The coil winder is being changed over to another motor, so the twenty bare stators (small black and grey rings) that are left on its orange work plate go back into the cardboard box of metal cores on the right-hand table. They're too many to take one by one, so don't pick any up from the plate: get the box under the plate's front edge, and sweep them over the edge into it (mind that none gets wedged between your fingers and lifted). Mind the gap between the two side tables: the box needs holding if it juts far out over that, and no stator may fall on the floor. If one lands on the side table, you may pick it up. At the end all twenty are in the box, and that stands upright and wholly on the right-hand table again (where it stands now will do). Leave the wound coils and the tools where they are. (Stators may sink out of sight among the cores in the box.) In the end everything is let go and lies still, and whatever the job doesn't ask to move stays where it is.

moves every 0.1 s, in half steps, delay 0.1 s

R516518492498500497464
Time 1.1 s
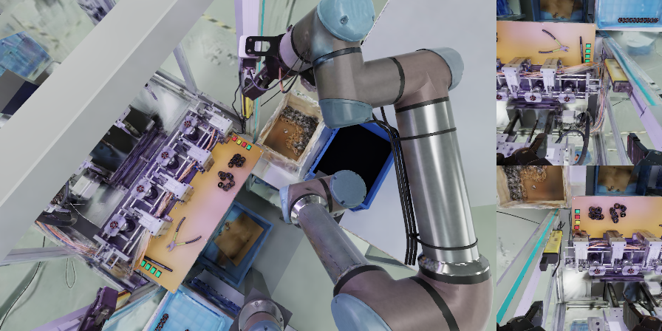C575 R505645347460588525446500416088 L421642216457587526448500415087

R533538485494500492464
R556564473490500485464
R575584465488500482490
R588602459487498477473
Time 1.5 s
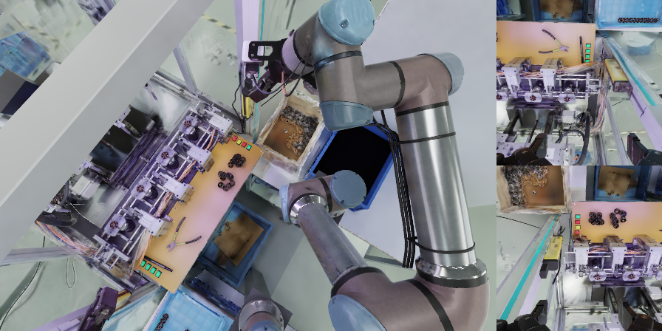C575 R508649345462590524446500416072 L421642216457587526448500415087

R594614457485498474488
R592626461485498474500
R586632467483498475500
R582642489483500475500
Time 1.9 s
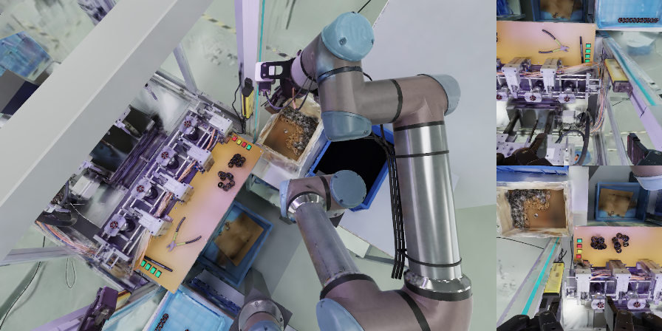C575 R519662340471594518447500415052 L421642216457587526448500415087

R580648509485500477500
R589660544485500477500
R599670574486498476500
R612682604486498478500
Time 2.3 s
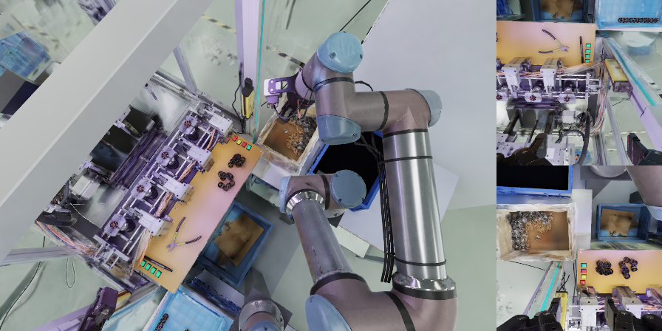C575 R529679341481597512447500415052 L421642216457587526448500415087

R621690626486498478500
R624694641487498480500
R624698648488498482500
R616698646490500485500
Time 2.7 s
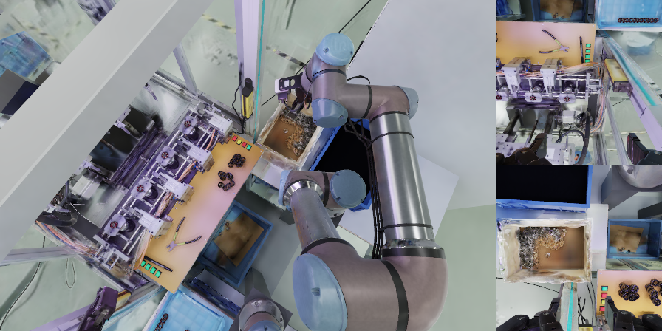C575 R542701356490599506447500415052 L421642216457587526448500415087

R608698642492500488500
R600706645493500490500
R594714646496502493500
R589724652496502493500
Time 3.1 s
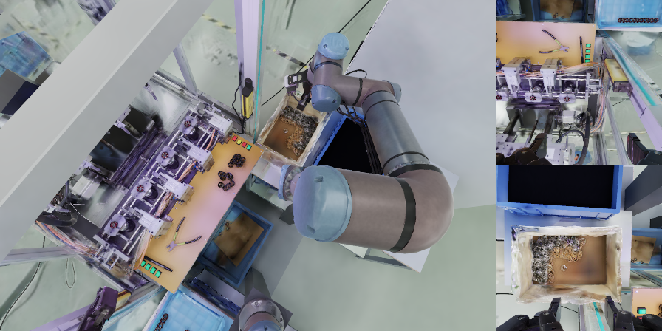C575 R556725374496600503448500415052 L421642216457587526448500415087

R586732656497502495500
R582730657497502495500
R578728655497502495500
R569710641
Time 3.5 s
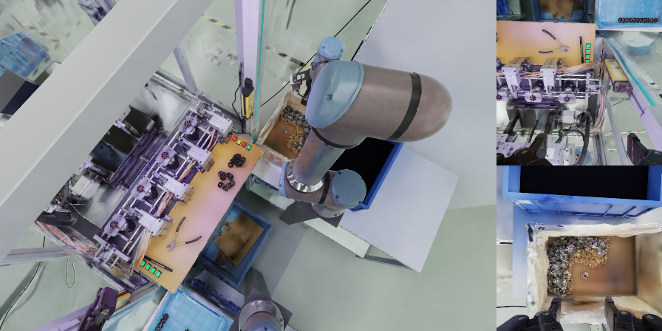C575 R567755395498600501447499415052 L421642216457587526448500415087

R562692630499502496500
R548656602
R537622581
R524580554
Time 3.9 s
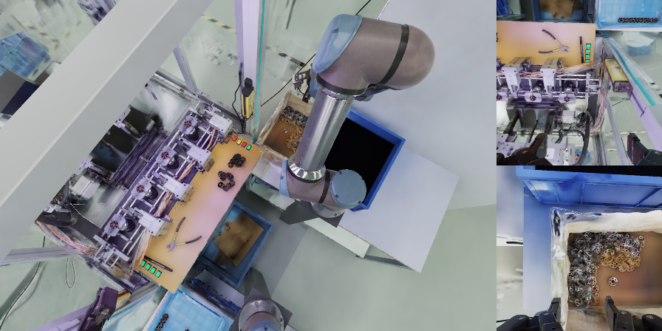C575 R573774408499600500446500416052 L421642216457587526448500415087

R515548533
R509526518
R506514508
R503506505
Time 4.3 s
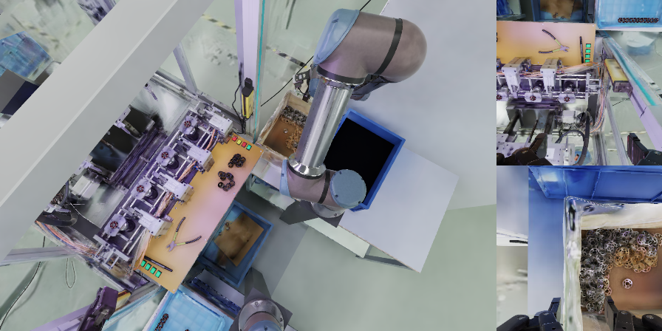C575 R576782413500600500446500416052 L421642216457587526448500415087

R502504503
hold
hold
hold
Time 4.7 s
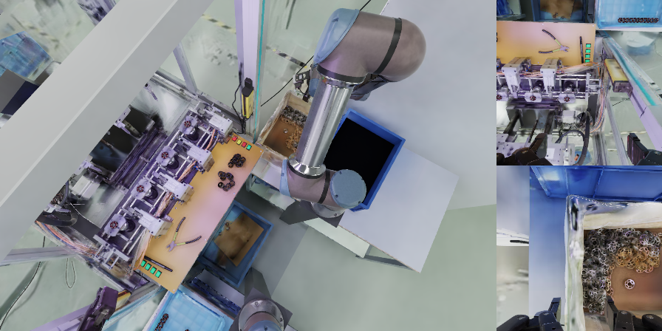C575 R576782414500600500446500416052 L421642216457587526448500415087

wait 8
R501524502
R502548503
R505574504
R506594506
R506590506
R505582504
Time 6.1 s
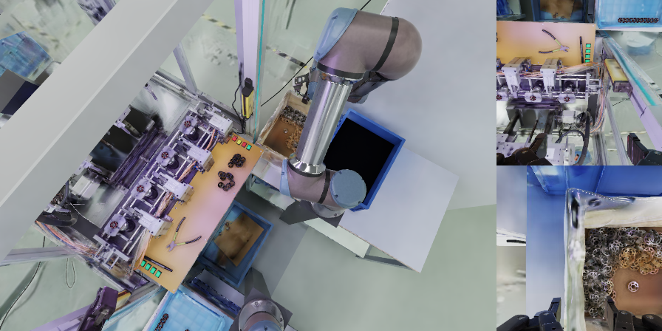C575 R576789414500600500446500416052 L421642216457587526448500415087

R502558503500500500460
R501538502500500500460
R501520502500500500460
R501510502
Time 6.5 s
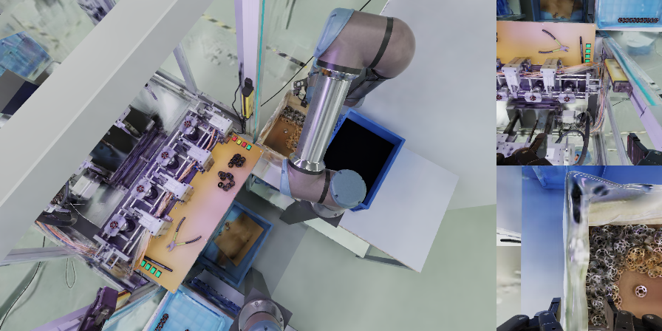C575 R576797414500600500446500416048 L421642216457587526448500415087

R501504502500500500460
R501502502500500500471
R501502502500500500486
R501502502500500500488
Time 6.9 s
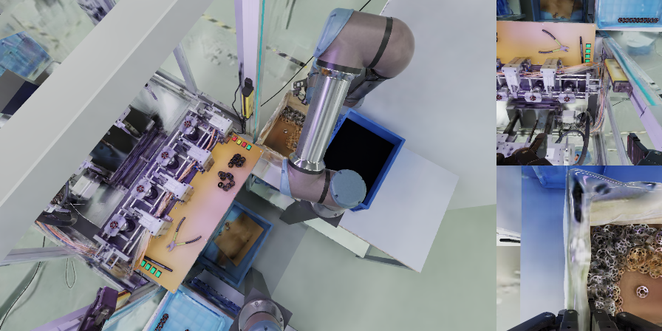C575 R577798414500600500446500416010 L421642216457587526448500415087

R500502500500500500492
R500502500500500500494
R500500500500500500494
R497500488498502501494 L523534509497500495464
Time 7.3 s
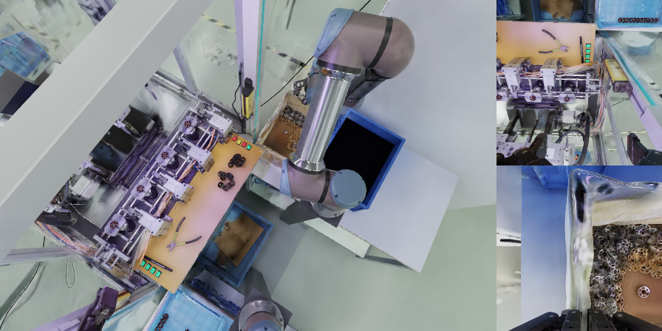C575 R577798415500600500446500416006 L421642216457587526448500415087

R495500477 L544568516492500488464
R491500461 L575616527487500480464
R485498445 L597652534483500475490
R480498434498502501494 L619684542480502470477
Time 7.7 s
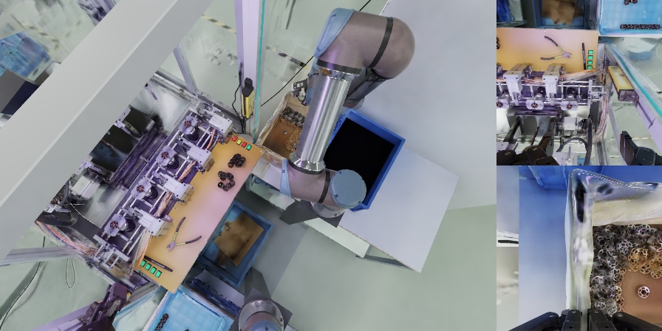C575 R576798413500600500446500416006 L425649218461589524448500415067

R475498426 L632706547478502467492
R463496412498504501494 L641722551476502463500
R454496401 L648732553475502462500
R438496380497502502494 L648734558475500462500
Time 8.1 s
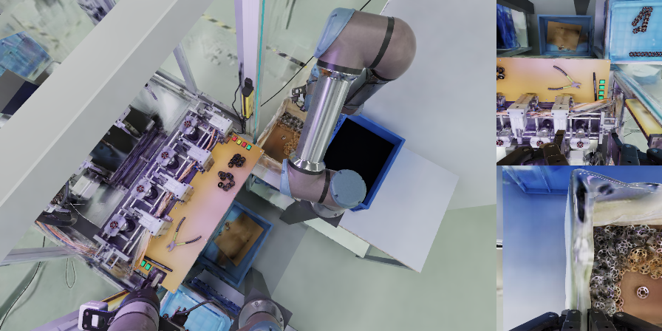C575 R574798404500600499445499417006 L440673224474595516447500415051

R426496367 L648732558475500462500
R419496355 L646728564475500462500
R414496351497500502493 L643722568474500460500
R411496350 L647722578472502458500
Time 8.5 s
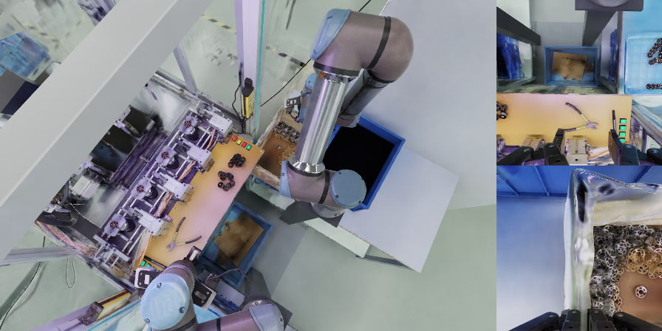C575 R564798386499600498444497417006 L460704232492600505447500415051

R409496351 L649722584471502457500
R405498349 L649722588471502457500
R403500346 L650722590471502457500
R403500341 L643716586474502460500
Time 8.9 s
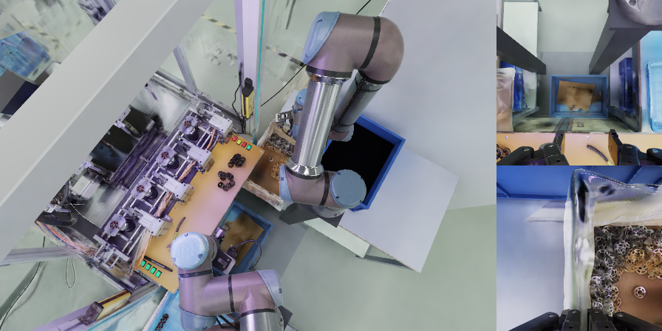C575 R555798371498600497444497417006 L475727242508600495446500416051

R403500341 L635710581475502462500
R406500346 L615694565479502468500
R409500351 L596680551483500475500
R419500367 L574660535489500483500
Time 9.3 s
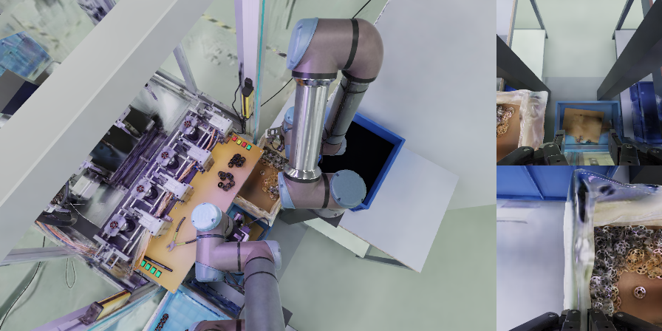C575 R542798351498600497444497417006 L493755253525596484445500416051

R427500378 L556648520493500490500
R443500403 L543632510
R455500424 L534624504
R471500449 L526602500
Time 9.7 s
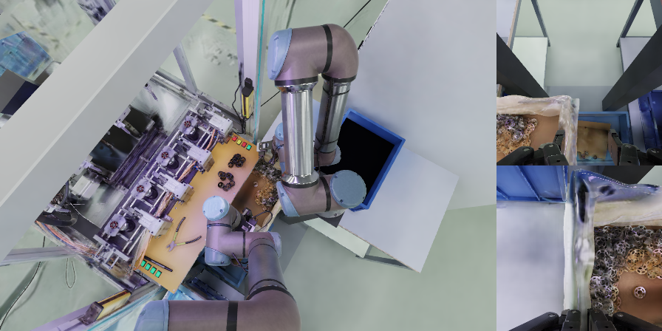C575 R534798338498600497444497417006 L499770256528594481445500416051

R482500469 L519582500
R491500482 L513554498
R493498490 L508534497
R496498493 L503518498
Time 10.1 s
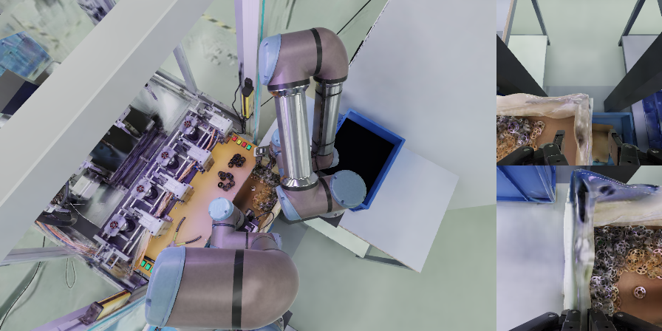C575 R532798334498600497444497417006 L501781256529594481445500416051

R497498495 L502510499
R498500497 L502504499
R499500498
hold
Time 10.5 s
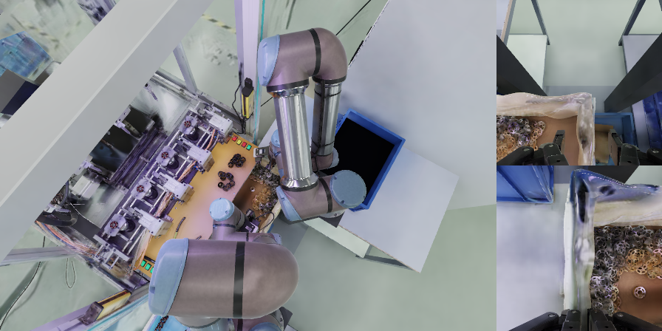C575 R531798333498600497444496417006 L502782256529594481445500416051

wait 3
L505524497
L512550492
L518574488
L523592485
L522586486500500500460
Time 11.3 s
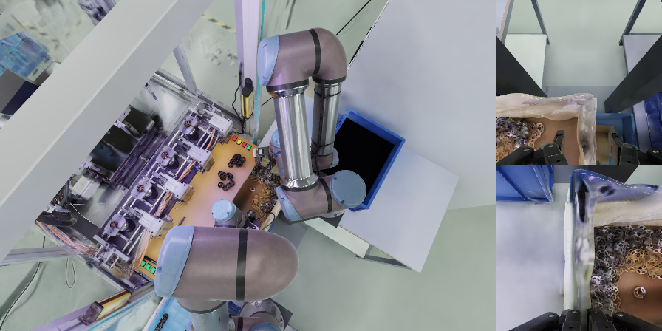C575 R531798333498600497444497417006 L503787255529594481445500416051

L520576487500500500460
L513552491500500500460
L508532494
L505518497500500500461
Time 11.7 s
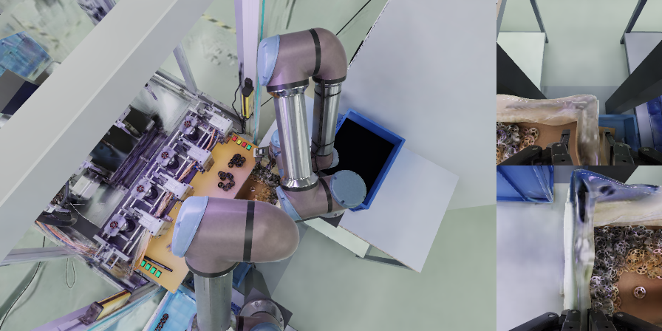C575 R531798333498600497444496417006 L505797253529594481445500416023

L503508501500500500476
L501504502500500500488
L501500502500500500488
L501500504503500501493
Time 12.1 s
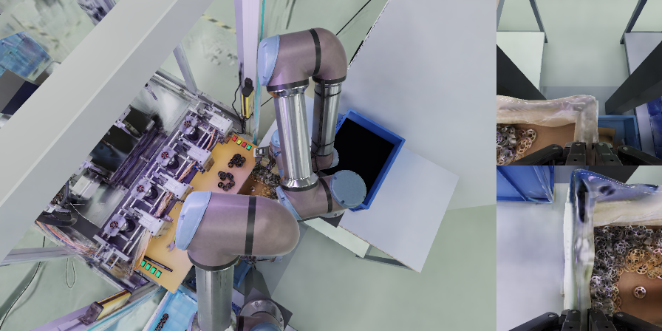C575 R531798333498600497444497417006 L506798253529594480445499416006

L501500504503500501493
L499500503503500501493
hold
hold
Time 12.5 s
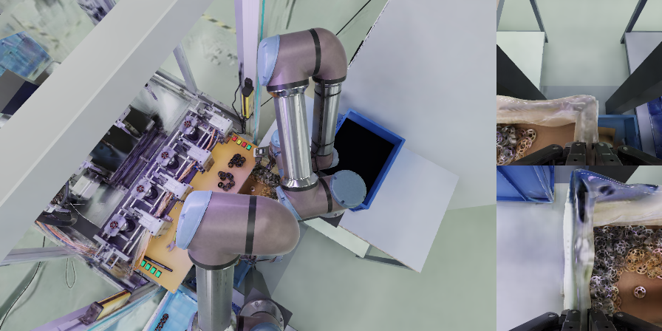C575 R531798333498600497444497417006 L506798253529594481445500416006

hold
hold
R500498500500500500523
R500496500500500500523
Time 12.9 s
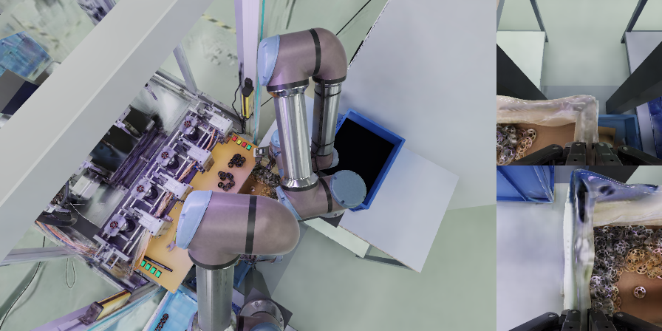C575 R531798333498600497444497417006 L506798253529594481445500416006

R500472500500500500523
R500448500500500500523
R498412501500500500519
R497384502
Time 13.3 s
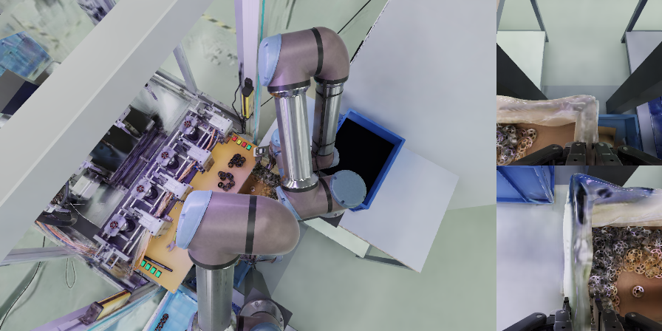C575 R531794333498600497444497417029 L506798253529594481445500416006

R481360500507502507483
R466346496514502514483
R439352495524502525484
R416364493531502532490
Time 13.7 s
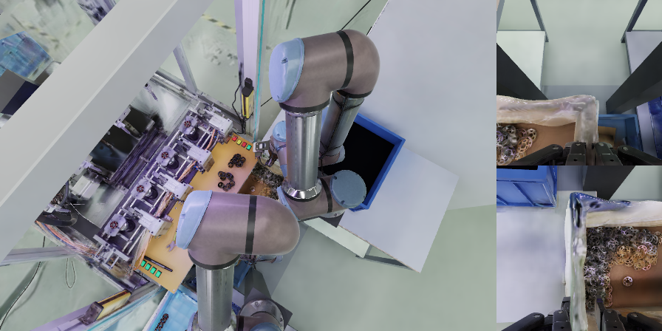C575 R529778334495600500444497417022 L506798253529594481445500416006

R387400500533504536491
R364432508533504538500
R333460524531506540500
R310476535529506541500
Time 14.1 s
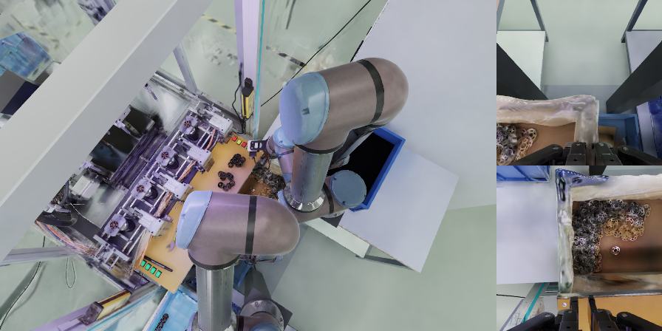C575 R517767334482598513443500418013 L506798253528594482445500416006

R296486543528506539500
R291492547525506538500
R318494541521504532500
R347496534517504525500
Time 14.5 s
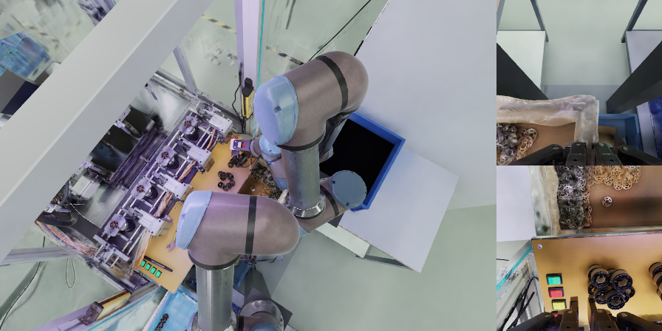C575 R494765340468591524441501420013 L506798253528594482445500416006

R396498521511502517500
R434498512507502510500
R464498507503500505500
R483498504
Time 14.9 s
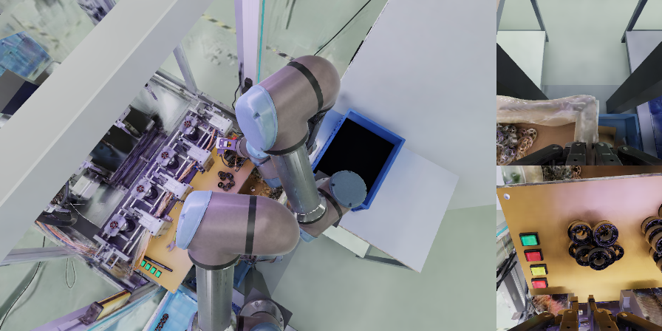C575 R480765343461587530440500420013 L506798253528594482445500416006

R491498501
hold
hold
hold
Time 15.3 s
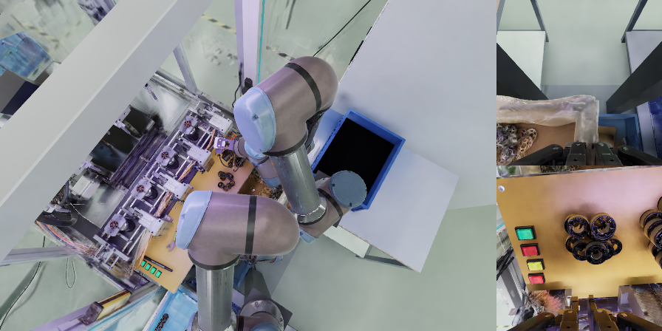C575 R478764343460587530440500420013 L506798253529594482445500416006

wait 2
R500530500
R499562498
R495584496
R494596494
R507576486
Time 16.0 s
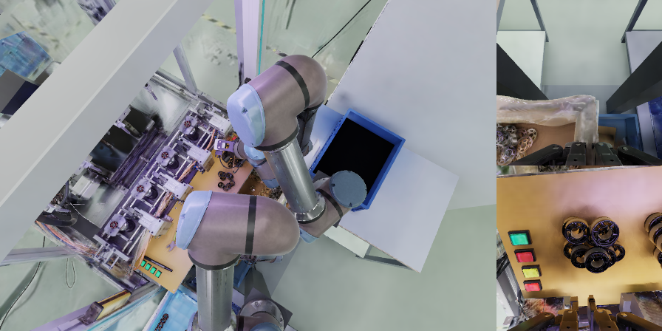C575 R478770343460587530440500420013 L506798253529594482445500416006

R522552476
R543530464498500497500
R562516452497500495500
R573508444491500489500
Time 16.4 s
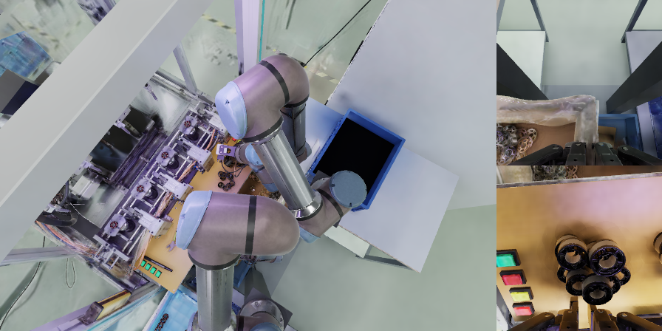C575 R480777340460587530440500420013 L506798253529594482445500416006

R582506439486500483500
R586506434483500478500
R587506433481500474500
R500500500500500500500
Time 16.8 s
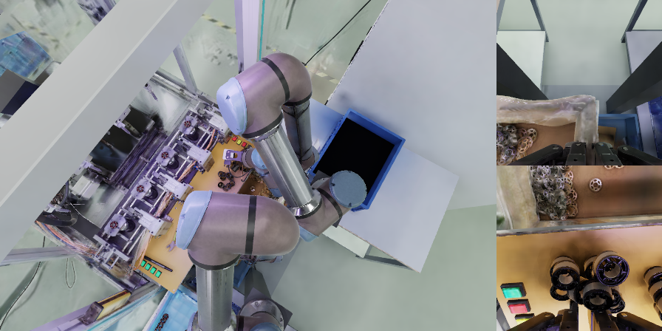C575 R487778335464590527440500420013 L506798253529594482445500416006

R500500500
R484498513503500505500
R484498513503500505500
R490500507
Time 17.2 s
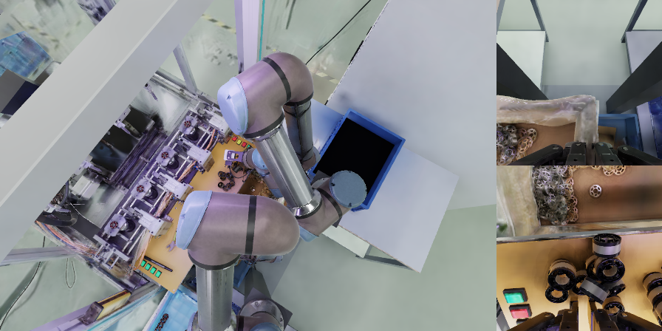C575 R489778334466590526440500420013 L506798253529594482445500416006

R495500503
hold
hold
hold
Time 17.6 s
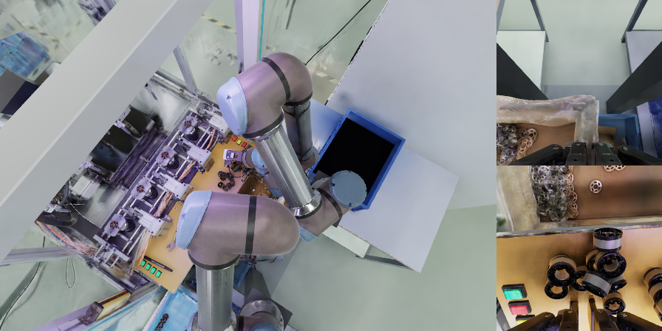C575 R488778335465590526440500420013 L506798253529594481445500416006

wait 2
R509500492498500497500
R519500485497500495500
R533502474493500490500
R546500465491500487500
R555502459487500484500
R560500456486500483500
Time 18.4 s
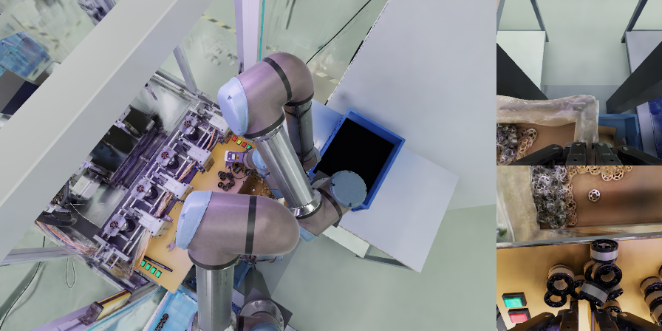C575 R491779331468592524440500420013 L506798253529594481445500416006

R563502454486500483500
R565500453486500483500
R565502453488500482500
R565500453488500482500
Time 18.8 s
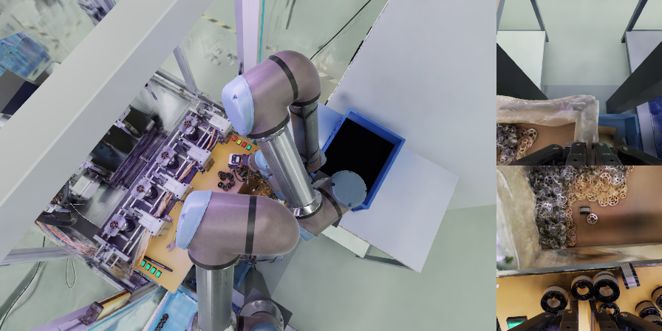C575 R498779326474595519440499420013 L506798253529594481445500416006

R549476465490500485500
R532450479493500490500
R487426484500492500500
R449408488506484508500
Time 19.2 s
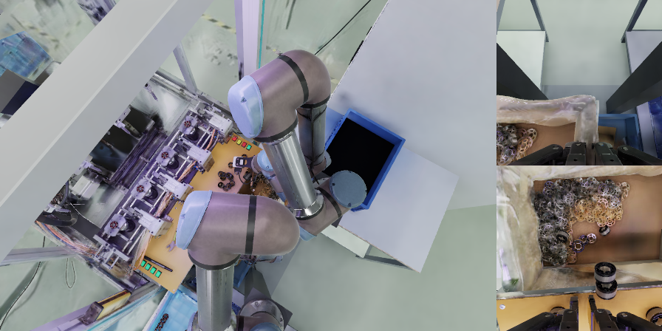C575 R504776322480597515440500420013 L506798253529594481445500416006

R392422482513462520500
R349442478518444531500
R326462476521438539500
R318476474520438544500
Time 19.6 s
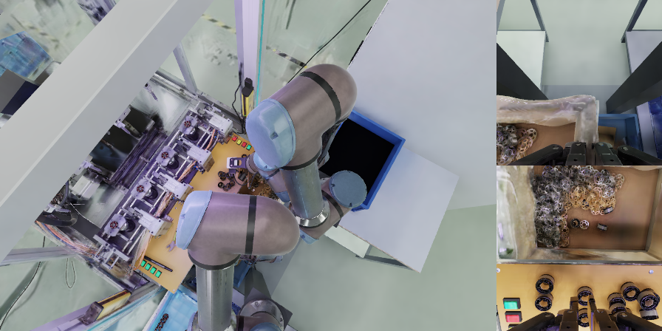C575 R493767320471595516451499413013 L506798253528594481445500416006

R328486475514448536500
R340492476509458528500
R360494480507470517500
R378496482504478509500
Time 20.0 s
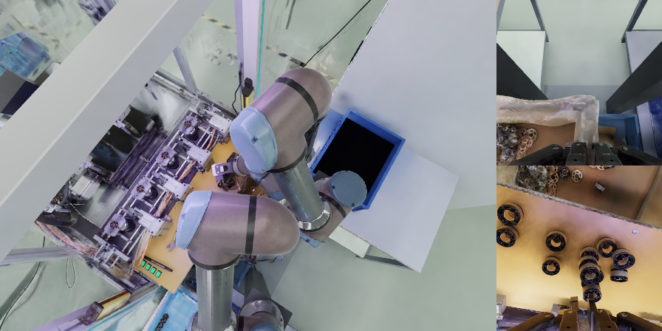C575 R472765318454588513472499404013 L506798253528594481445500416006

R413498488501486504500
R444500491501492502500
R471500495
R486500497
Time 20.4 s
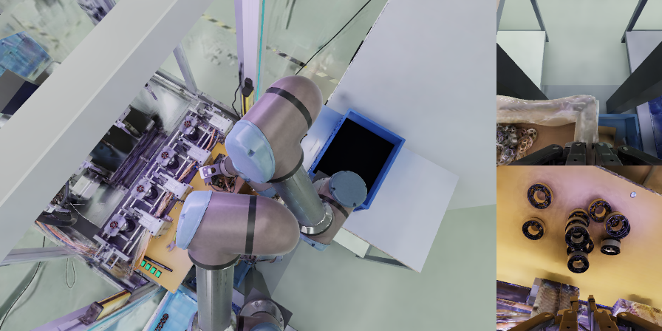C575 R461765316450586511479500402013 L506798253528594482445500416006

R494500499
hold
hold
hold
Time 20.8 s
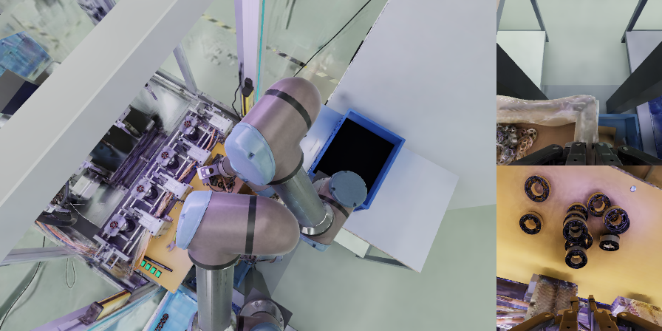C575 R459765316450586511479500402013 L506798253528594482445500416006

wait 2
R507512500
R512524499499500498500
R512548499
R511568498
R506576498
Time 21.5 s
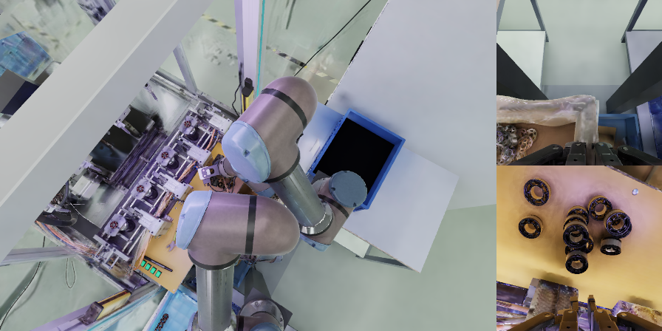C575 R460768316451586510479500402013 L506798253528594482445500416006

R503578501
R503558501
R503540501
R517522496
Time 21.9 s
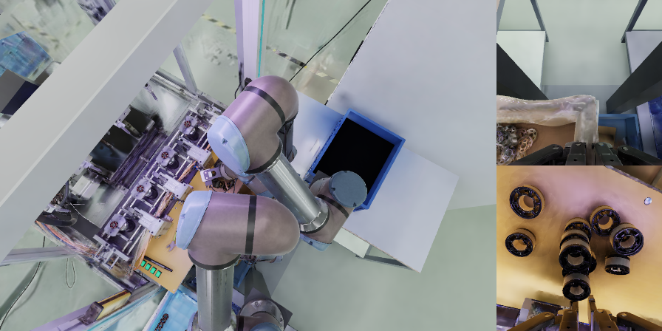C575 R461776316451587510479500402013 L506798253528594482445500416006

R533512492
R559506488
R582504482
R597504479499500491500
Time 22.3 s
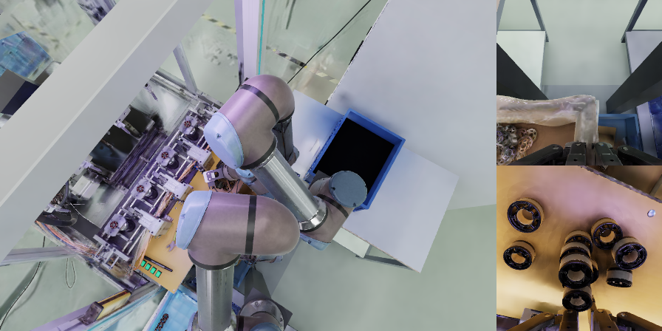C575 R464778315451586510479500402013 L506798253528594482445500416006

R604502477496500483500
R609502476495500474500
R611502475493500471500
R613502476493500468500
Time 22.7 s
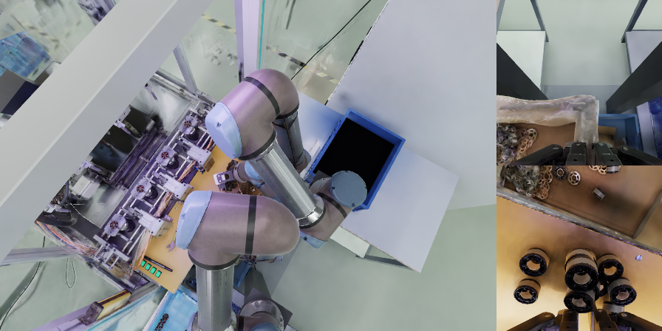C575 R476778313456589509479500402013 L506798253528594482445500416006

R613502476492500467500
R613502476492500467500
R613502476492500467500
R585476480493500476500
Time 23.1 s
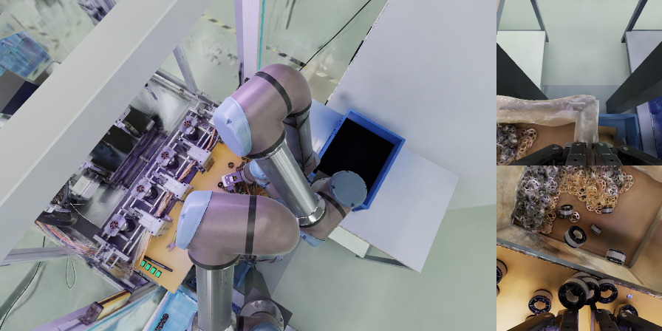C575 R489779310468595507479500402013 L506798253528594482445500416006

R556452487497500485500
R501426487500494500500
R457408485502488511500
R395422476504474528500
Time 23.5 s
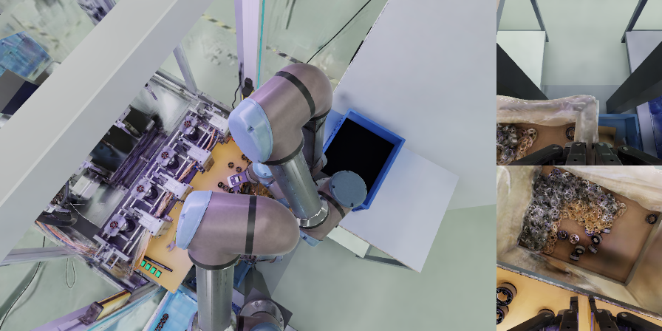C575 R496774308475597505480500402013 L506798253528594482445500416006

R348442466505460544500
R327462463504458553500
R320476463504460557500
R338486465501468545500
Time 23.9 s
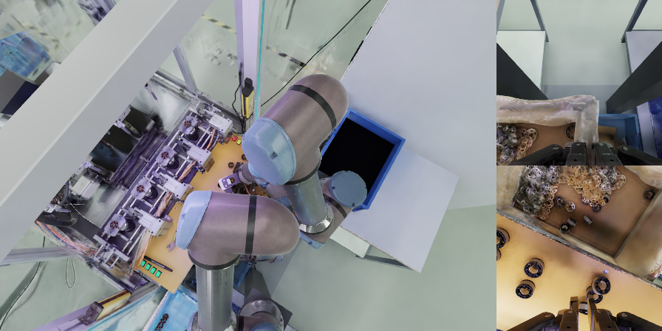C575 R481766305460592503492500400013 L506798253528594482445500416006

R358490469500476533500
R401494477500484519500
R434498484501492512500
R465498490499496506500
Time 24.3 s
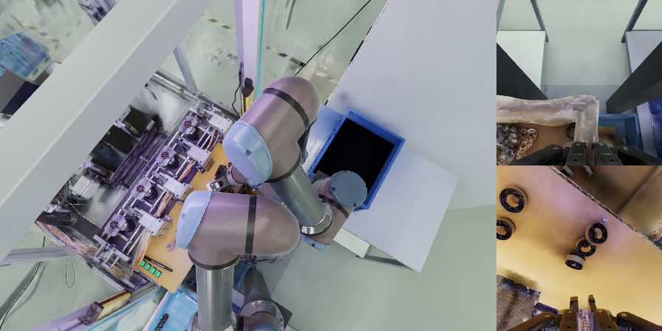C575 R464765302447585498504500400013 L506798253528594482445500416006

R482500495
R491500497
R496500498
hold
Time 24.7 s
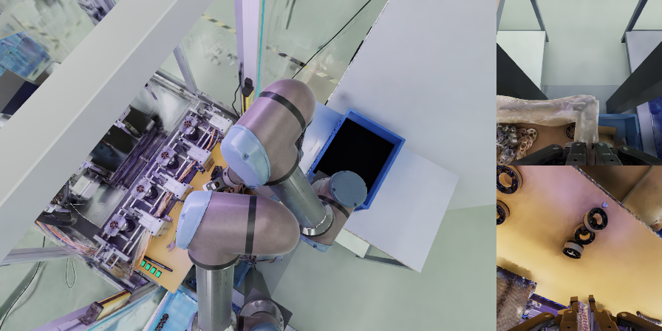C575 R460765301445584497505500400013 L506798253528594482445500416006

hold
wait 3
R501530502
R500560500
R498580501
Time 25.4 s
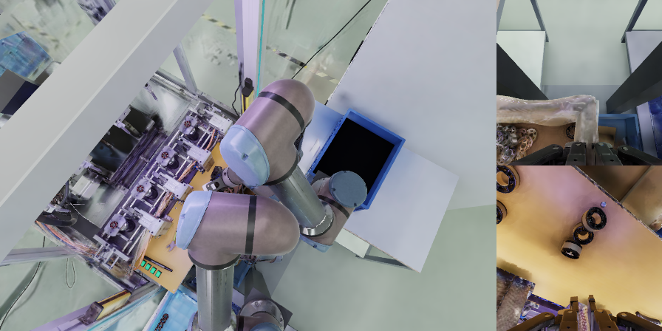C575 R460766300445584497505499400013 L506798253528594482445500416006

R497592502
R514572503
R528550503
R554528505502500496500
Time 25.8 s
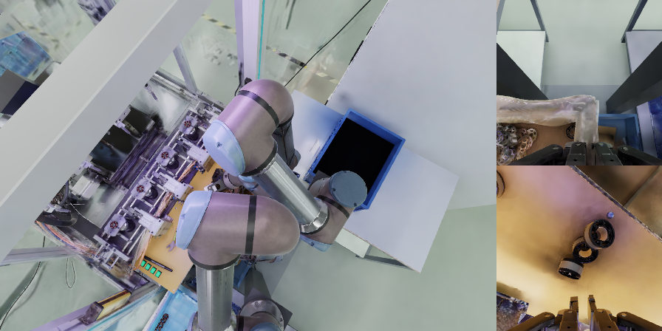C575 R461776301445584497505499400013 L506798253528594482445500416006

R574514504502500492500
R589506504503500483500
R597504505502500477500
R603502507503500472500
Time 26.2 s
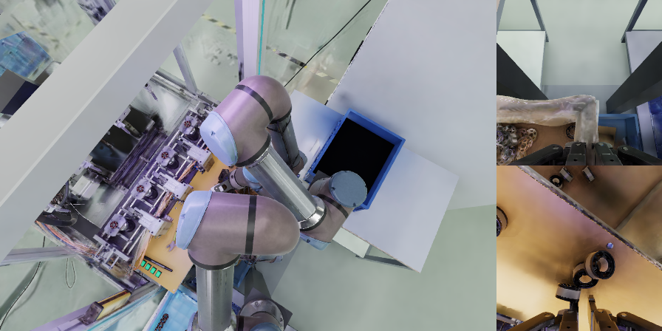C575 R468778301448585497505500400013 L506798253528594482445500416006

R603500507502500470500
R605500507501500468500
R605502507501500468500
R607502506501500468500
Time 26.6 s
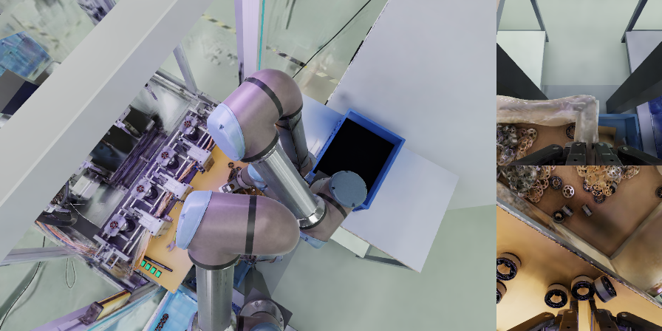C575 R480779302459591498505500400013 L506798253528594482445500416006

R607502506503500469500
R579476503502500477500
R552450502502500484500
R508424526502512499500
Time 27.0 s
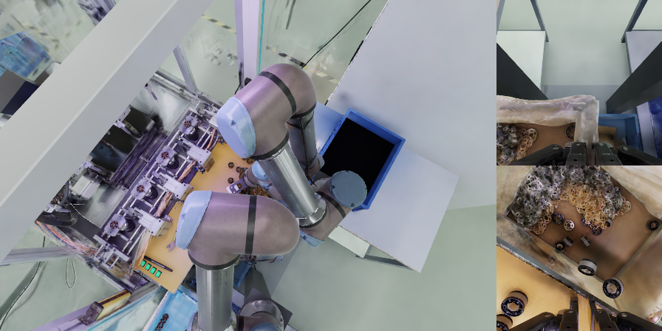C575 R492778302470595498505499400013 L506798253528594482445500416006

R475408550501524512500
R437422590503540527500
R407440624504550538500
R395462639506560539500
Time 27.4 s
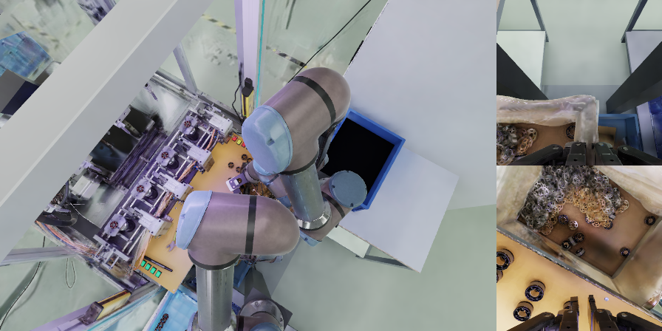C575 R491769307467595501496500400013 L506798253528594482445500416006

R391476644508566538500
R404486630507566529500
R415492614505564518500
R440494580503548512500
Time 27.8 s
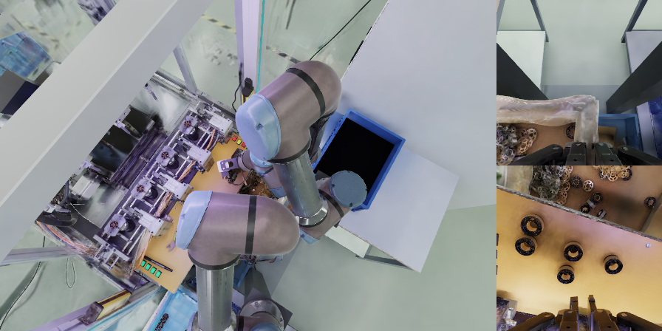C575 R478766324456589514471500404013 L506798253528594482445500416006

R460496553502532506500
R477496530502518503500
R488498515501510502500
R493498507
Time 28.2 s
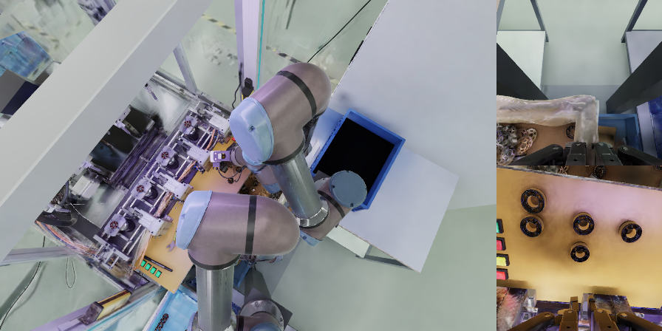C575 R473765331455587522456500410013 L506798253528594482445500416006

R498500504
hold
hold
hold
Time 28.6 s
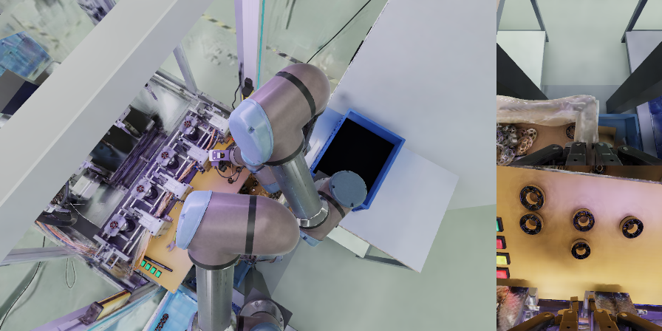C575 R472765332456587523454500411013 L506798253528594482445500416006

hold
R500528500
R499558498
R498580501
R498592501
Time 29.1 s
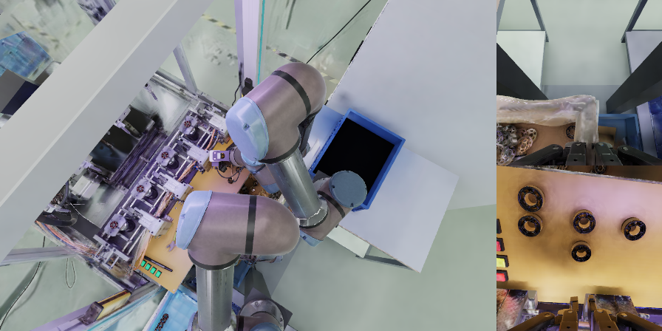C575 R472768332456587523454500411013 L506798253528594482445500416006

R512572492
R526550485
R549530472498500497500
R568516465494500492500
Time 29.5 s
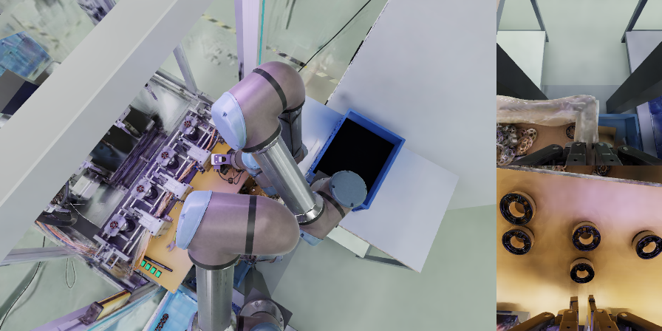C575 R473777331456587523454500411013 L506798253528594482445500416006

R581508459493500486500
R587504454490500481500
R592504454487500477500
R593502453487500473500
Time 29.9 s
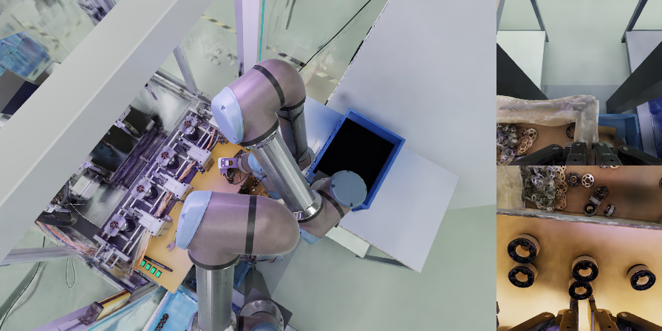C575 R482779327460589521454500411013 L506798253528594482445500416006

R595502452487500473500
R595502452486500471500
R595502452486500471500
R595502452485500474500
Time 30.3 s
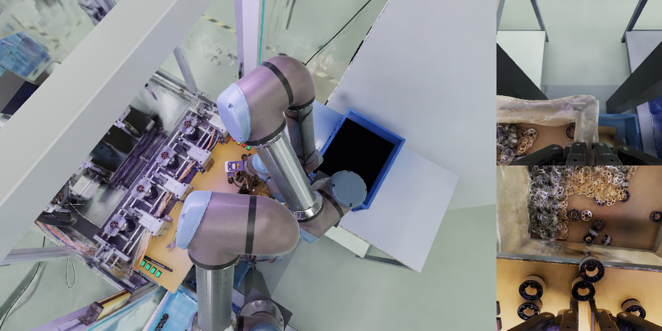C575 R493779321470594516454500411013 L506798253528594482445500416006

R571476463490500481500
R546450475492500488500
R512434514500510500500
R486428548506520508500
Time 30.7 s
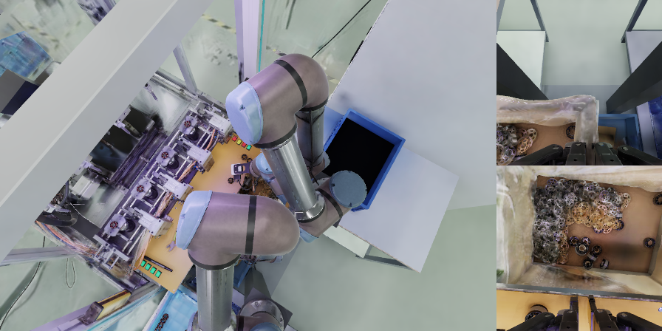C575 R501777317478597511454500411013 L506798253528594482445500416006

R462442587512528518500
R445458616518536527500
R436472628521540532500
R435482630524542532500
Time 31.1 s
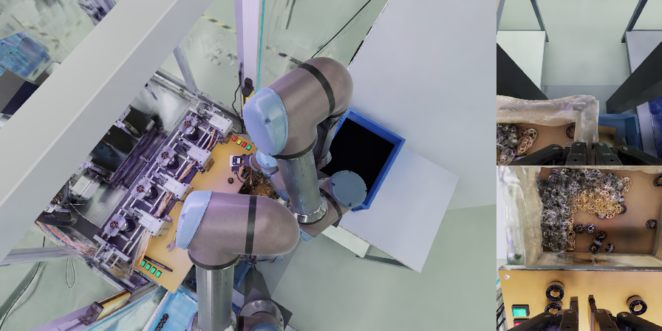C575 R498770325474595517445501416013 L506798253528594482445500416006

R443488614522542529500
R451492600521542525500
R468496571515532519500
R479498545510520512500
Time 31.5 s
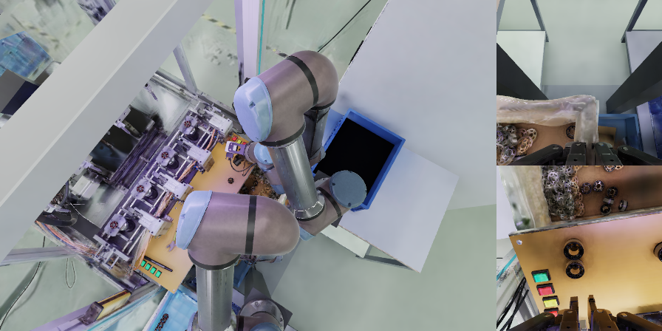C575 R491768340467589531432500427013 L506798253528594482445500416006

R488498525504512507500
R493500512502506503500
R496500505
hold
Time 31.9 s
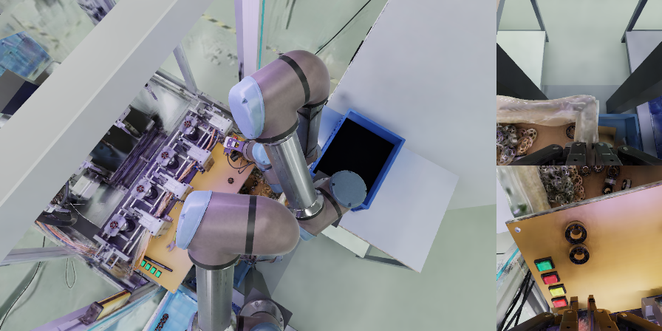C575 R489768344466587536427500432013 L506798253528594482445500416006

hold
hold
hold
hold
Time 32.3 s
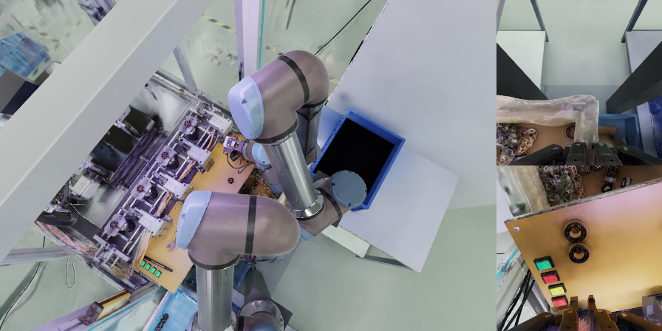C575 R489768344466587537426500432013 L506798253528594482445500416006

R503524501
R503548501
R502564503
R503574505
R513558494498500497500
R521542481494500494500
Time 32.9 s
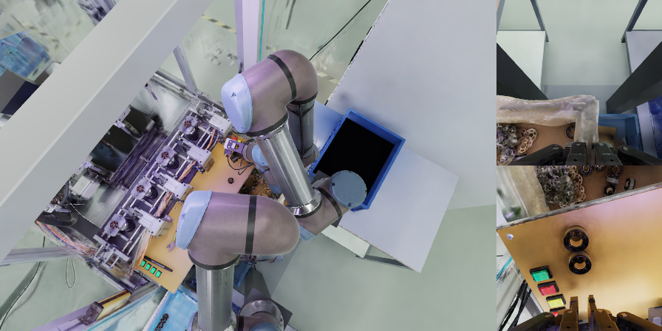C575 R489774344466587536427500432013 L506798253528594482445500416006

R538524463488500489500
R550514448485500484500
R561508436481500482500
R565504431480500480500
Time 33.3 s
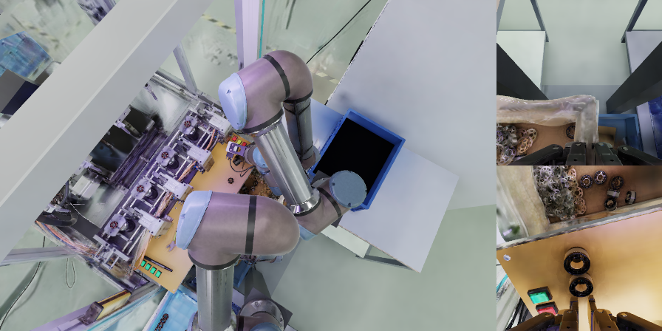C575 R493778340470589533427500432013 L506798253528594482445500416006

R570502428478500481500
R571502427478500481500
R571500427478500481500
R570500425480500480500
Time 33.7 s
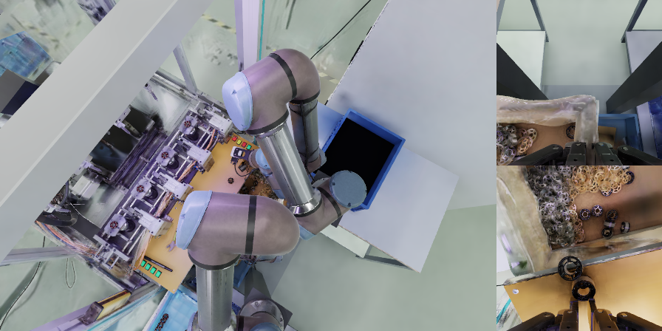C575 R500779332477594525427500432013 L506798253528594482445500416006

R552476444485500484500
R535450462491500489500
R490436471498486497500
R451428470503472505500
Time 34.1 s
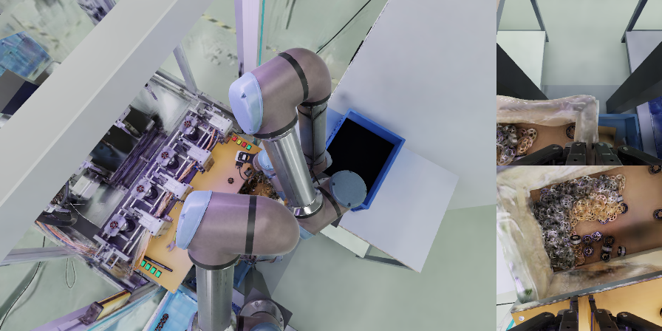C575 R507776325484597518427500432013 L506798253528594482445500416006

R395442457510436515500
R349458442515406523500
R329472438518402531500
R324482437519406536500
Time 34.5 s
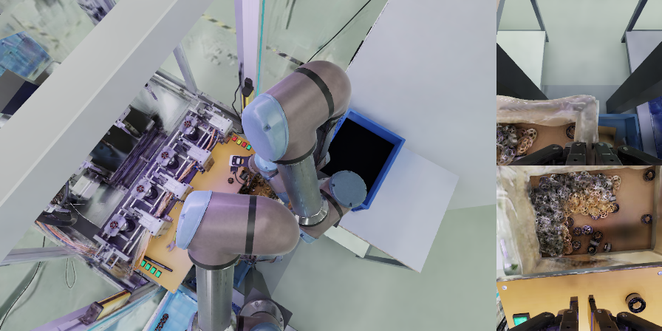C575 R497770321475595517443499418013 L506798253528594482445500416006

R343488443516428535500
R363492449512446533500
R404494463508466523500
R439496476505480516500
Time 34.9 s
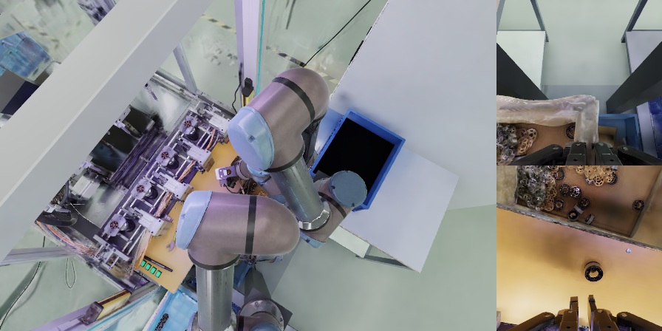C575 R478768314457590512473500404013 L506798253528594482445500416006

R467498486503490508500
R483500492501496504500
R491500497
R496500498
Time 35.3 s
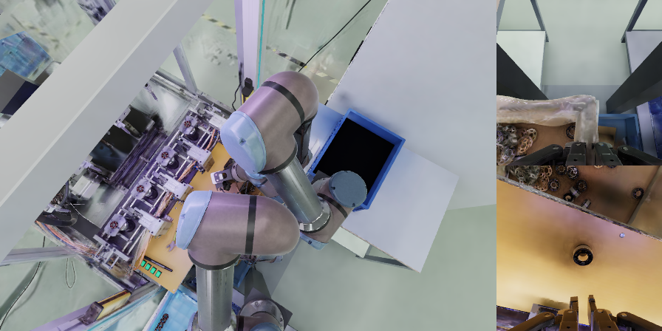C575 R472768312452587510479500402013 L506798253528594482445500416006

hold
hold
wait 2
R501524502
R501548502
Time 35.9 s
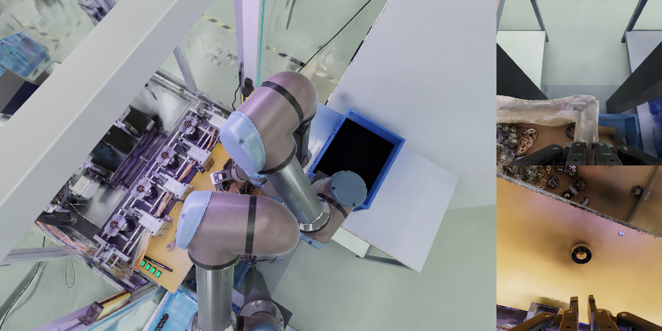C575 R471768311452587510479500402013 L506798253528594482445500416006

R499564503
R498574501
R512560499499500496500
R526542495499500491500
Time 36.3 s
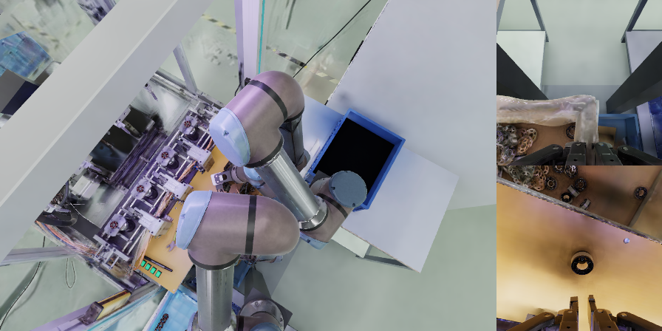C575 R471774312452587510479499402013 L506798253528594482445500416006

R548526490497500485500
R566514488497500481500
R583508484495500474500
R589504482494500473500
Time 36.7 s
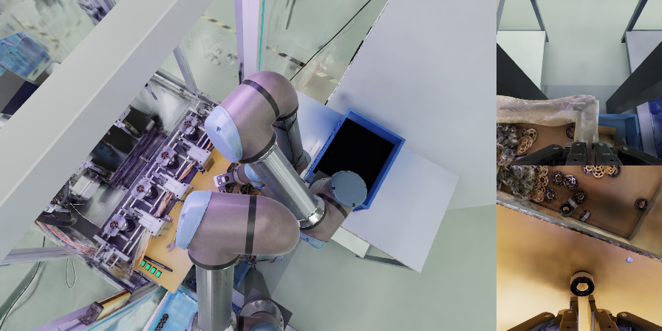C575 R477778310457590509479500402013 L506798253528594482445500416006

R593502482496500472500
R595502480494500473500
R597502479494500473500
R597502479494500473500
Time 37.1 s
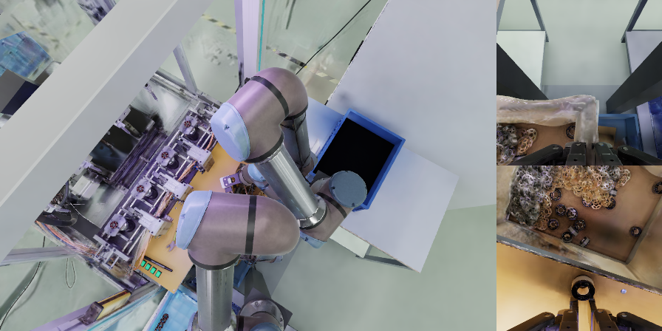C575 R487779308467594507479500402013 L506798253528594482445500416006

R572476486496500479500
R547450491498498487500
R525430531501512497500
R510416570502526506500
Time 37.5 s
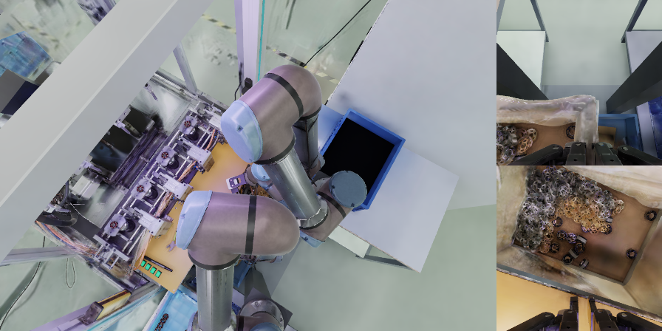C575 R495777307475597505479500402013 L506798253528594482445500416006

R503418596504540509500
R501420610504550514500
R502430604505554511500
R501440595505554511500
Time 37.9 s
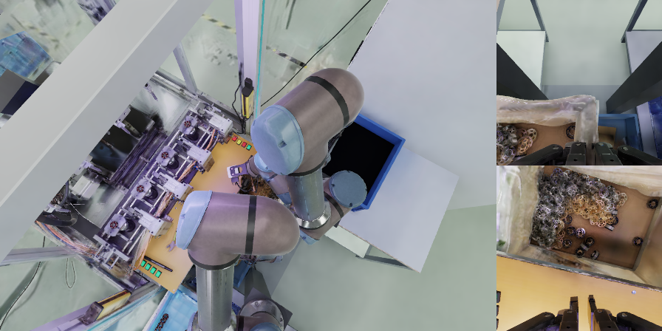C575 R496767316473596510465500406013 L506798253528594482445500416006

R500458569506540508500
R502472547503528505500
R500484526502516503500
R502492513501508502500
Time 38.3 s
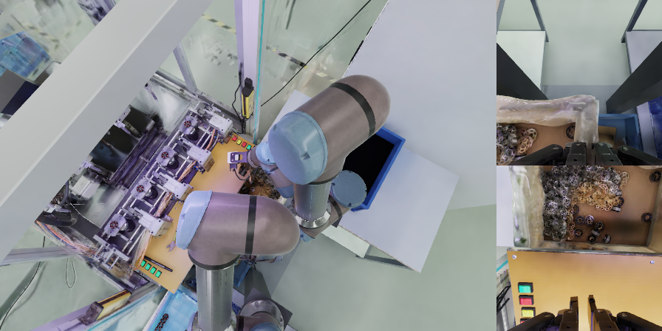C575 R496761325472595516449500414013 L506798253528594482445500416006

R500496507
R501498504
hold
hold
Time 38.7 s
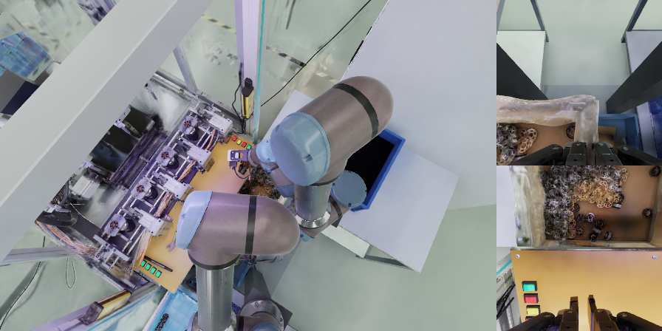C575 R496761326472594517447500415013 L506798253528594482445500416006

hold
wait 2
R531516503494500492535
R562532510488500482535
R598552514481500472535
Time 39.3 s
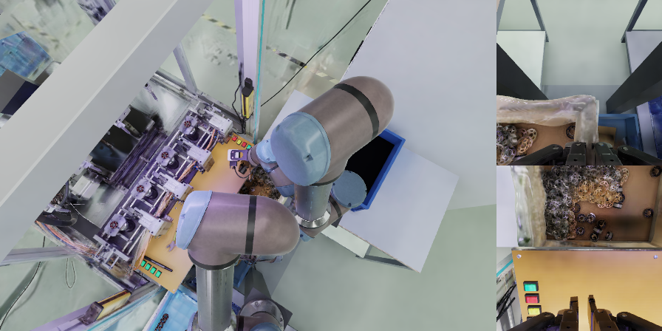C575 R498761327473595517447500415013 L506798253528594482445500416006

R625566518477500465535
R643570521476502463526
R656570522475504462511
R647570520478504467500
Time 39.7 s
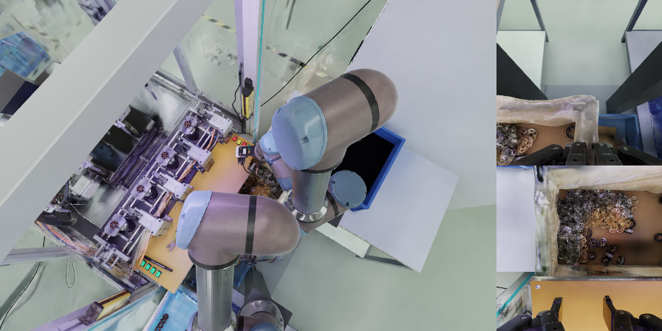C575 R510768330485598510446500416048 L506798253528594482445500416006

R635570519480506470500
R601590515485504481500
R573608512490504488500
R546626508494502494500
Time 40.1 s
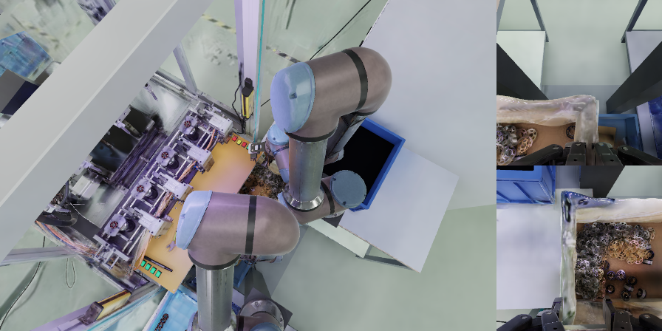C575 R526777332498600502445500417048 L506798253528594482445500416006

R528636506
R516620502
R509602499
R505568497500500500460
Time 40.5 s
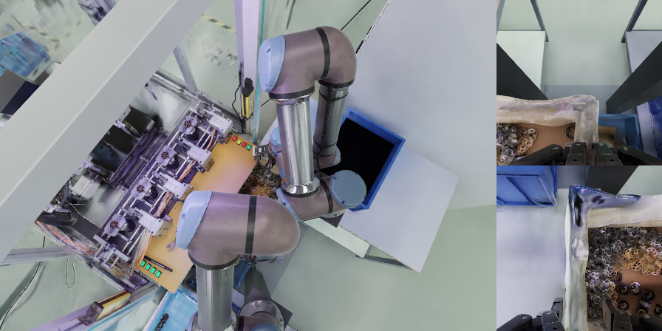C575 R531793334500600500444500417048 L506798253528594482445500416006

R503542498500500500460
R501520497500500500460
R502508499
R500502500500500500461
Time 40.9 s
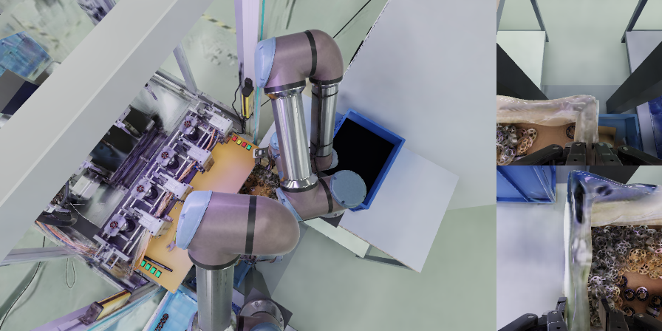C575 R531798333500600500444500417032 L506798253528594482445500416006

R500500500500500500476
R499500498500500500490
R499500498500500500492
R498500497500500500493
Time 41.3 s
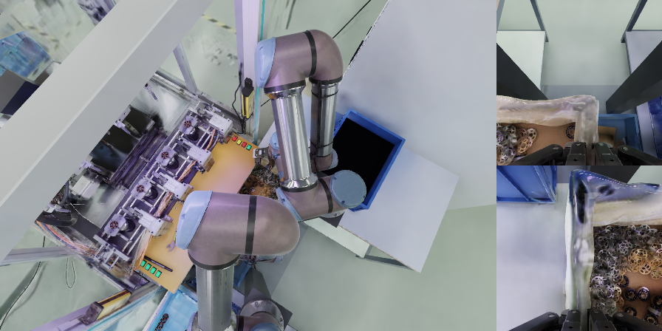C575 R531798334500600500444500417006 L506798253528594481445500416006

R498500497500500500494
R498500497500500500494
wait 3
L501498502500500500540
R501500497 L501496502500500500540
L494474506500500500540
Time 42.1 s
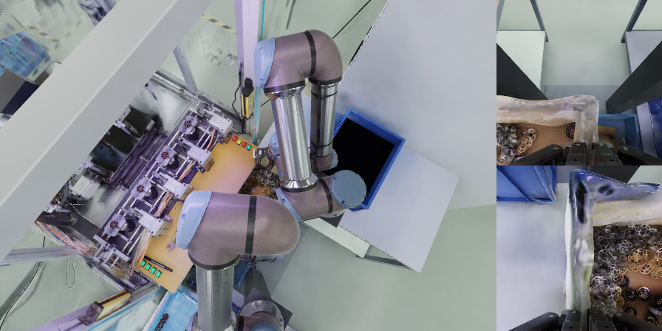C575 R531798334500600500444500417006 L506798253528594481445500416006

R501502497 L488452510500500500540
R507500507 L477418515500500500540
R511498517 L469392518500500500528
R523496535 L462372515500500500514
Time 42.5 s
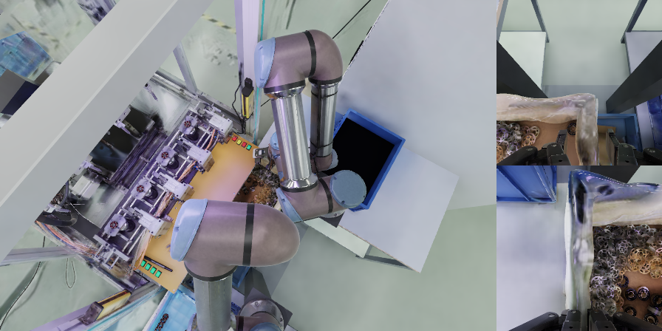C575 R531798334500600500444500417006 L504791254529594482445500416046

R532494553 L457360511500500500513
R544492574 L450350500500500500506
R552492586 L445346489
R562494601 L438344479
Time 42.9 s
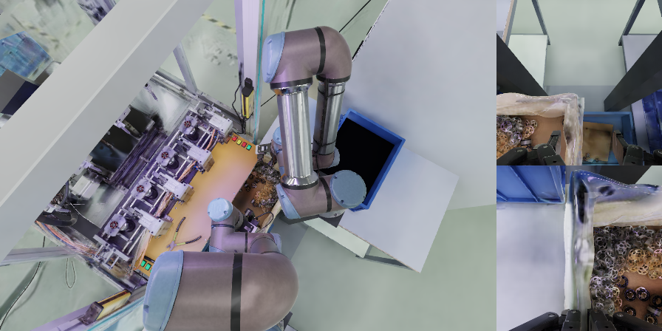C575 R535798339500600500444500417006 L500777256529594481445500416060

R569496612 L435346474
R581496633 L425348466501500502500
R592496650 L419352460503500505500
R601496668 L405350450507500510500
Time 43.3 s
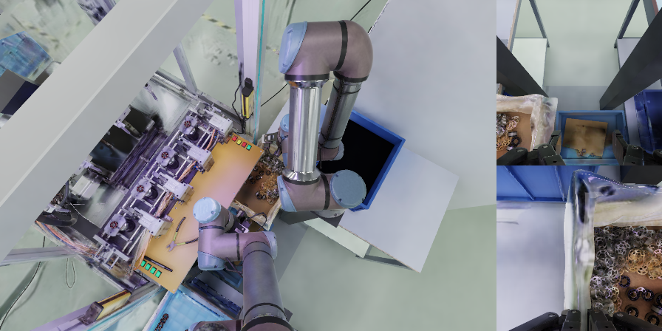C575 R544797354500600500444500417006 L491756253528594482445500416060

R609496680 L395350442510498515500
R612496685 L385350432513498523500
R615496688 L377350426516498528500
R608496678 L376356421518498531500
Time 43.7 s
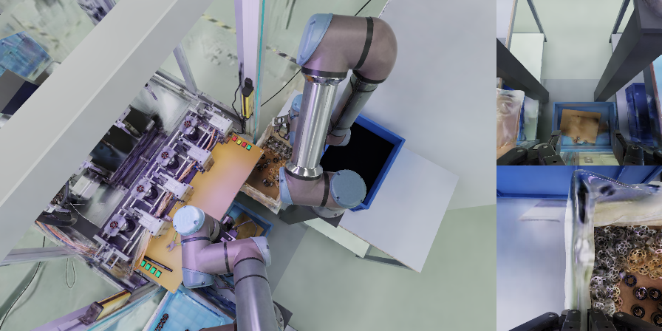C575 R554797372500600500444500417006 L480741247523596485446500416060

R603494667 L376362421519498533500
R595496651 L386376425518498531500
R588496641 L394388431520498530500
R582500628 L415412444515498523500
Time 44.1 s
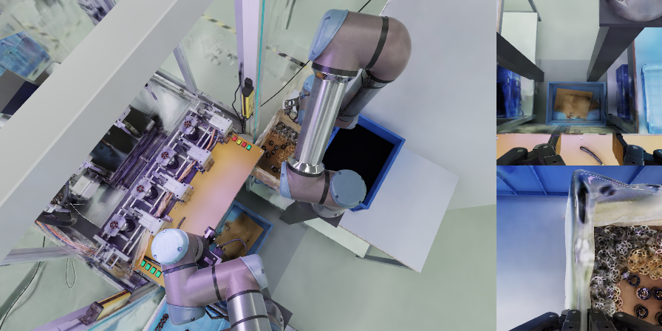C575 R567797392500600500444500417006 L465724238510599493446500416060

R575502618 L434432455513498520500
R563506595 L456454469509500513500
R552504578 L473472482506500508500
R535504553 L486484490
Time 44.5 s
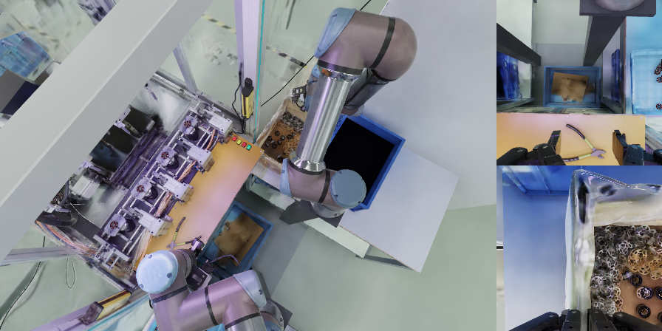C575 R575797406500600500444500417006 L456715232502600499447500415060

R522502533 L492492496
R512502518 L496496498
R507500510
R503500505
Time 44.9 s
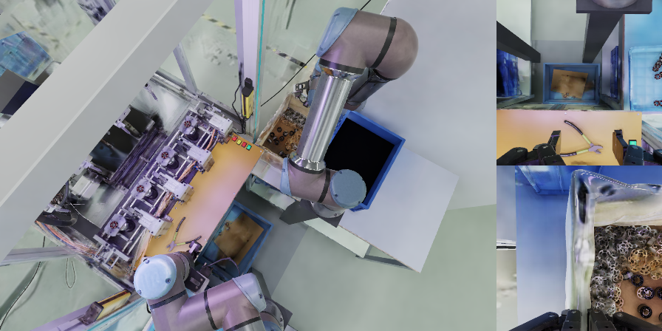C575 R579798411500600500444500417006 L455714232500600500447500415060

hold
hold
hold
hold
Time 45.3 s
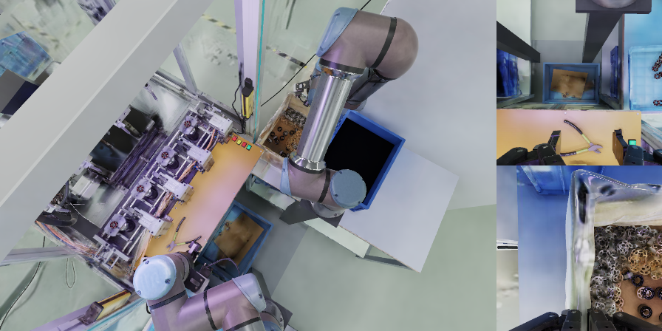C575 R579798412500600500444500417006 L455714231500600500447500415060

hold
R499500498500500500539
R499498498500500500539
R499480498500500500539
R499460498500500500539
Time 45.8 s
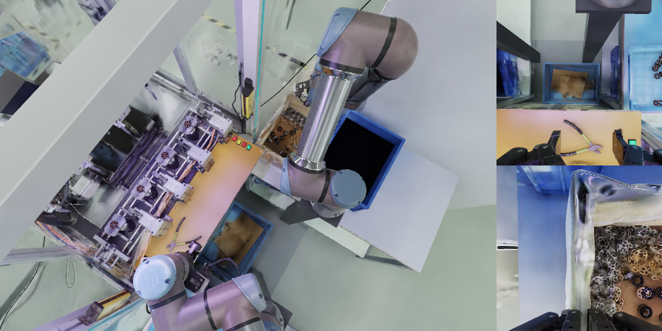C575 R579798412500600500444500417010 L455714231500600500447500415060

R499422498500500500532
R500390500500500500517
R500366500
R500352500
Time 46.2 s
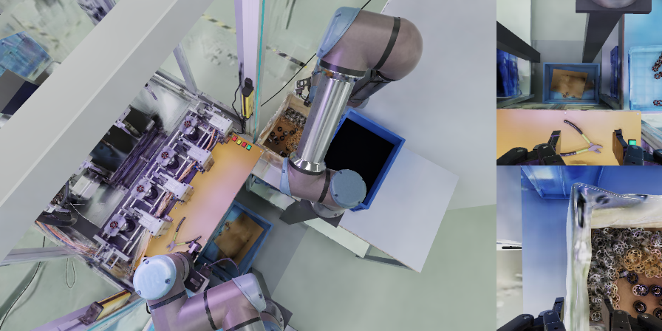C575 R579790412500600500444500417045 L455714232500600500447500415060

R499364498
R499382498
R499418498
R499448498
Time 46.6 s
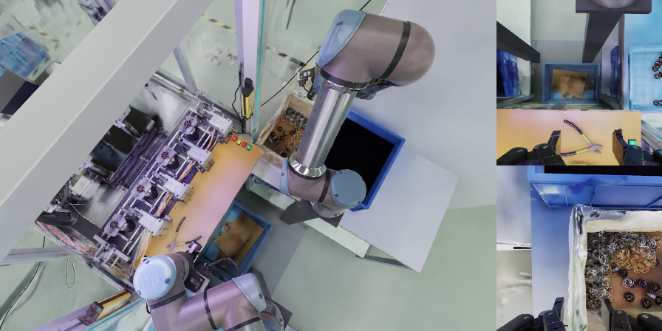C575 R579774412500600500444500417045 L455714232500600500447500415060

R499472498
R500486500
R500494500
hold
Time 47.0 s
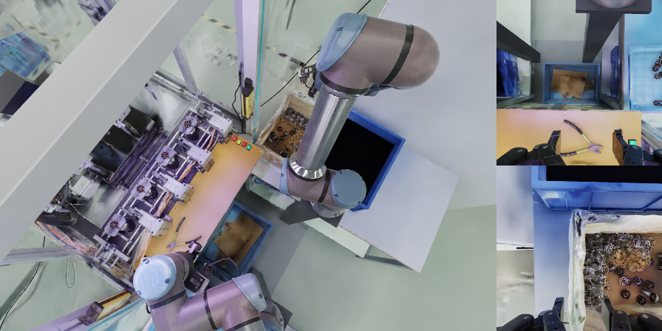C575 R579769412500600500444500417045 L455714232500600500447500415060

hold
R500504500
R500504500
R500504500
R500504500
R500504500
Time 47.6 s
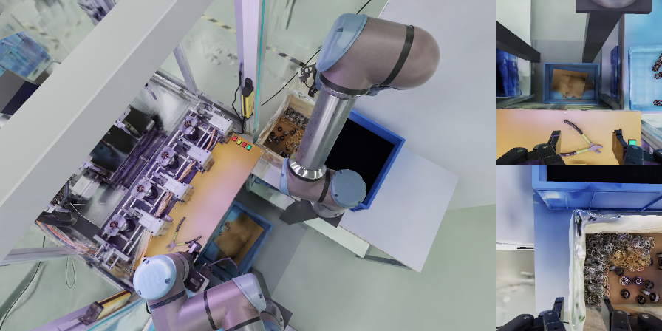C575 R579769412500600500444500417045 L455714232500600500447500415060

hold
hold
hold
hold
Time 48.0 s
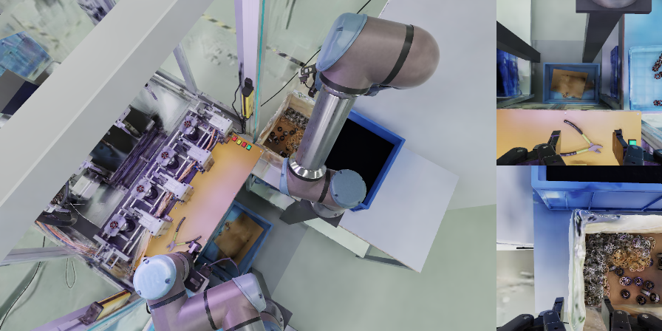C575 R579769412500600500444500417045 L455714232500600500447500415060

hold
hold
hold
hold
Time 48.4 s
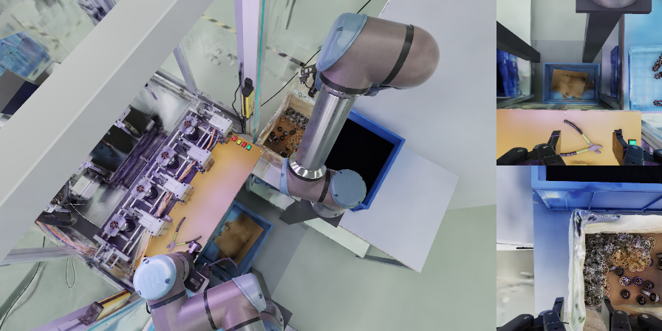C575 R579769412500600500444500417045 L455714232500600500447500415060

hold
hold
hold
hold
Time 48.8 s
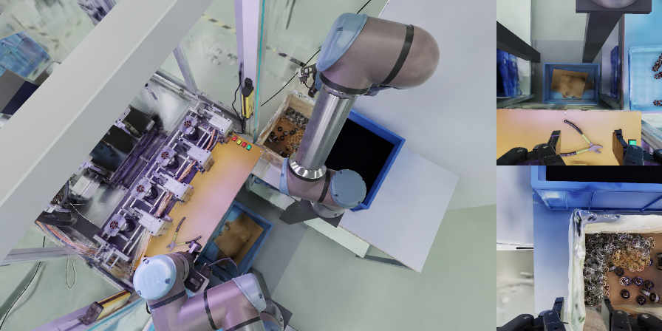C575 R579769412500600500444500417045 L455714232500600500447500415060

hold
hold
hold
hold
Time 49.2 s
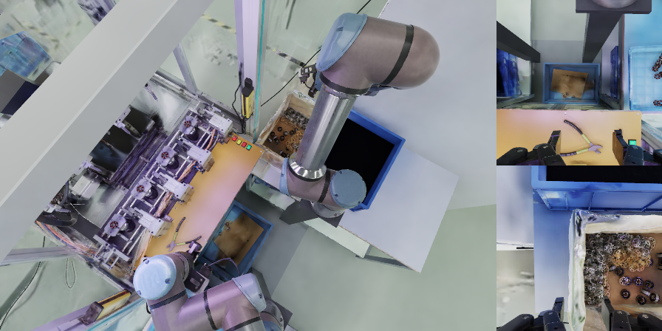C575 R579769412500600500444500417045 L455714232500600500447500415060

done
